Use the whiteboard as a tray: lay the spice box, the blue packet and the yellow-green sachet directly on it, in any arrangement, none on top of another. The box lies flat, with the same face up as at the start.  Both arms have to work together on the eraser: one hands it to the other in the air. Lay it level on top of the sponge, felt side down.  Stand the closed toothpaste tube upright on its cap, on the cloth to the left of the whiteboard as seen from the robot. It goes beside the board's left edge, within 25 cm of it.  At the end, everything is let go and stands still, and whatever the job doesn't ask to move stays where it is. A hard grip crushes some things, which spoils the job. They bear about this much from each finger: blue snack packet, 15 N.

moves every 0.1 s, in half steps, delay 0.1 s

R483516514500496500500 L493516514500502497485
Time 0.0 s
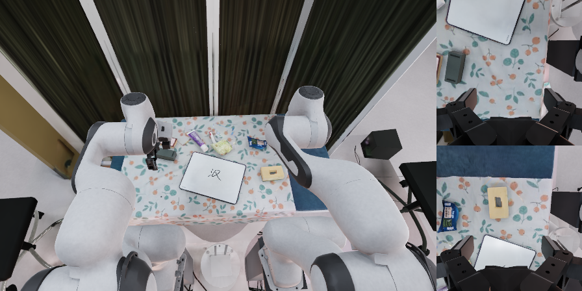C558 R566706371501600503505503400085e570622253 L438709361498600497506497400085e446621247

R468532530500492500500 L489530527501504494485
R455544540500490500500 L485542538501506494489
R458542540500492500500 L486540540501506494500
R460536536500492500500 L487534537502506493500
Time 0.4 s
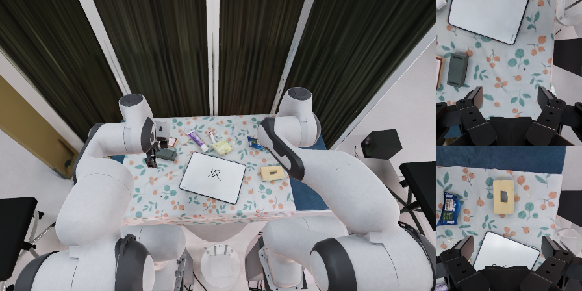C558 R559713376501600503511503401085e570619260 L436715367500600497503497400070e444618254

R457538536498492501500 L487536537501504492500
R457540539498490501500 L487540537501504494500
R458538540500490500500 L488538539501506494500
R460538539500492500500 L488536539502506493500
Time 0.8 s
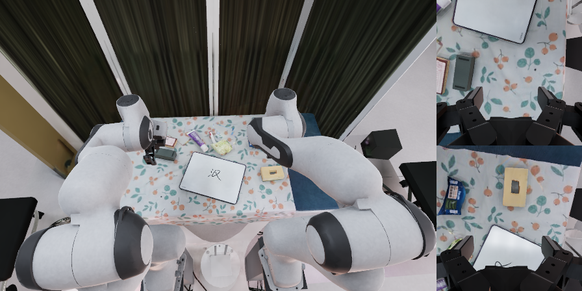C558 R550722385500600503519503402085e569615275 L433724375505600498498498400070e442615267

R458540537498492501500 L485536538501506492500
R458540537498490501500 L488538539499506493500
R457538539500490500500 L488540539499506493500
R458538537500492500500 L488538539501506494500
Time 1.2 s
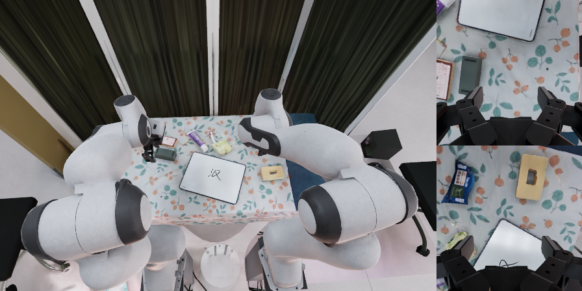C558 R541730392500600502526502403085e566614288 L429732382509600497494498400070e441614280

R458540537500492500500 L487536537501504494500
R460540539500490500500 L488536539501504494500
R460540539500490500500 L486538540501506492500
R461538538499490498500 L485540538501506492500
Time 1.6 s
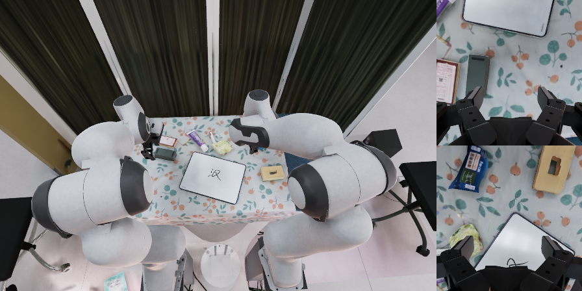C558 R534738398500600502531502405085e564615300 L427738389513599497491498400070e439614291

R461540541499490498500 L485538538499506493500
R458540540500490500500 L488538539501506494500
R460540539500492500500 L488538539501504494500
R460538536500492500500 L487538537501504494500
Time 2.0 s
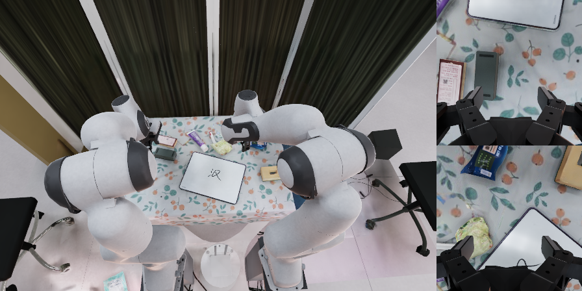C558 R525746406500600502538502408085e560618314 L424746396517598496486499401070e439617304

R458538537500492500500 L485538538499506493500
R460540539500490500500 L486538540499506493500
R461542538499490498500 L487540537499504493500
R476524525 L494522521
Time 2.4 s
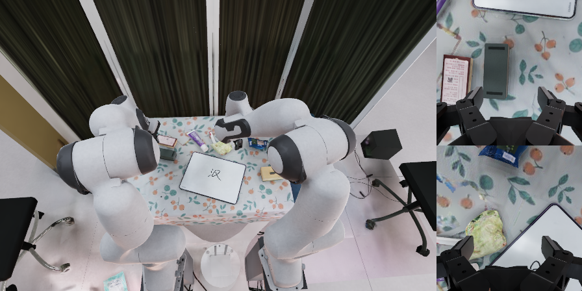C558 R517754413499600501544501410085e556623325 L421754403521598495483499402070e438622316

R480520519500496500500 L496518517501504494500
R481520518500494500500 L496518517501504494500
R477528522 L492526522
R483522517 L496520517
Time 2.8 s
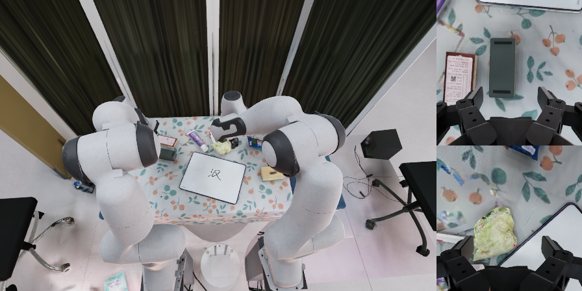C558 R512760418499600501548501412085e554627331 L419760407524597495481499402070e436625322

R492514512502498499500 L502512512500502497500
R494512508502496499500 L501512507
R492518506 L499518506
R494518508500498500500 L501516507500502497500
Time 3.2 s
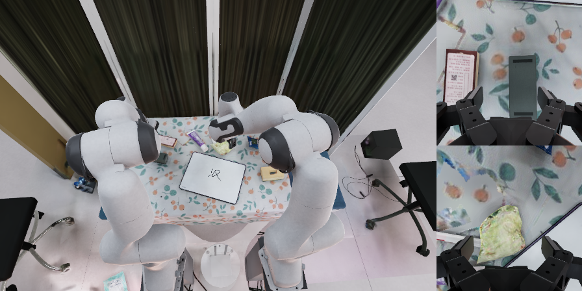C558 R510762419500600501550501413085e553630335 L419762409525597494480499402070e436627325

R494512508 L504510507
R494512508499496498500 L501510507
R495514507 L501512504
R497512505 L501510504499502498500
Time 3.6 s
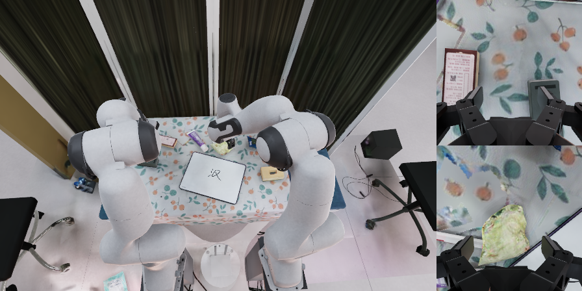C558 R509765420500600501551501414085e552632337 L419764410526596494479500402070e435628327

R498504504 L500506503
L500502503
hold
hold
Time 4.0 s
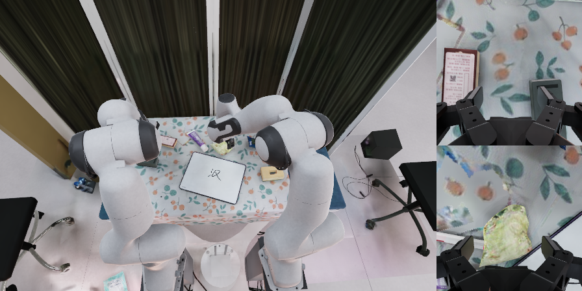C558 R509766421500600501551501414085e551633338 L419765410526596494478499402070e435629328

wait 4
R500512500 L477500491502498499515
R500522500 L454500479502496499515
R500528503501498502500 L437498469500494500512
R500528503 L443496467500494500500
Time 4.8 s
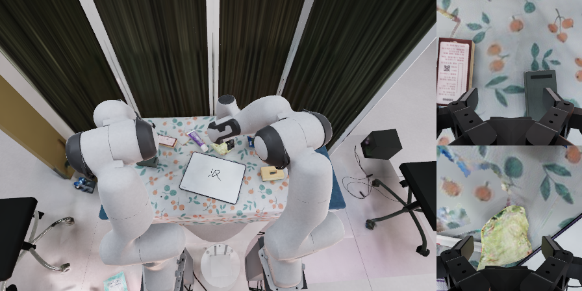C558 R509769421500600500552500414085e551634339 L413766407527596495480500402084e433629328

R500526503 L450496471500494500500
R500526500 L445498468501494502500
R498526501 L447508468500494500500
R498526501 L456514472500494500500
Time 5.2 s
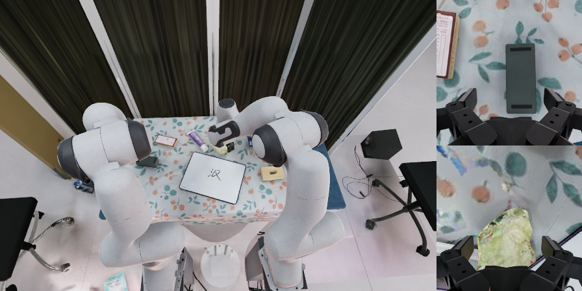C558 R509775421500600501552501415085e550636342 L401766401527596496485500401085e430628326

R498516501 L477514485
R500512503 L496524495
R501506502 L511530501
R500510500 L512536498
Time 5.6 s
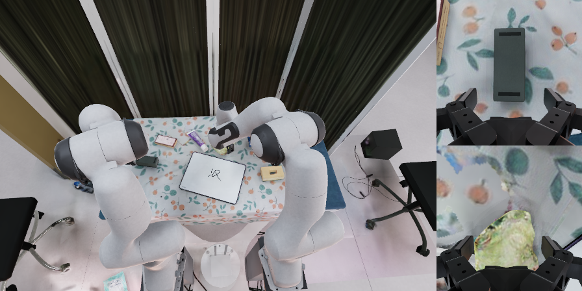C558 R509778421500600501552501415085e550638344 L397769398527596496487500401085e428629327

R500510500 L506528498
R498506501 L502510499
R500502503 L503508500
R498504501 L503512500
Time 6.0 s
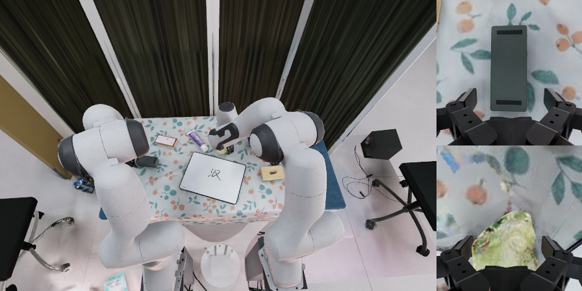C558 R509780421500600501552501415085e549639345 L398774398527596496487500401085e427631330

R500506500 L504516499
R500506500 L503516500
L503514500
R498502501 L503514500
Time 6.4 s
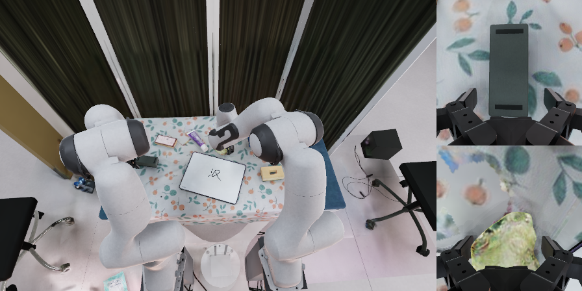C558 R509780421500600501552501415085e549640345 L399777398527596496487500401085e427633331

L502508499
hold
hold
hold
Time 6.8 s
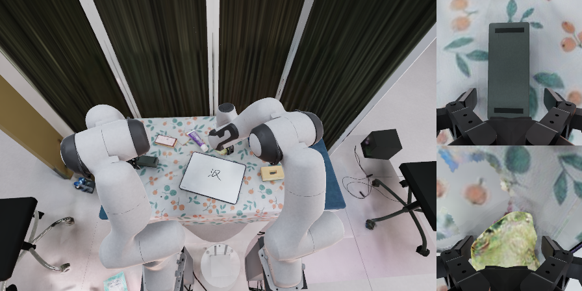C558 R509781421500600501552501415085e549640345 L399778398527596496487500401085e427633332

hold
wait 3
R500502500500498500480 L501500502500500500460
R500502500500498500480 L501500502500500500460
R500500500500500500483 L500500500500500500460
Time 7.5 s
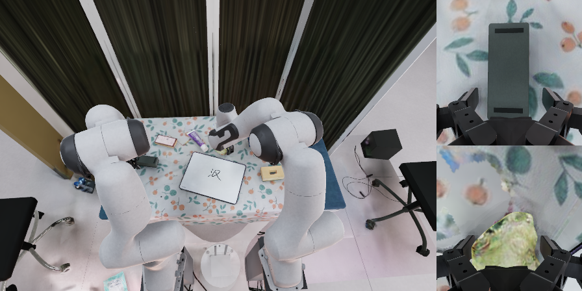C558 R509781421500600501553501415072e549640345 L399778398527596496487500401072e427633331

R500500500500500500493 L500500500500500500460
L500500500500500500460
L500500500500500500460
L500502500500500500460
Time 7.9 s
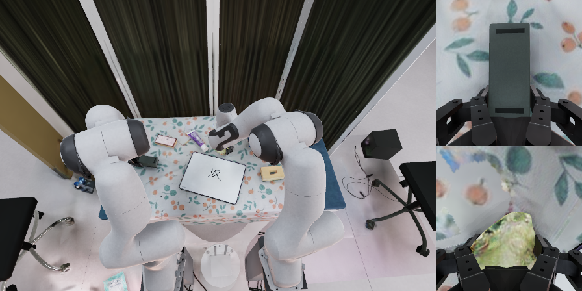C558 R509781421500600501552501415065e549640345 L399778398527596496487500401044e427633331

L500502500500500500460
L500502500500500500460
L500502500500500500460
hold
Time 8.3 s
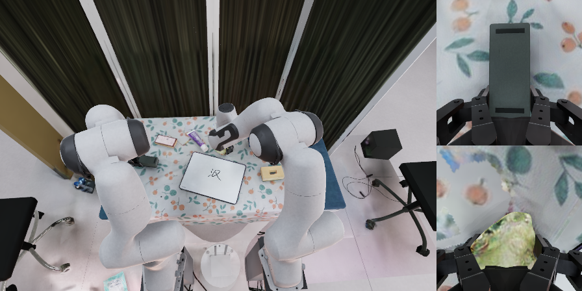C558 R509781421500600501553501415065e549639344 L399778398527596497487500401043e427632331

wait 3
R500480500 L500482500
R500460500 L500462500
R500442500 L499444498
R500440497 L499440496
R500468497 L499468496
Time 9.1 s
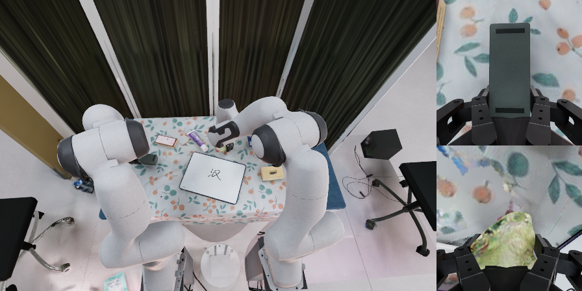C558 R509773421500600501553501415065e550636342 L399771398527596497487501401043e428630328

R500490500 L500490497
hold
hold
R497494503 L498494501
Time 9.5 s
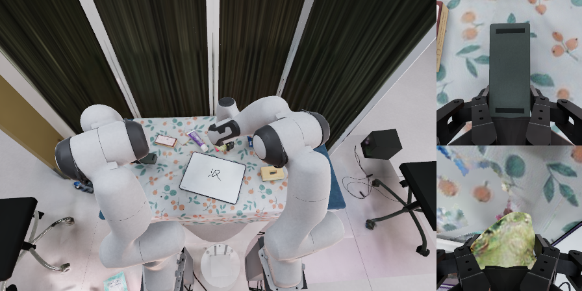C558 R509771421500600501553501415065e551635340 L399769398527596497487500401043e429629326

R500496500 L500494500
hold
hold
hold
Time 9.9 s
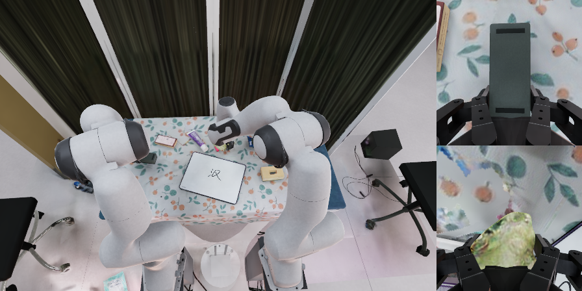C558 R509771421500600501553501415065e551634340 L399768398527596497487500401043e429628325

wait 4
R502486493500498500500 L512478498500498500490
R504472483500494500500 L522456498500494500490
R509472467500494500500 L546454496
R513486456500494500500 L560472494498496501490
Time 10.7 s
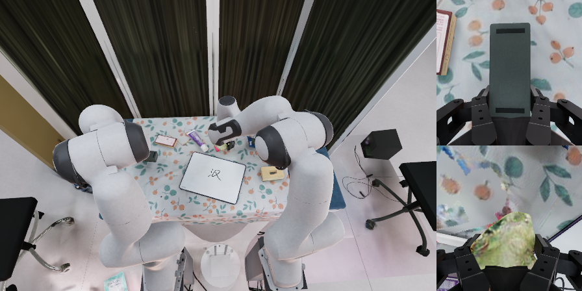C558 R509767419500600501555501416065e552632338 L403762398527596497489500401043e431626322

R514500452500492500500 L569496495498494501490
R514500454501494502500 L567496499501494502490
R513498456500494500500 L564494496503494500490
R514500454500492500500 L566494495503494500490
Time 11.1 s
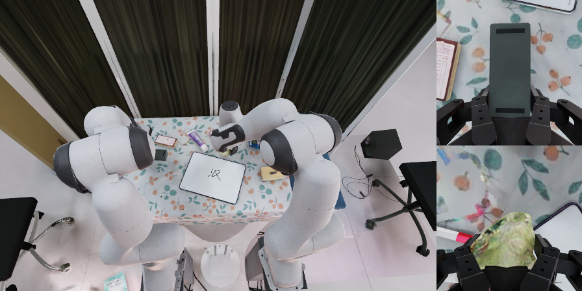C558 R513766408500600501559500419065e554627331 L418759397527596498493499400043e435622316

R513502456501494502500 L568498498501494502490
R513502456501494502500 L568498498500494500490
R514504454500494500500 L568496498502494499490
R511506454500494500500 L567496496502494499490
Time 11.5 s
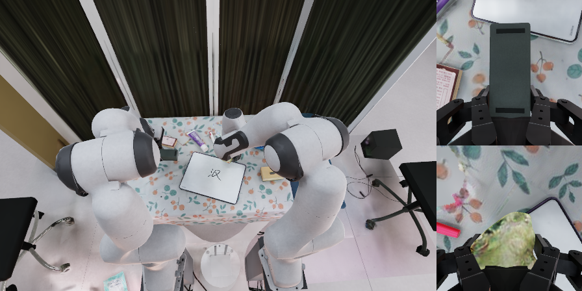C558 R515767399500600501563500422065e555624326 L431759396527596498497499400043e439620313

R512510459501492502500 L567498496501494502490
R512514459501492502500 L568498498501494502490
R510522463 L567498499503492500490
R509528467 L567496496502492499490
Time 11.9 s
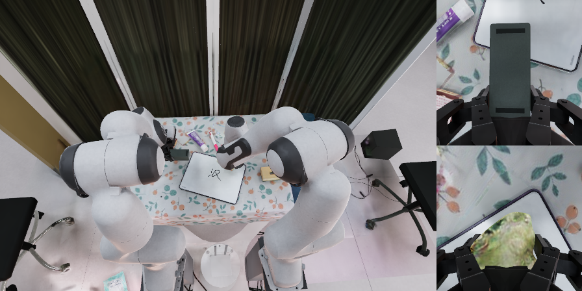C558 R518770389500600500567501425065e556622323 L447758395527596500502500400043e442619310

R505518481 L538498499
R501522494 L534498500
R498524501 L531500500500496500490
R500532500 L543498498
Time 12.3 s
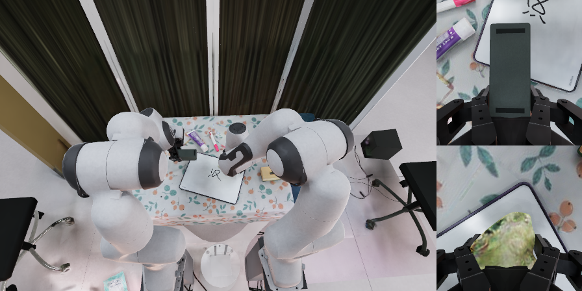C558 R519773386499600501567501425065e556622323 L454757395527596500504499400043e444618309

R500520500 L528498500
R500508503 L516498500
R500506503 L516500500502496499490
R500508503 L523500499
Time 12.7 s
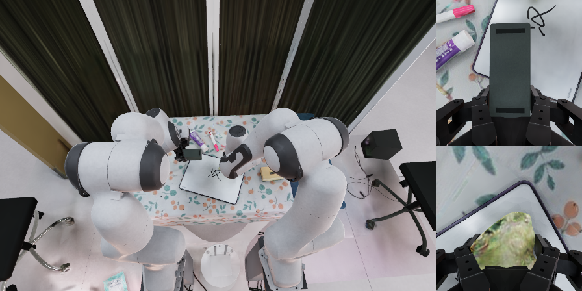C558 R519777386499600501567501425065e555624327 L460757394527596501505499400043e445618308

R500510503 L520500499
R497508503 L514500498
R497508503 L514498501
R498508504 L516500500501498502490
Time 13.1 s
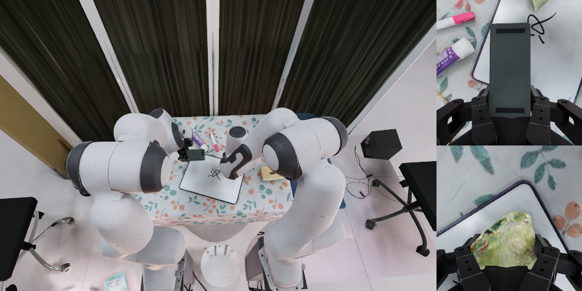C558 R519778386499600501567501425065e554625328 L463757394527596501506499400043e446618308

R499506506 L514500501
R498504504 L506500501
hold
hold
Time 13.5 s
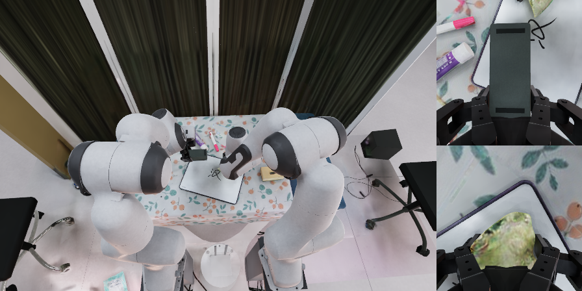C558 R519779386499600501567501425065e554625328 L466757394527596501507500400043e447618308

hold
hold
hold
hold
hold
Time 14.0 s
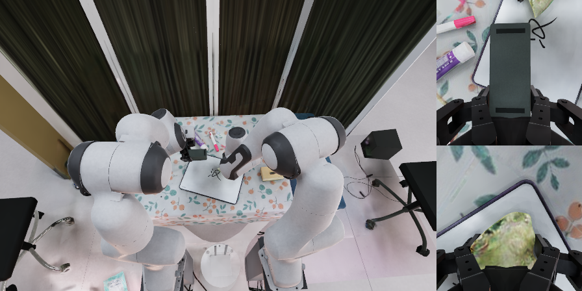C558 R519779386500600501567501425065e554626329 L465757394526596502507500400043e446618307

hold
R500500500500498500520
R500500500500498500520
R500500500500498500517
R500500500500500500508
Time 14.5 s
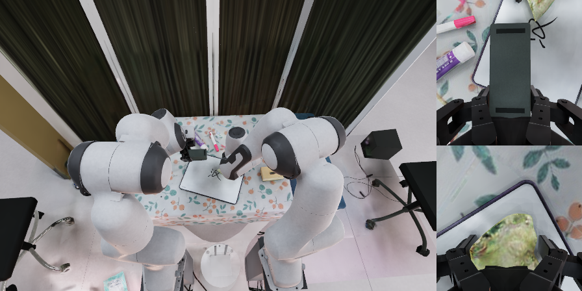C558 R519779386500600501567501426081e554626329 L465757394526596502507500400043e446618307

hold
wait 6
R500474500 L509500498
R500448500 L517500499
R500434497495508504500 L523500499
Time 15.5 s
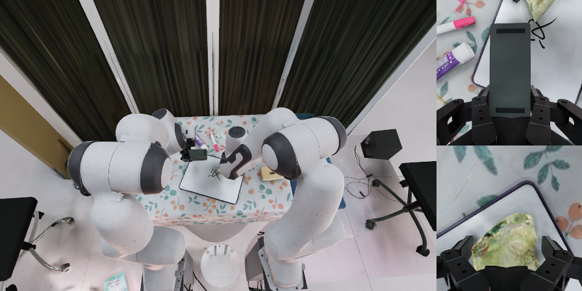C558 R519777387499600501567501426085e554625327 L466757394526596502507500400043e447618307

R502442493492514509500 L523500499
R499458496487520516500 L523502499
R497458500487526519500 L523502499
R488454502485528520500 L524502501
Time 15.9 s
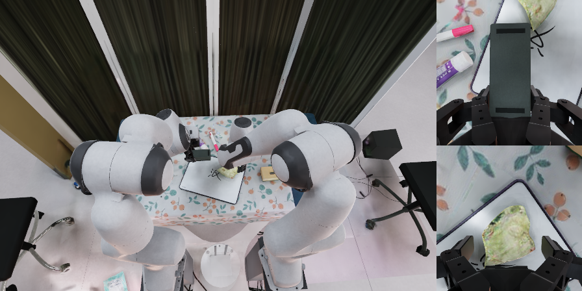C558 R519766387492600496557501418085e558620318 L471757394526596502507500400043e448618307

R485454504487528522500 L524502501
R479464509490526522500 L524502501
R474470516492526522500 L524502501
R466480518492528522500 L524502501
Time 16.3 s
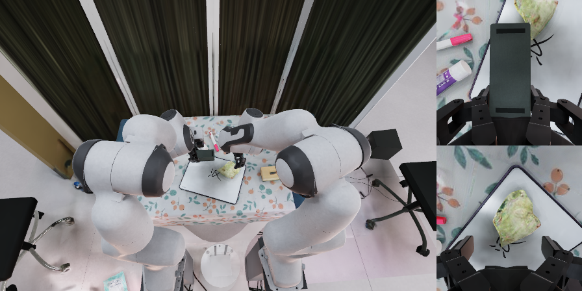C558 R515756389474596492535501406085e560618314 L476757393526597502507500400043e449618307

R460486521491528523500 L524502501
R460496521494526524500 L524502501
R457498517496526524500 L523502502
R458500509498522520500 L518502503
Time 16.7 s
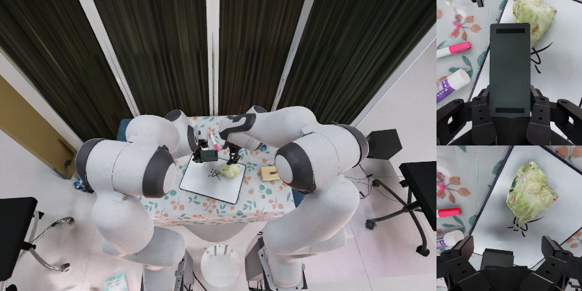C558 R507755394457590494515501401085e559619317 L480757393526597502507500400043e450618307

R461502504500514513500 L515502503
R467504504499510508500 L510502502
R481502503499506506500 L507502502
R484500500 L504502502
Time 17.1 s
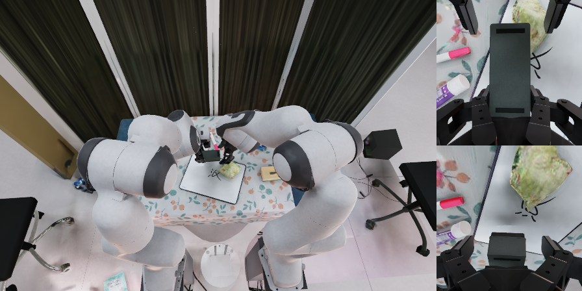C558 R500755394451587497507501400085e559620319 L482756393526597502507500400043e450618308

R486500499 L504502502
R482502500 L506502501
R483504498 L507502502
R484504500 L504502502
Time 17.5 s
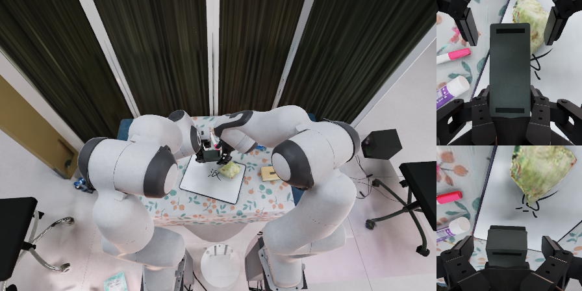C558 R498755394450587497507501400085e558621320 L483757393526596502507500400043e450618308

R484502500 L503500500
R487502500
R494500499
hold
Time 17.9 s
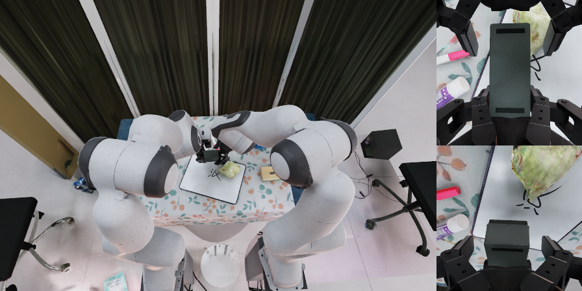C558 R495756394450587497507501400085e557621321 L483757393526596502507500400043e450618308

hold
hold
R499498498500500500460
R499498498500500500460
R500498500500500500460
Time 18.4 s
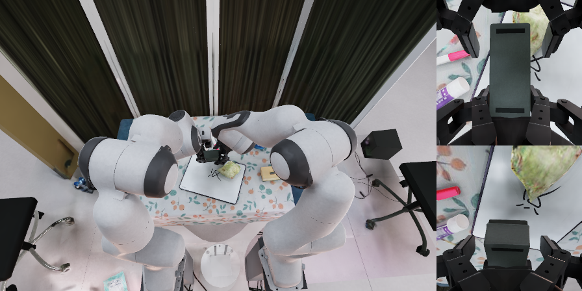C558 R495756394450587497507501400077e557621321 L483757393526596502507500400043e451618308

R500500500500500500460
R500500500500500500460
R499500498500500500460
R500500500500500500460
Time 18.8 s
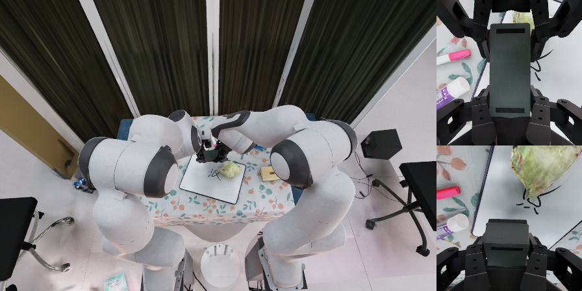C558 R495756394450587497507501400045e557621321 L483757393526596502507500400043e451618308

R500500500500500500460
R500500500500500500460
R500500500500500500460
hold
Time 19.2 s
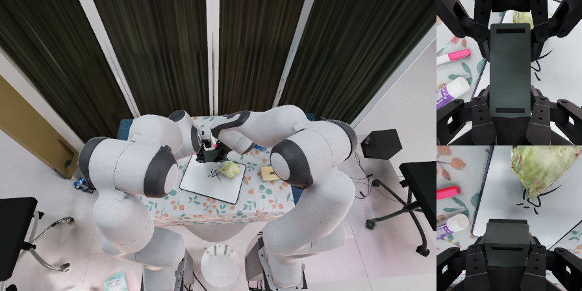C558 R495756394450587497507501400043e557621321 L483757393526596502507500400043e451618308

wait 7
L501500502500500500540
L501500502500500500540
L501500502500500500540
L497502503500498500534
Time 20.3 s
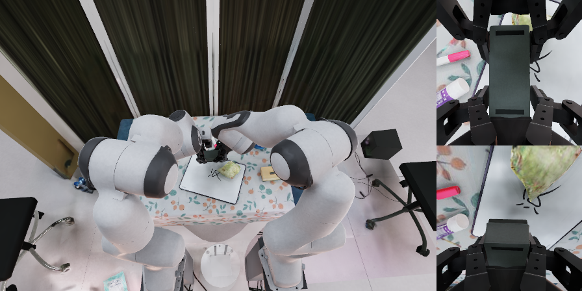C558 R495756394450587497507501400043e557621321 L484756393527596502506500400055e451618308

L496504501500498500525
L497502500500500500517
L500502500500500500508
hold
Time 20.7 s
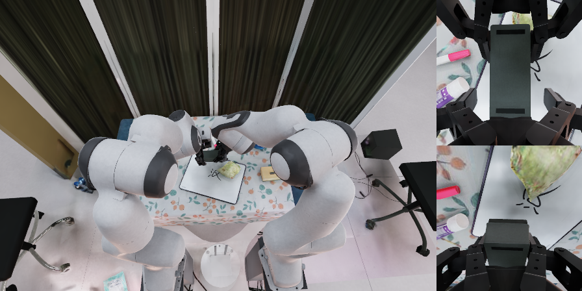C558 R495756394450587497507501400043e557621321 L483757393527596502507500400085e450618308

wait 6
R526502497 L491478502
R552502493 L481456503
R571500488 L463452512
R567496486 L451468520500504503500
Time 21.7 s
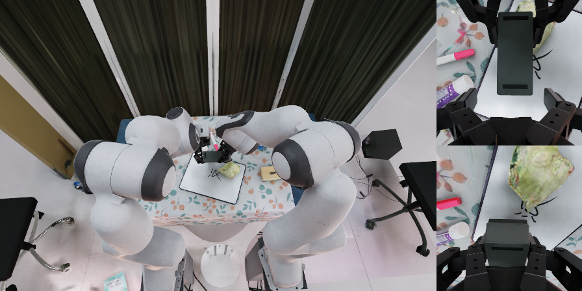C558 R502757394450587498507501400043e559620320 L481751394527596502508500400085e449618306

R561498486 L446494529499508506500
R562500487 L448502531498508507500
R563500489 L449506532496510508500
R565498487 L447510534499510508500
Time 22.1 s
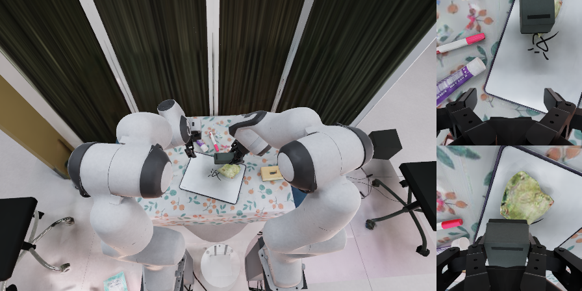C558 R517757391450587498506501400043e562618315 L469750401523597501502500400085e447618307

R564500486 L451512535499510508500
R565500487500498500490 L450514534499508508500
R563500489 L450514534499508508500
R565498487 L450514534499510508500
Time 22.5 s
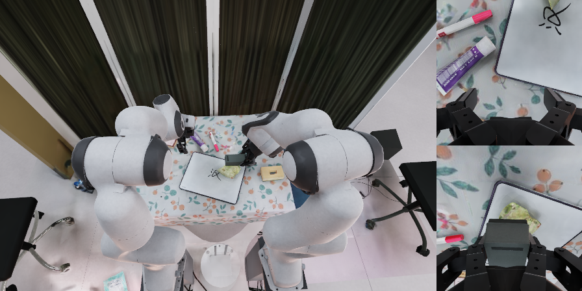C558 R531757389450587498507501400043e565617313 L459753408517599500496501400085e446621314

R564498486 L449514532498510507500
R564498486500498500490 L449514535498510507500
R564500486 L449514535499510508500
R565500487 L450514534499508508500
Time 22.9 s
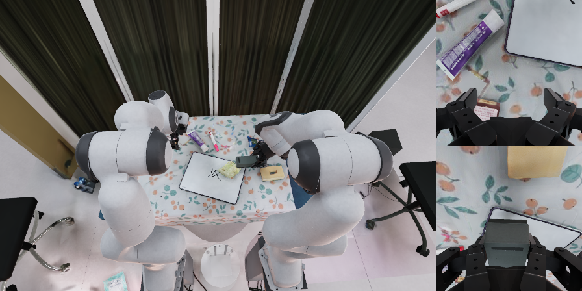C558 R545758387450587498508502400043e568617311 L448756415512599499489500401085e444624321

R565500487 L452514533501508507500
R563500489499498498490 L447514534501510507500
R562500487 L447514534501510510500
R561498488 L451514535501508510500
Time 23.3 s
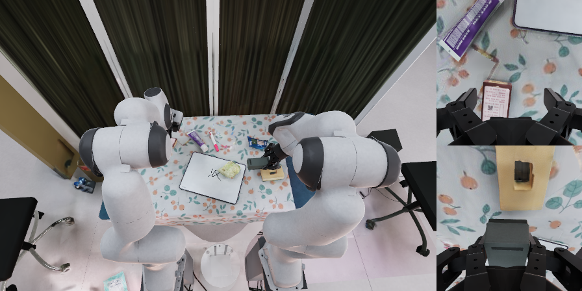C558 R558758385451587497508501400043e571617310 L438759422507600499482500402085e443628327

R536498493 L473508520499506506500
R532498494498498501490 L473508515500506503500
R530500496 L473508515500506503500
R542502494 L465512521499504506500
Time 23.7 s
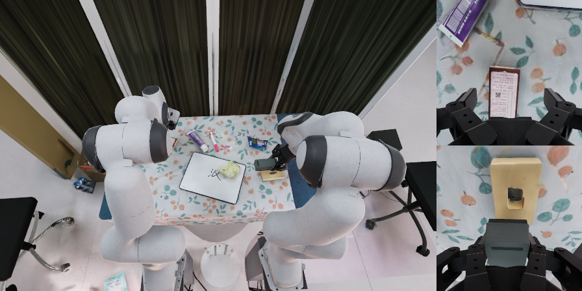C558 R565758384451587497509501400043e573617310 L433761426504600499479500402085e442630331

R527500495 L477510514
R515502496 L488508507500504503500
R512502498 L490506506500504503500
R519504497 L487510506
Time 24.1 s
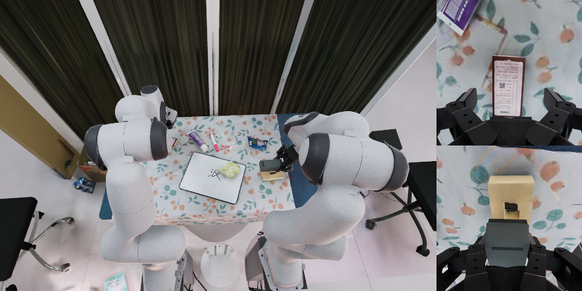C558 R571759383451587496509501400043e574617311 L429763429502600499477500403085e441633334

R517502496 L488510507501502504500
R513502497 L490508506
R513502497 L488508505501504504500
R514502498 L488508505
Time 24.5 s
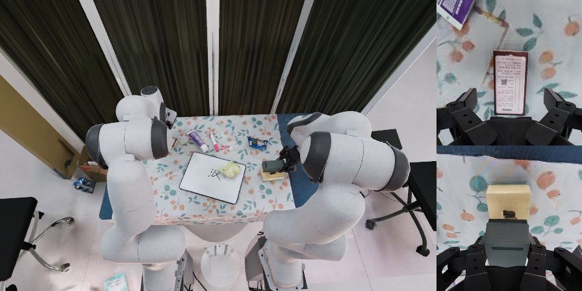C558 R574759382451587496509501400043e575617312 L427765430500600500475500403085e441634335

R509500498 L491506505
R503498500 L496500501
hold
hold
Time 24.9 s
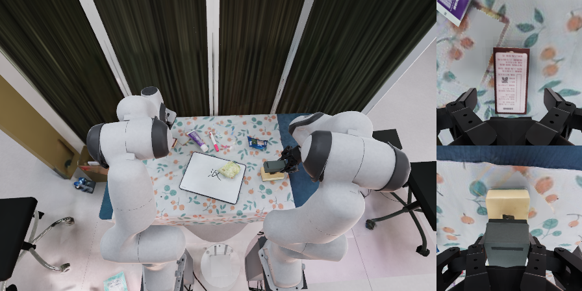C558 R576760382450587496509501400043e576618312 L426766431500600500474500403085e441635336

hold
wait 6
R502516499 L500522500
R502530499 L500540500
R503530500 L500536503
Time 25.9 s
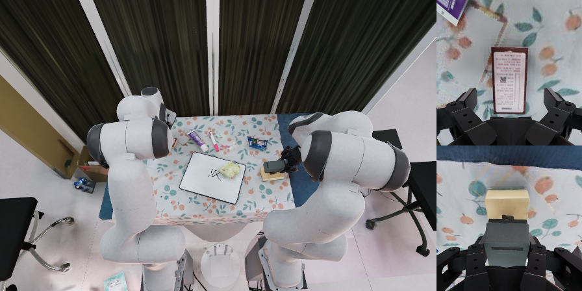C558 R576761382451587496509500400043e576618313 L426768430499600499474499403085e441635337

R500522503 L501528504
R498514504 L502518506
R498520501 L501526504
R500522503 L501528504
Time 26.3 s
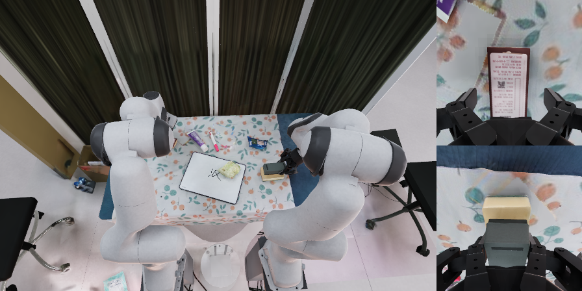C558 R576765382450587496509500400043e577619317 L426774430499600499474499403085e441638339

R500512503 L501514504
R500506503 L501508504
R498508501 L501512504
R498512501 L503518503
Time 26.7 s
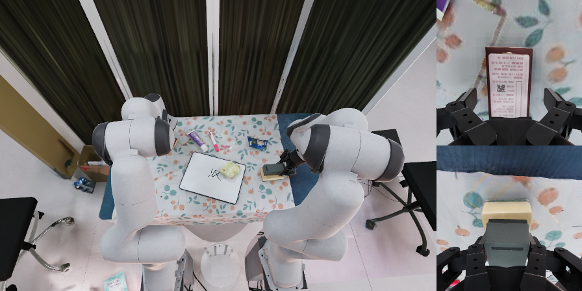C558 R576768382450587496509500400043e578620320 L426777430499600500474499403085e441640341

R498512501 L501520504
R500508503 L502514506
R500504503 L501506504
L501502504
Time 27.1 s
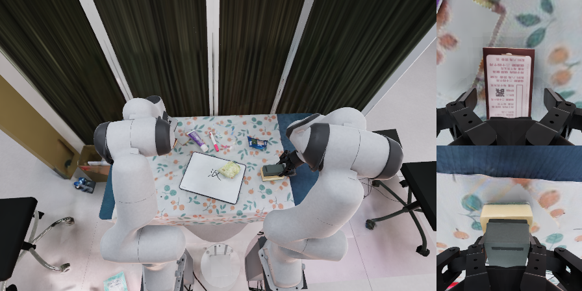C558 R576769382451587496509500400043e578621321 L426779430499600500474499403085e441641342

hold
L503502503
L503502503
hold
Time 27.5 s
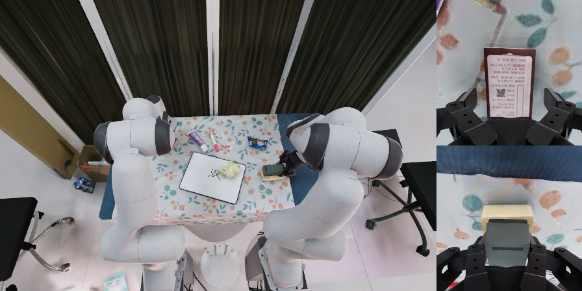C558 R576770382450587496509500400043e578621321 L426779430499600500474499403085e440641343

hold
hold
hold
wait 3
R502500499500498500540 L500500500500500500460
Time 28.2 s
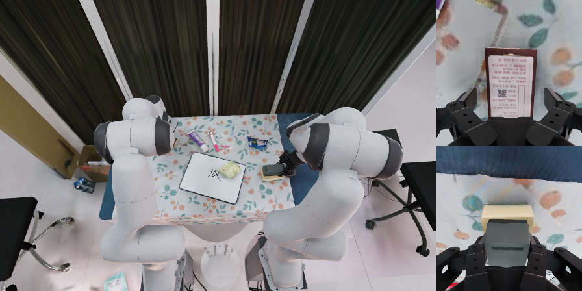C558 R576770382450587496509501400043e578621321 L426780431499600500474500403085e440642343

R500500500500498500540 L500500500500500500460
R500500500500500500540 L500500500500500500460
R500500500500500500534 L500500500500500500460
R502500499500500500526 L500500500500500500460
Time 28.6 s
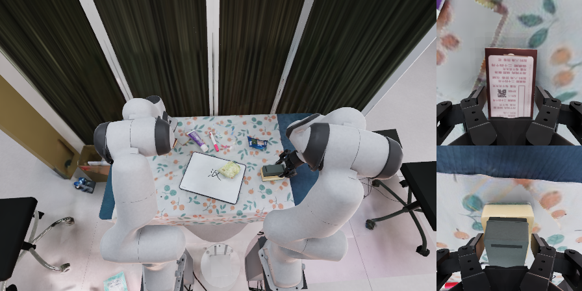C558 R576770382450587496509501400068e578621321 L426780431499600500474500403053e440642343

R500500500500500500517 L500500500500500500460
R500500500500500500509 L499500498500500500460
L499500498500500500460
L499500498500500500460
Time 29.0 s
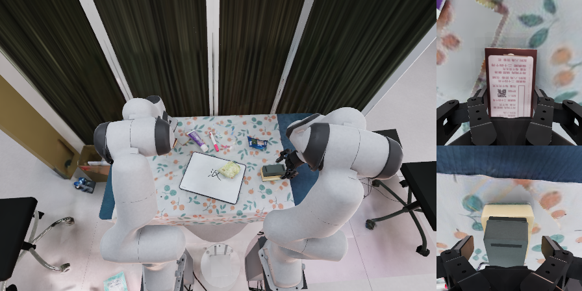C558 R576770382450587496509501400085e578621321 L426780431499600500474500403052e440641342

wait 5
R511480501 L502474499
R521462500 L502446499
R523446512 L516428492
R515450521500502497500 L527432483
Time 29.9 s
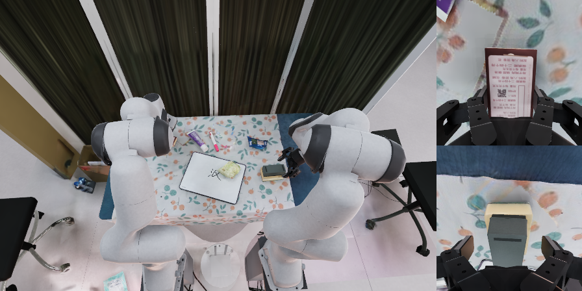C558 R579763383450587497509501400085e578620318 L427771430500600500474500403052e441638339

R497468537499504490500 L545460473
R483480543501504486500 L552472469
R473490546500506484500 L557482465498502501490
R473496546500506484500 L558488467
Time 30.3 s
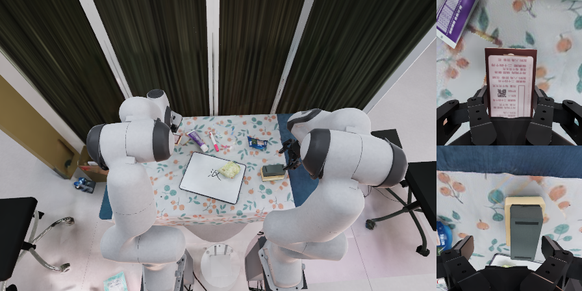C558 R578759391457590498507501400085e576618315 L435765425500600500474500404052e443632332

R476502546500506484500 L558494467
R472506547500506484500 L560498468
R470506546500506484500 L560498466
R470504546500506484500 L558498467
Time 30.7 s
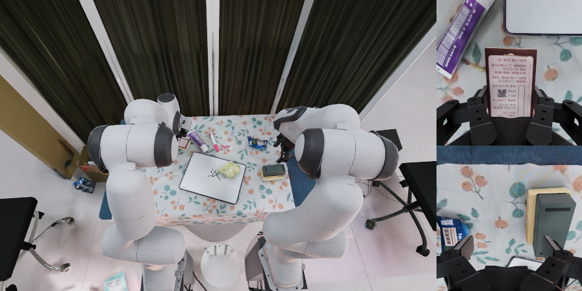C558 R572759400467594500503501400085e573619318 L448764418500600499473499404052e447628327

R473504546500508484500 L558498467
R473506546499508483500 L560496468501502502490
R472508547499506483500 L561496467
R472506547499506483500 L558498467
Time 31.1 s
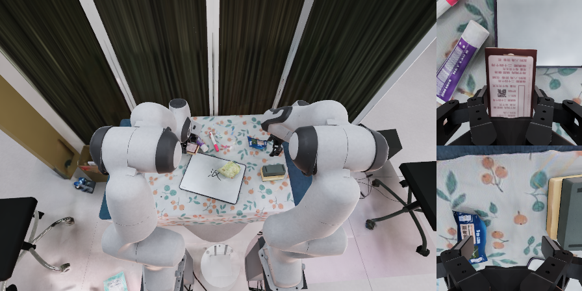C558 R565760410478597501498501400085e571621323 L460765410500600499472499404052e450626323

R473506546500506484500 L557500468
R476506543500506484500 L557500468
R486506527499504490500 L536498481
R489506525499504490500 L528500484
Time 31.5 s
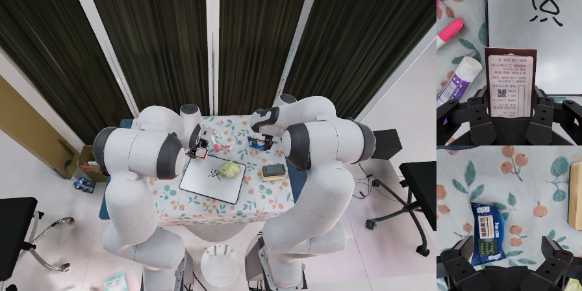C558 R558762419489599502494501400085e567624329 L473765403499600499472499404052e453624320

R492504522499504490500 L525504487
R483504527499504490500 L536506483
R487506519498504494500 L529502488
R499508514498502494500 L515506496
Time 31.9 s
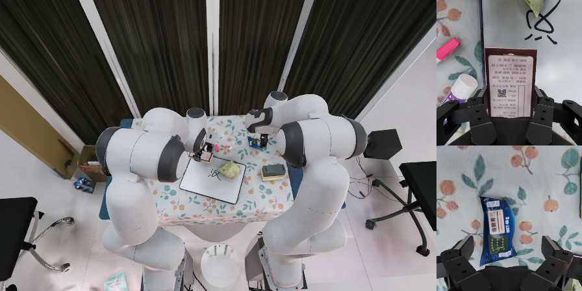C558 R556763423494600502492501400085e565626332 L478766400499600499472499404052e455624320

R501508510499502493500 L509510498
R494508508 L510514497
R494508508499502496500 L512512498
R501506510 L510510499
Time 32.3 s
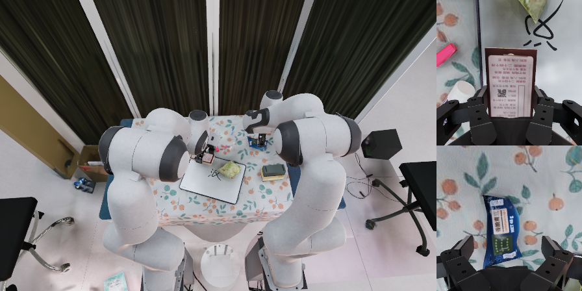C558 R555764425498600501490501400085e564628335 L480769399499600499472499404052e456625321

R498508510499502496500 L510510499
R495508507501502494500 L512512498
R498504504 L507506499
R501500504 L504500502
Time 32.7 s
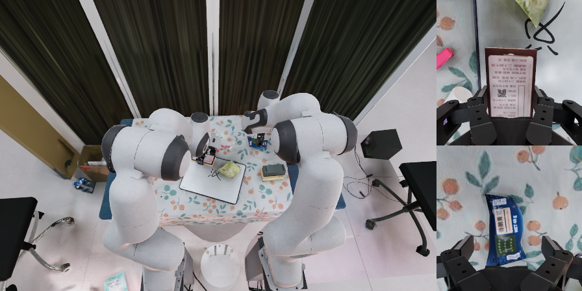C558 R554766426500600501490501401085e563629336 L481771398499600499472499404052e456626322

R504498502 L503496503
L503496503
L503496503
hold
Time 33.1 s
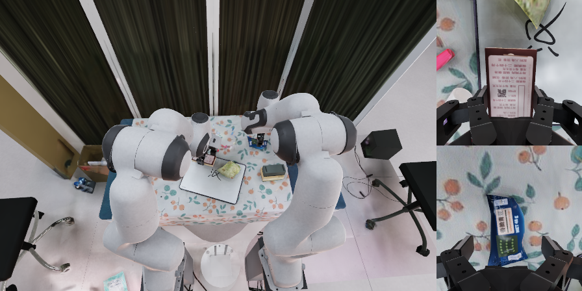C558 R555766427501600501489501401085e563629336 L481771398499600500472500404052e456626322

hold
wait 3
R500520500 L500514500
R500538500 L500524500
R500536503 L498524501
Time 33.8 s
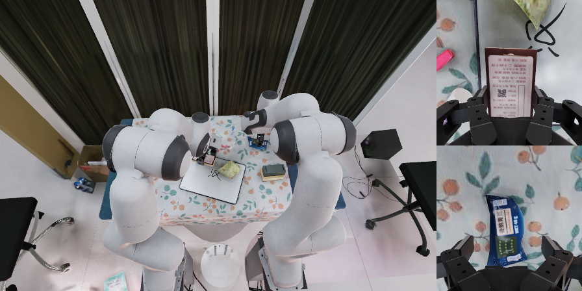C558 R555769426501600500489500401085e562630337 L481773398499600499472499404052e457626323

R498528504 L500518503
R498516504501498502500 L500512503
R497524503 L500514503
R497526503 L500516503
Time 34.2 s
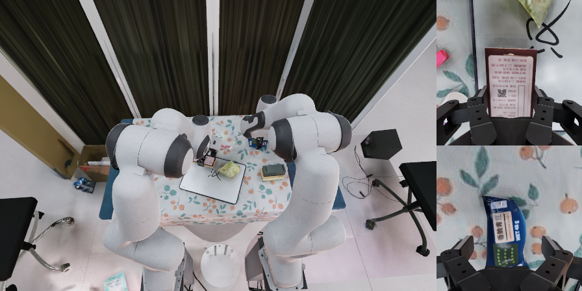C558 R555774427501600501490501400085e562633341 L481776398499600499472499404052e457628325

R497514503 L500508503
R498508504 L500506503
R500510503 L500508503
R498518501 L500510503
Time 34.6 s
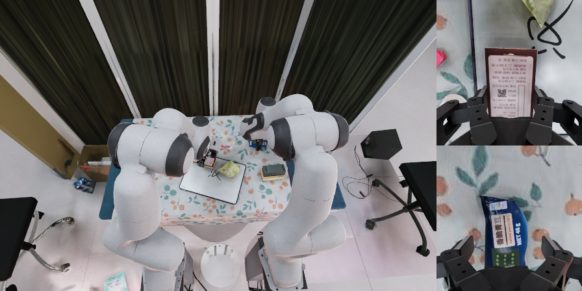C558 R555777427501600501490501400085e562634343 L481777398499600499472499404052e458629326

R497518503 L500510503
R497512503 L500506503
R498504504 L500504503
L500504503
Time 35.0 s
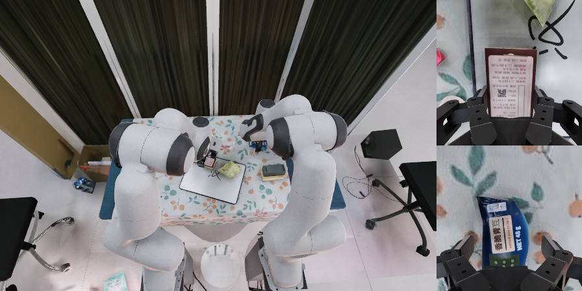C558 R555779426501600501490501400085e562636344 L481778398499600499472499404052e458629327

L498504501
hold
hold
hold
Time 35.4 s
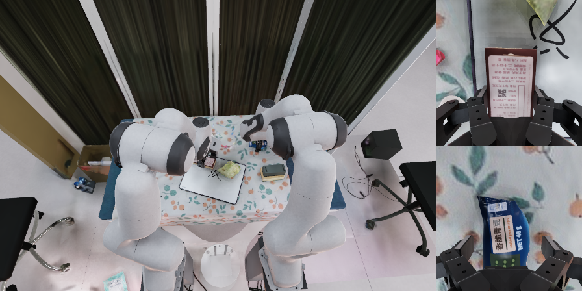C558 R555779427501600501490501400085e562636344 L481778398499600500472499404052e458629327

hold
hold
hold
R500500500500500500466 L500500500500502500523
R500500500500500500466 L500500500500502500523
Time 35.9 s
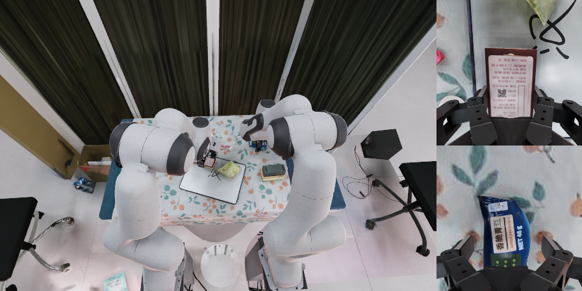C558 R554779427500600501490501400083e562636344 L481778398499600500472499404052e458629327

R500500500500500500469 L500500500500500500523
R500500500500500500478 L502500499500500500517
R500500500500500500488 L502500499500500500508
hold
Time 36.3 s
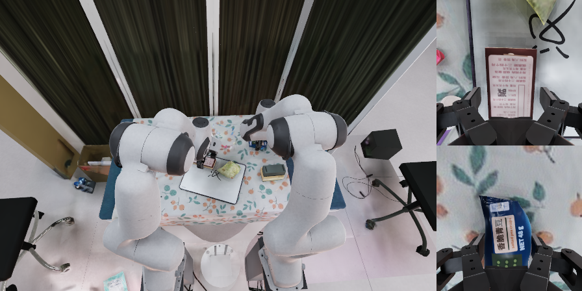C558 R554779427500600501490501400052e562636344 L481778398499600500472499404075e458629327

hold
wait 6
R500480500 L500480500
R500460500 L500460500
R500444497 L500446500
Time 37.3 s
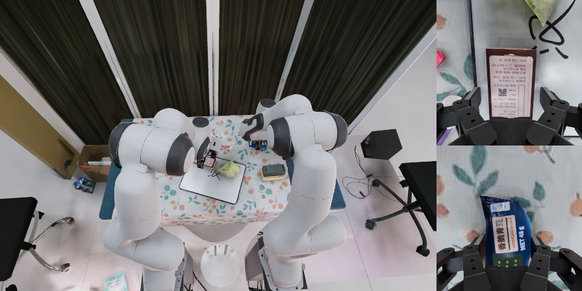C558 R554776427500600501490501400051e562634342 L481775399499600500472500404075e457628325

R502446496 L499448498
R502474496 L499476498
R502492499 L500494497
L499506498
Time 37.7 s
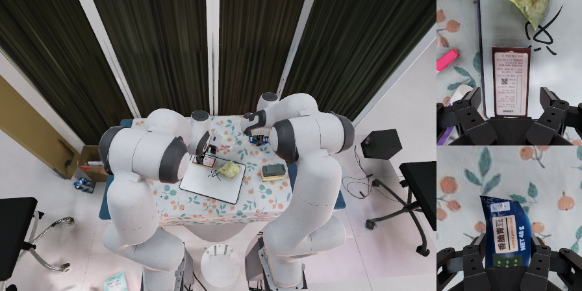C558 R554769427500600501490501400051e563631338 L481768398499600500472500404075e456624320

hold
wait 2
R499472498 L499490506
R498448494499504498500 L498478510
R483442473 L494474518499504496500
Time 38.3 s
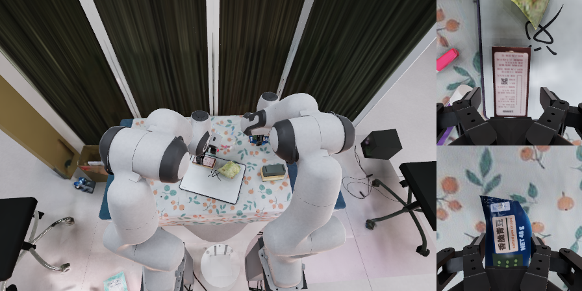C558 R554767427500600501490501401051e563630337 L481767399499600500472500404075e456624320

R473458455500504500500 L491480523498508494500
R464484444500504500500 L491492526495510488500
R464492444500504500500 L493496526494512487500
R462494445500506500500 L495496528493514485500
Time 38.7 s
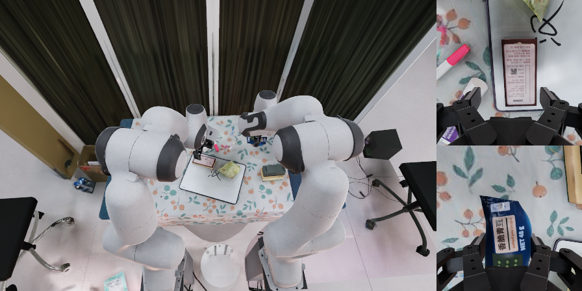C558 R547759417500600500487500401051e562623326 L479764405505600498465500406075e453625321

R461496444 L493496526494514487500
R463500443502504499500 L496496527494514487500
R462500445 L496498527494514487500
R462500445500504500500 L495498528491516486500
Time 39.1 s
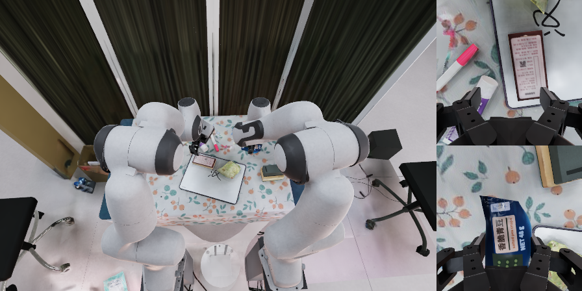C558 R539758406501600501484501401051e561620319 L477763410514599494455500411075e450627325

R462500445500506500500 L493498529491516486500
R462500445 L493498529491514486500
R461500444501504502500 L495496528491514486500
R461500444501506502500 L495496528491514486500
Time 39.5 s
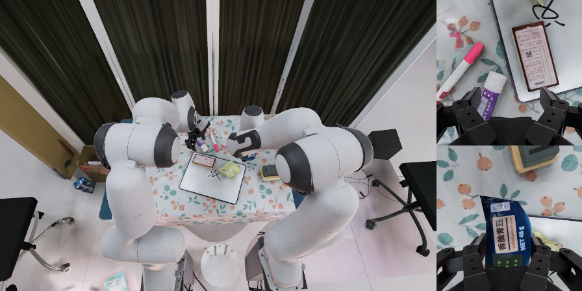C558 R531759394501600500481501402051e560618313 L475763416521597486446500416075e448631331

R462500445 L495496528493514488500
R462500445500504500500 L495498528493514488500
R461500444 L496498527490514488500
R461500444500504500500 L496498529490514488500
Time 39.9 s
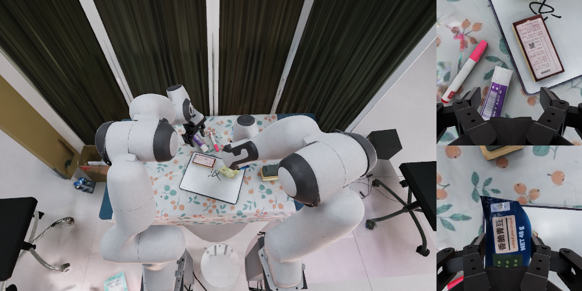C558 R523759383501600501478501402051e560616307 L473763421527594478437500422075e445636338

R461500444500506500500 L493498529490514488500
R462502445 L493498529490514488500
R462502445501504502500 L493498529490514488500
R462506445501506502500 L492498530489516491500
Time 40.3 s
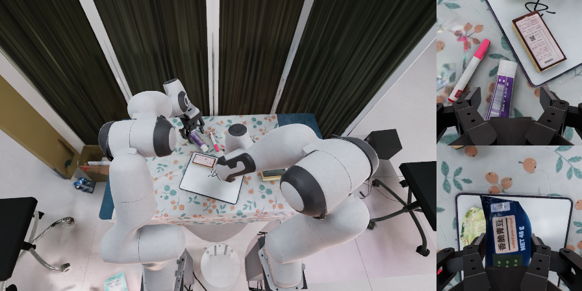C558 R516759373501600500475501403051e559615302 L472763427531590470431500428075e442643344

R462510445 L493498526489516491500
R477508467 L498496517493508495500
R482512476500504500500 L497498515493506495500
R485518479 L497498513493510495500
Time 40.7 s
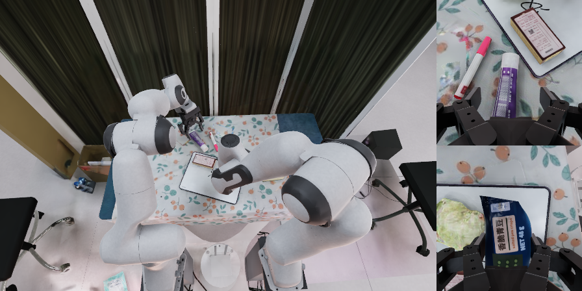C558 R510761364501600501473501404051e558615299 L470763431533586462425500434075e440652350

R478522471 L495500519492510494500
R485516482 L497502515496506495500
R496514495500502500500 L501500504497506497500
R500518500 L504500499497506497500
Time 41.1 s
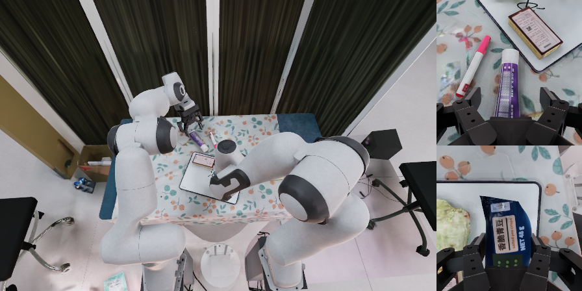C558 R507764360501600501472501404051e556616301 L469764434534584457422500438075e440658354

R499522498 L503504500495504497500
R497518500 L501506504496504498500
R497514500500502500500 L503502503497504497500
R497514500 L504498502497504497500
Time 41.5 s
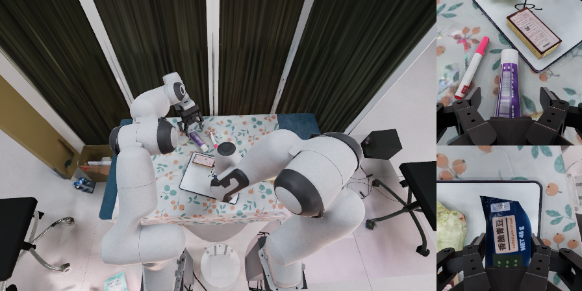C558 R507768359501600500471501404051e554617305 L469765434534582454420500440075e439662355

R498516501 L503500500497504497500
R498512501 L501504502
R501506502
hold
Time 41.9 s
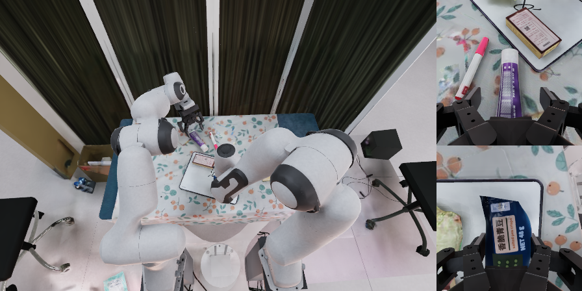C558 R507770359501600500471500404051e553617307 L470765434534581453419500441075e439663356

L502496499
hold
hold
hold
hold
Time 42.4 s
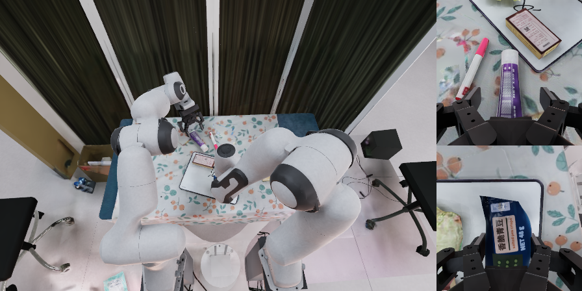C558 R507770359501600500471500404051e553617308 L470765434534581453419500441075e439663356

hold
R500512500 L508520491
R500524500 L515536480
R500524500 L514534483
R498518501 L513524487
R497510503 L508516491
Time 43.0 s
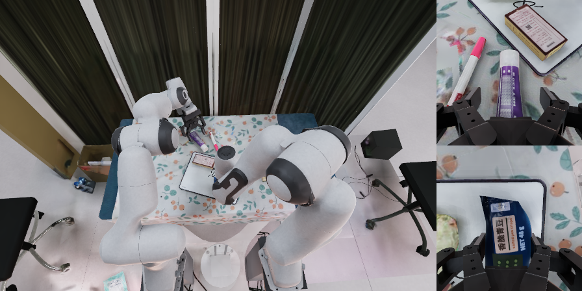C558 R507774359501600500470500404051e551619312 L472771431534581453419500442075e440663356

R497514500 L510524487
R499516498 L511524488
R499508498 L507512496
R497504500 L506508498
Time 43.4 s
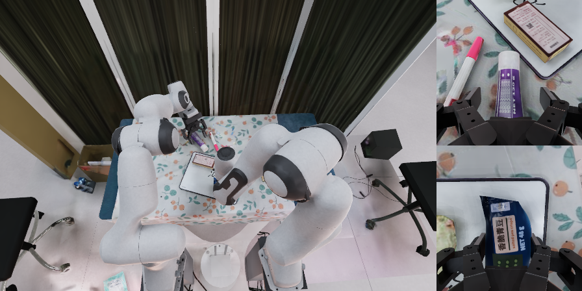C558 R507776359501600500470501404051e550620314 L474774429534581453419500442075e440663356

R497506500 L505510496
R500508500 L508514494
R500508500 L508514494
R498506501 L506512495
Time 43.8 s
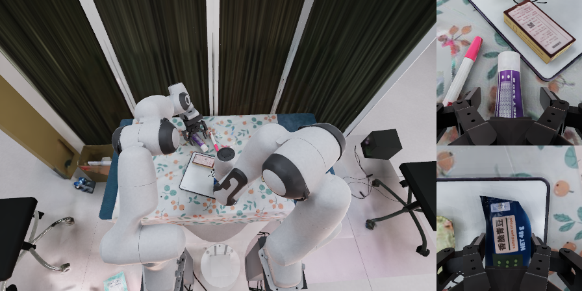C558 R507777359501600500470501404051e550620315 L475776427534581453419500442075e441663356

R497506500 L505510496
R499506498 L504506499
hold
hold
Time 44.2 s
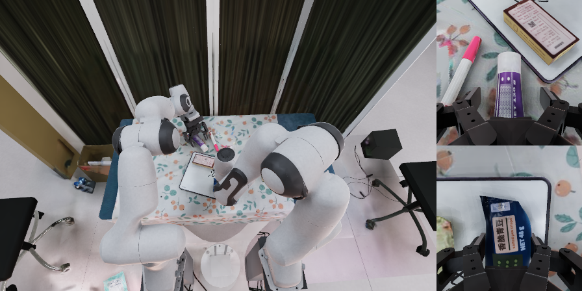C558 R507778359501600500470501404051e549621316 L475778427534581453419500442075e441663356

hold
hold
hold
R500500500500500500534 L498500501500500500460
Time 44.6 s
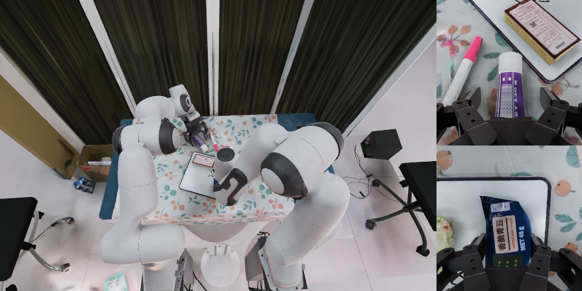C558 R507778359501600500471501404051e549621316 L475778427534581453419500441075e441663356

R500500500500500500534 L500500500500500500460
R500500500500500500531 L500500500500500500460
R500500500500500500522 L500500500500500500460
R500500500500500500513 L498500501500500500460
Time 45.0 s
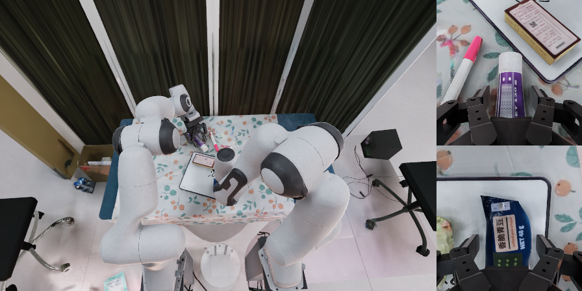C558 R507778359501600500470501404080e549621316 L475778427534581453419500441044e441663356

R500500500500500500505 L498500501500500500460
L500500500500502500464
L500500500500500500465
L500500500498500501465
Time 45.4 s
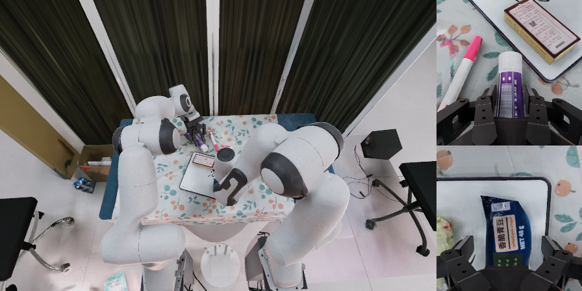C558 R507778359501600500470501404085e549621316 L475778427534581453419500442035e441663356

hold
hold
hold
hold
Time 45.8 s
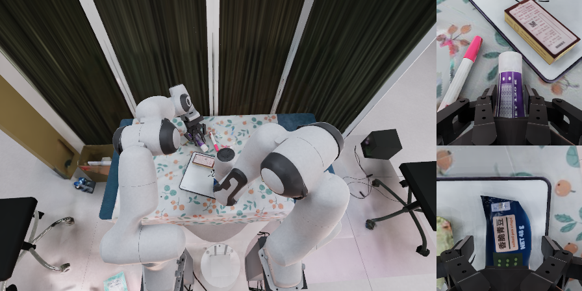C558 R507778359501600500470501404085e550620314 L475778427534581453419500442035e441662356

R500480500 L500474500
R500460500 L500448500
R502444499 L499436498511498507490
R502446496 L497448497522494513490
R506452498 L494466490528492521490
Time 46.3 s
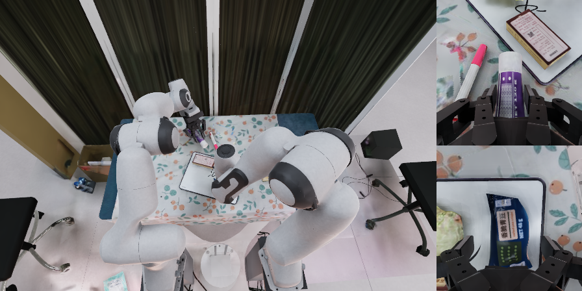C558 R506770360501600501470501405085e553617307 L475769428532585457419500441035e442656352

R510452499 L491468486529492523490
R517452502 L485466489530492524490
R520454502 L480468485529492525490
R527458504 L473476481529492525490
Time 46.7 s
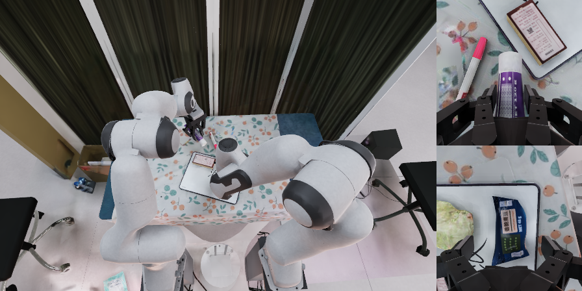C558 R509759360501600501470501404085e559614295 L472761427516597480424500436035e446638339

R531460506 L472480482529492525490
R536464506 L468484477529492525490
R539468506 L466488479527492527490
R543472508 L465492477527492527490
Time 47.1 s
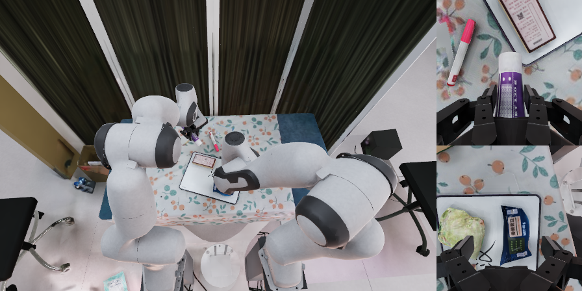C558 R515752362501600501470501405085e564614287 L467757424501600499427500432035e449629328

R545476510 L464494478529492528490
R545480510 L464496478529492528490
R547482510 L464498478529492528490
R547484510 L464500478526492528490
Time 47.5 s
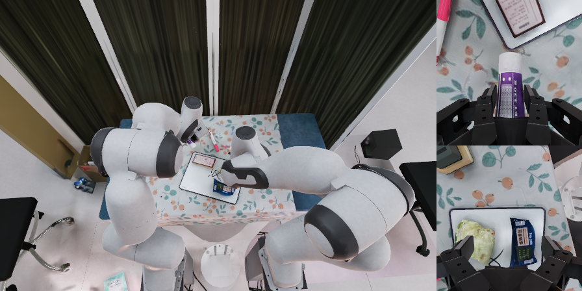C558 R523748364500600501470501405085e568614281 L460756420481597518431499428035e452624320

R549484511 L464500478526492528490
R549484511 L465500480527492529490
R550484510 L465500480527492529490
R549484509 L466502479526492531490
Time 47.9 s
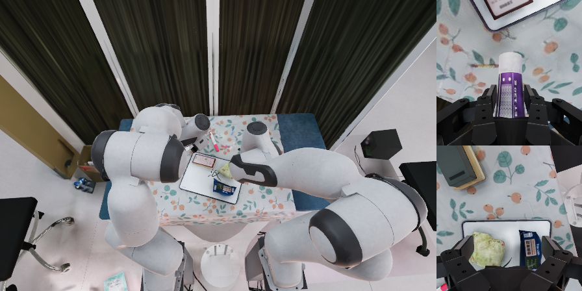C558 R534744367500600501470501405085e571614277 L451757415457584534436499423035e455623317

R547486510 L468502480526492531490
R547486510 L468508480524492529490
R547484510 L468512480524492529490
R529488504 L480508488514496517490
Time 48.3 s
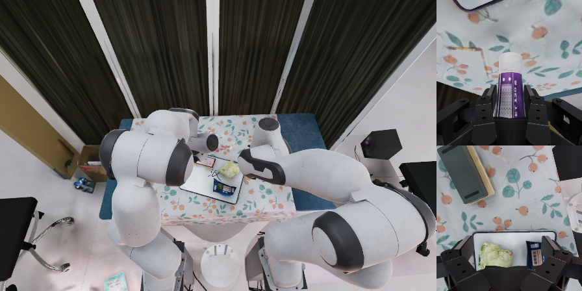C558 R543742369500600501470501405085e572615274 L445758411441568543441499419035e459624317

R525490505 L488508492511498517490
R525492505 L485508494511496517490
R532490507 L482514491514494520490
R521492503 L498514491508498509490
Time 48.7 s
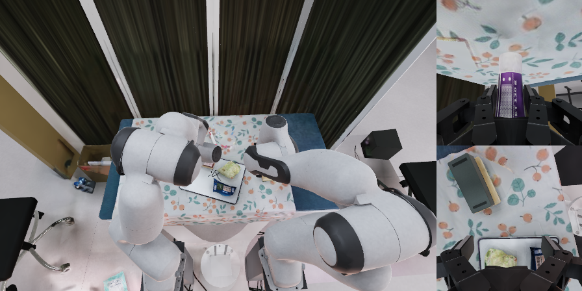C558 R548740370500600501470501405085e573615272 L441759409431555547443499418035e463626319

R513494503 L497506500504500505490
R513494503 L496506501
R518494503 L496514498501498502490
R517494502 L499516498
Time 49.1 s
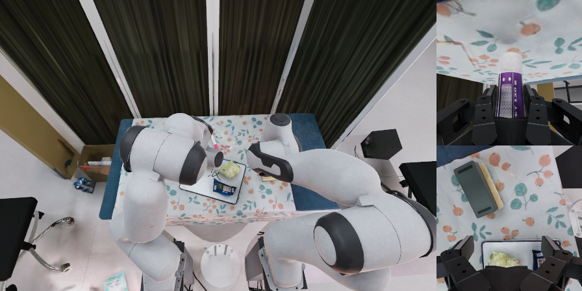C558 R551739371500600501470501405085e573616271 L440762409429551548444500417035e467628322

R515494503 L500514500503500503490
R515494503 L499512498
R511494501 L499508498
R506496498
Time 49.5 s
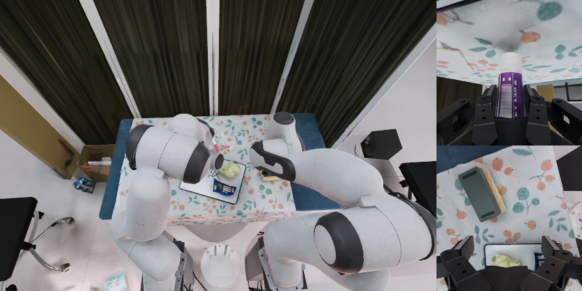C558 R554738372500600501470501405085e573616271 L440765408428550548444500417035e468630324

R502498499
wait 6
L500506500
L500512500
L500512500
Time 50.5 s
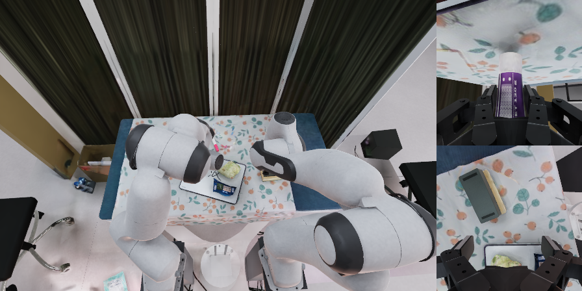C558 R554738372501600500470501404085e573616271 L440765408428550548444500417035e469631324

L501514502
L503514503
L501514504
L500508503
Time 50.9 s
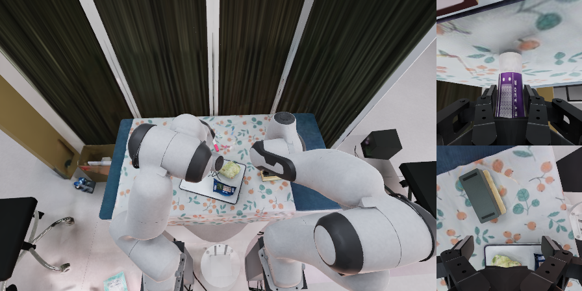C558 R554738372501600500470501404085e573616271 L440767408428549548444500417035e470632325

L501504502
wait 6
L500500500
hold
hold
hold
L500500500500500500540
L500500500500500500540
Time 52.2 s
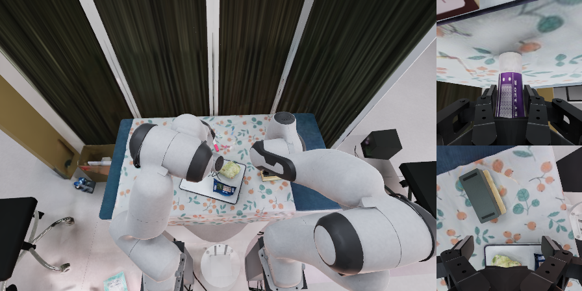C558 R554738372501600500470501404085e573616271 L440768408428549548444500417035e470632326

L500500500500500500540
L498498501501500502540
L498496501501500502533
L500498500500500500524
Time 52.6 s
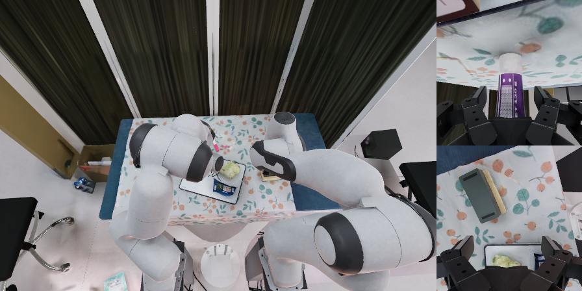C558 R554738372501600500470501404085e573616271 L440768408428549549444500417065e470633326

L500500500500500500515
L500500500500500500507
hold
hold
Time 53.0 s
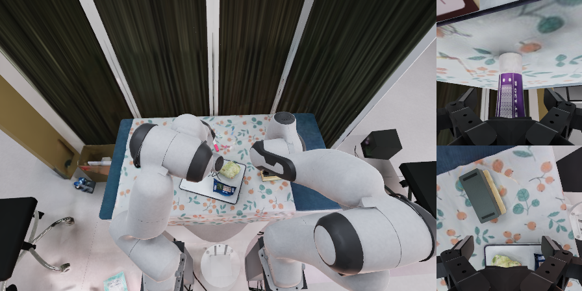C558 R554738372501600500470501404085e573616271 L440768409428549549444500417085e470632326

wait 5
L517486489
L533472477
L546462467
L543464467
L535470471
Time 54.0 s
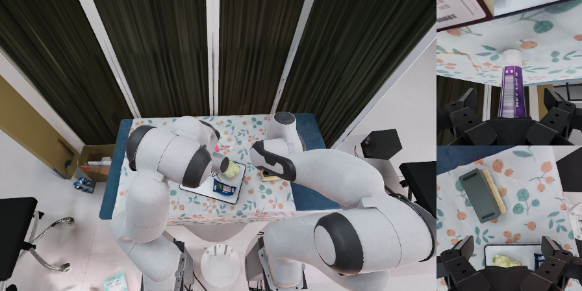C558 R554738372501600500470501404085e573616271 L448762404428549549444500417085e469628320

L537468472
L521480482
L505492491
L493504498
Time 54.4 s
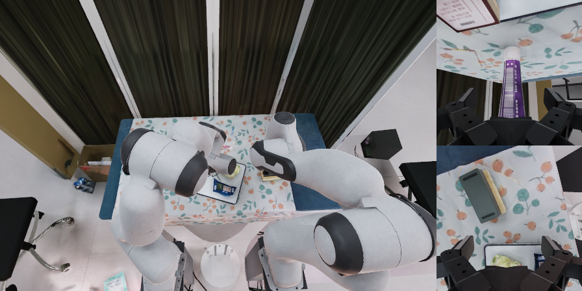C558 R554738372501600500470501404085e573616271 L453757400428549549444500417085e468625315

hold
hold
hold
hold
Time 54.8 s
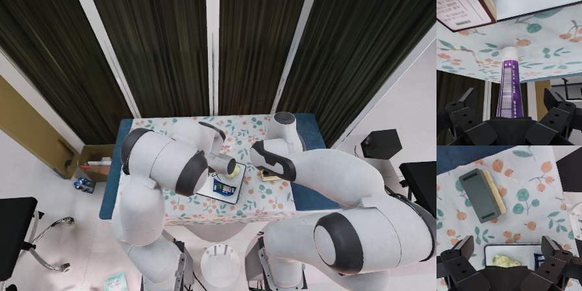C558 R554738372501600500470501404085e573616271 L452758400428549549444500417085e468625316

hold
hold
hold
hold
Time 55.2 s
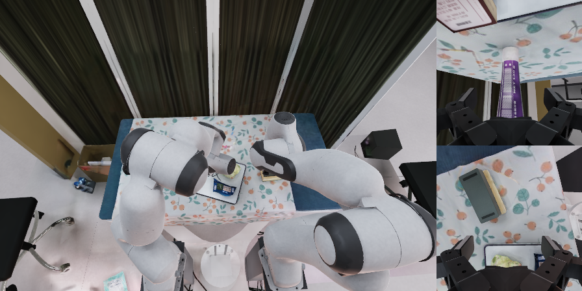C558 R554738372501600500470501404085e573616271 L453758400428549549444500417085e468625316

hold
hold
hold
hold
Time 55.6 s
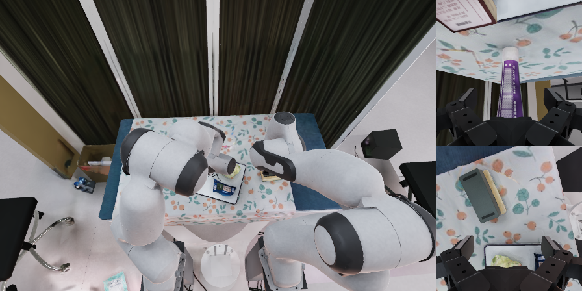C558 R554738372501600500470501404085e573616271 L453758400428549549444500417085e468625316

hold
hold
hold
hold
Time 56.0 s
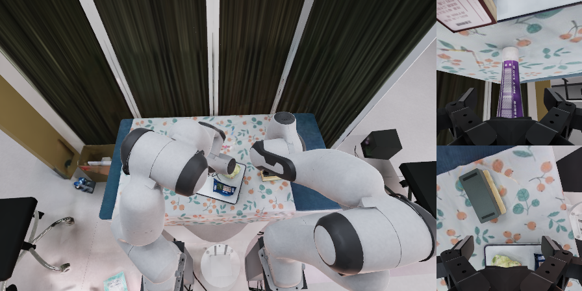C558 R554738372501600500470501404085e573616271 L453758400428549549444500417085e468625316

done
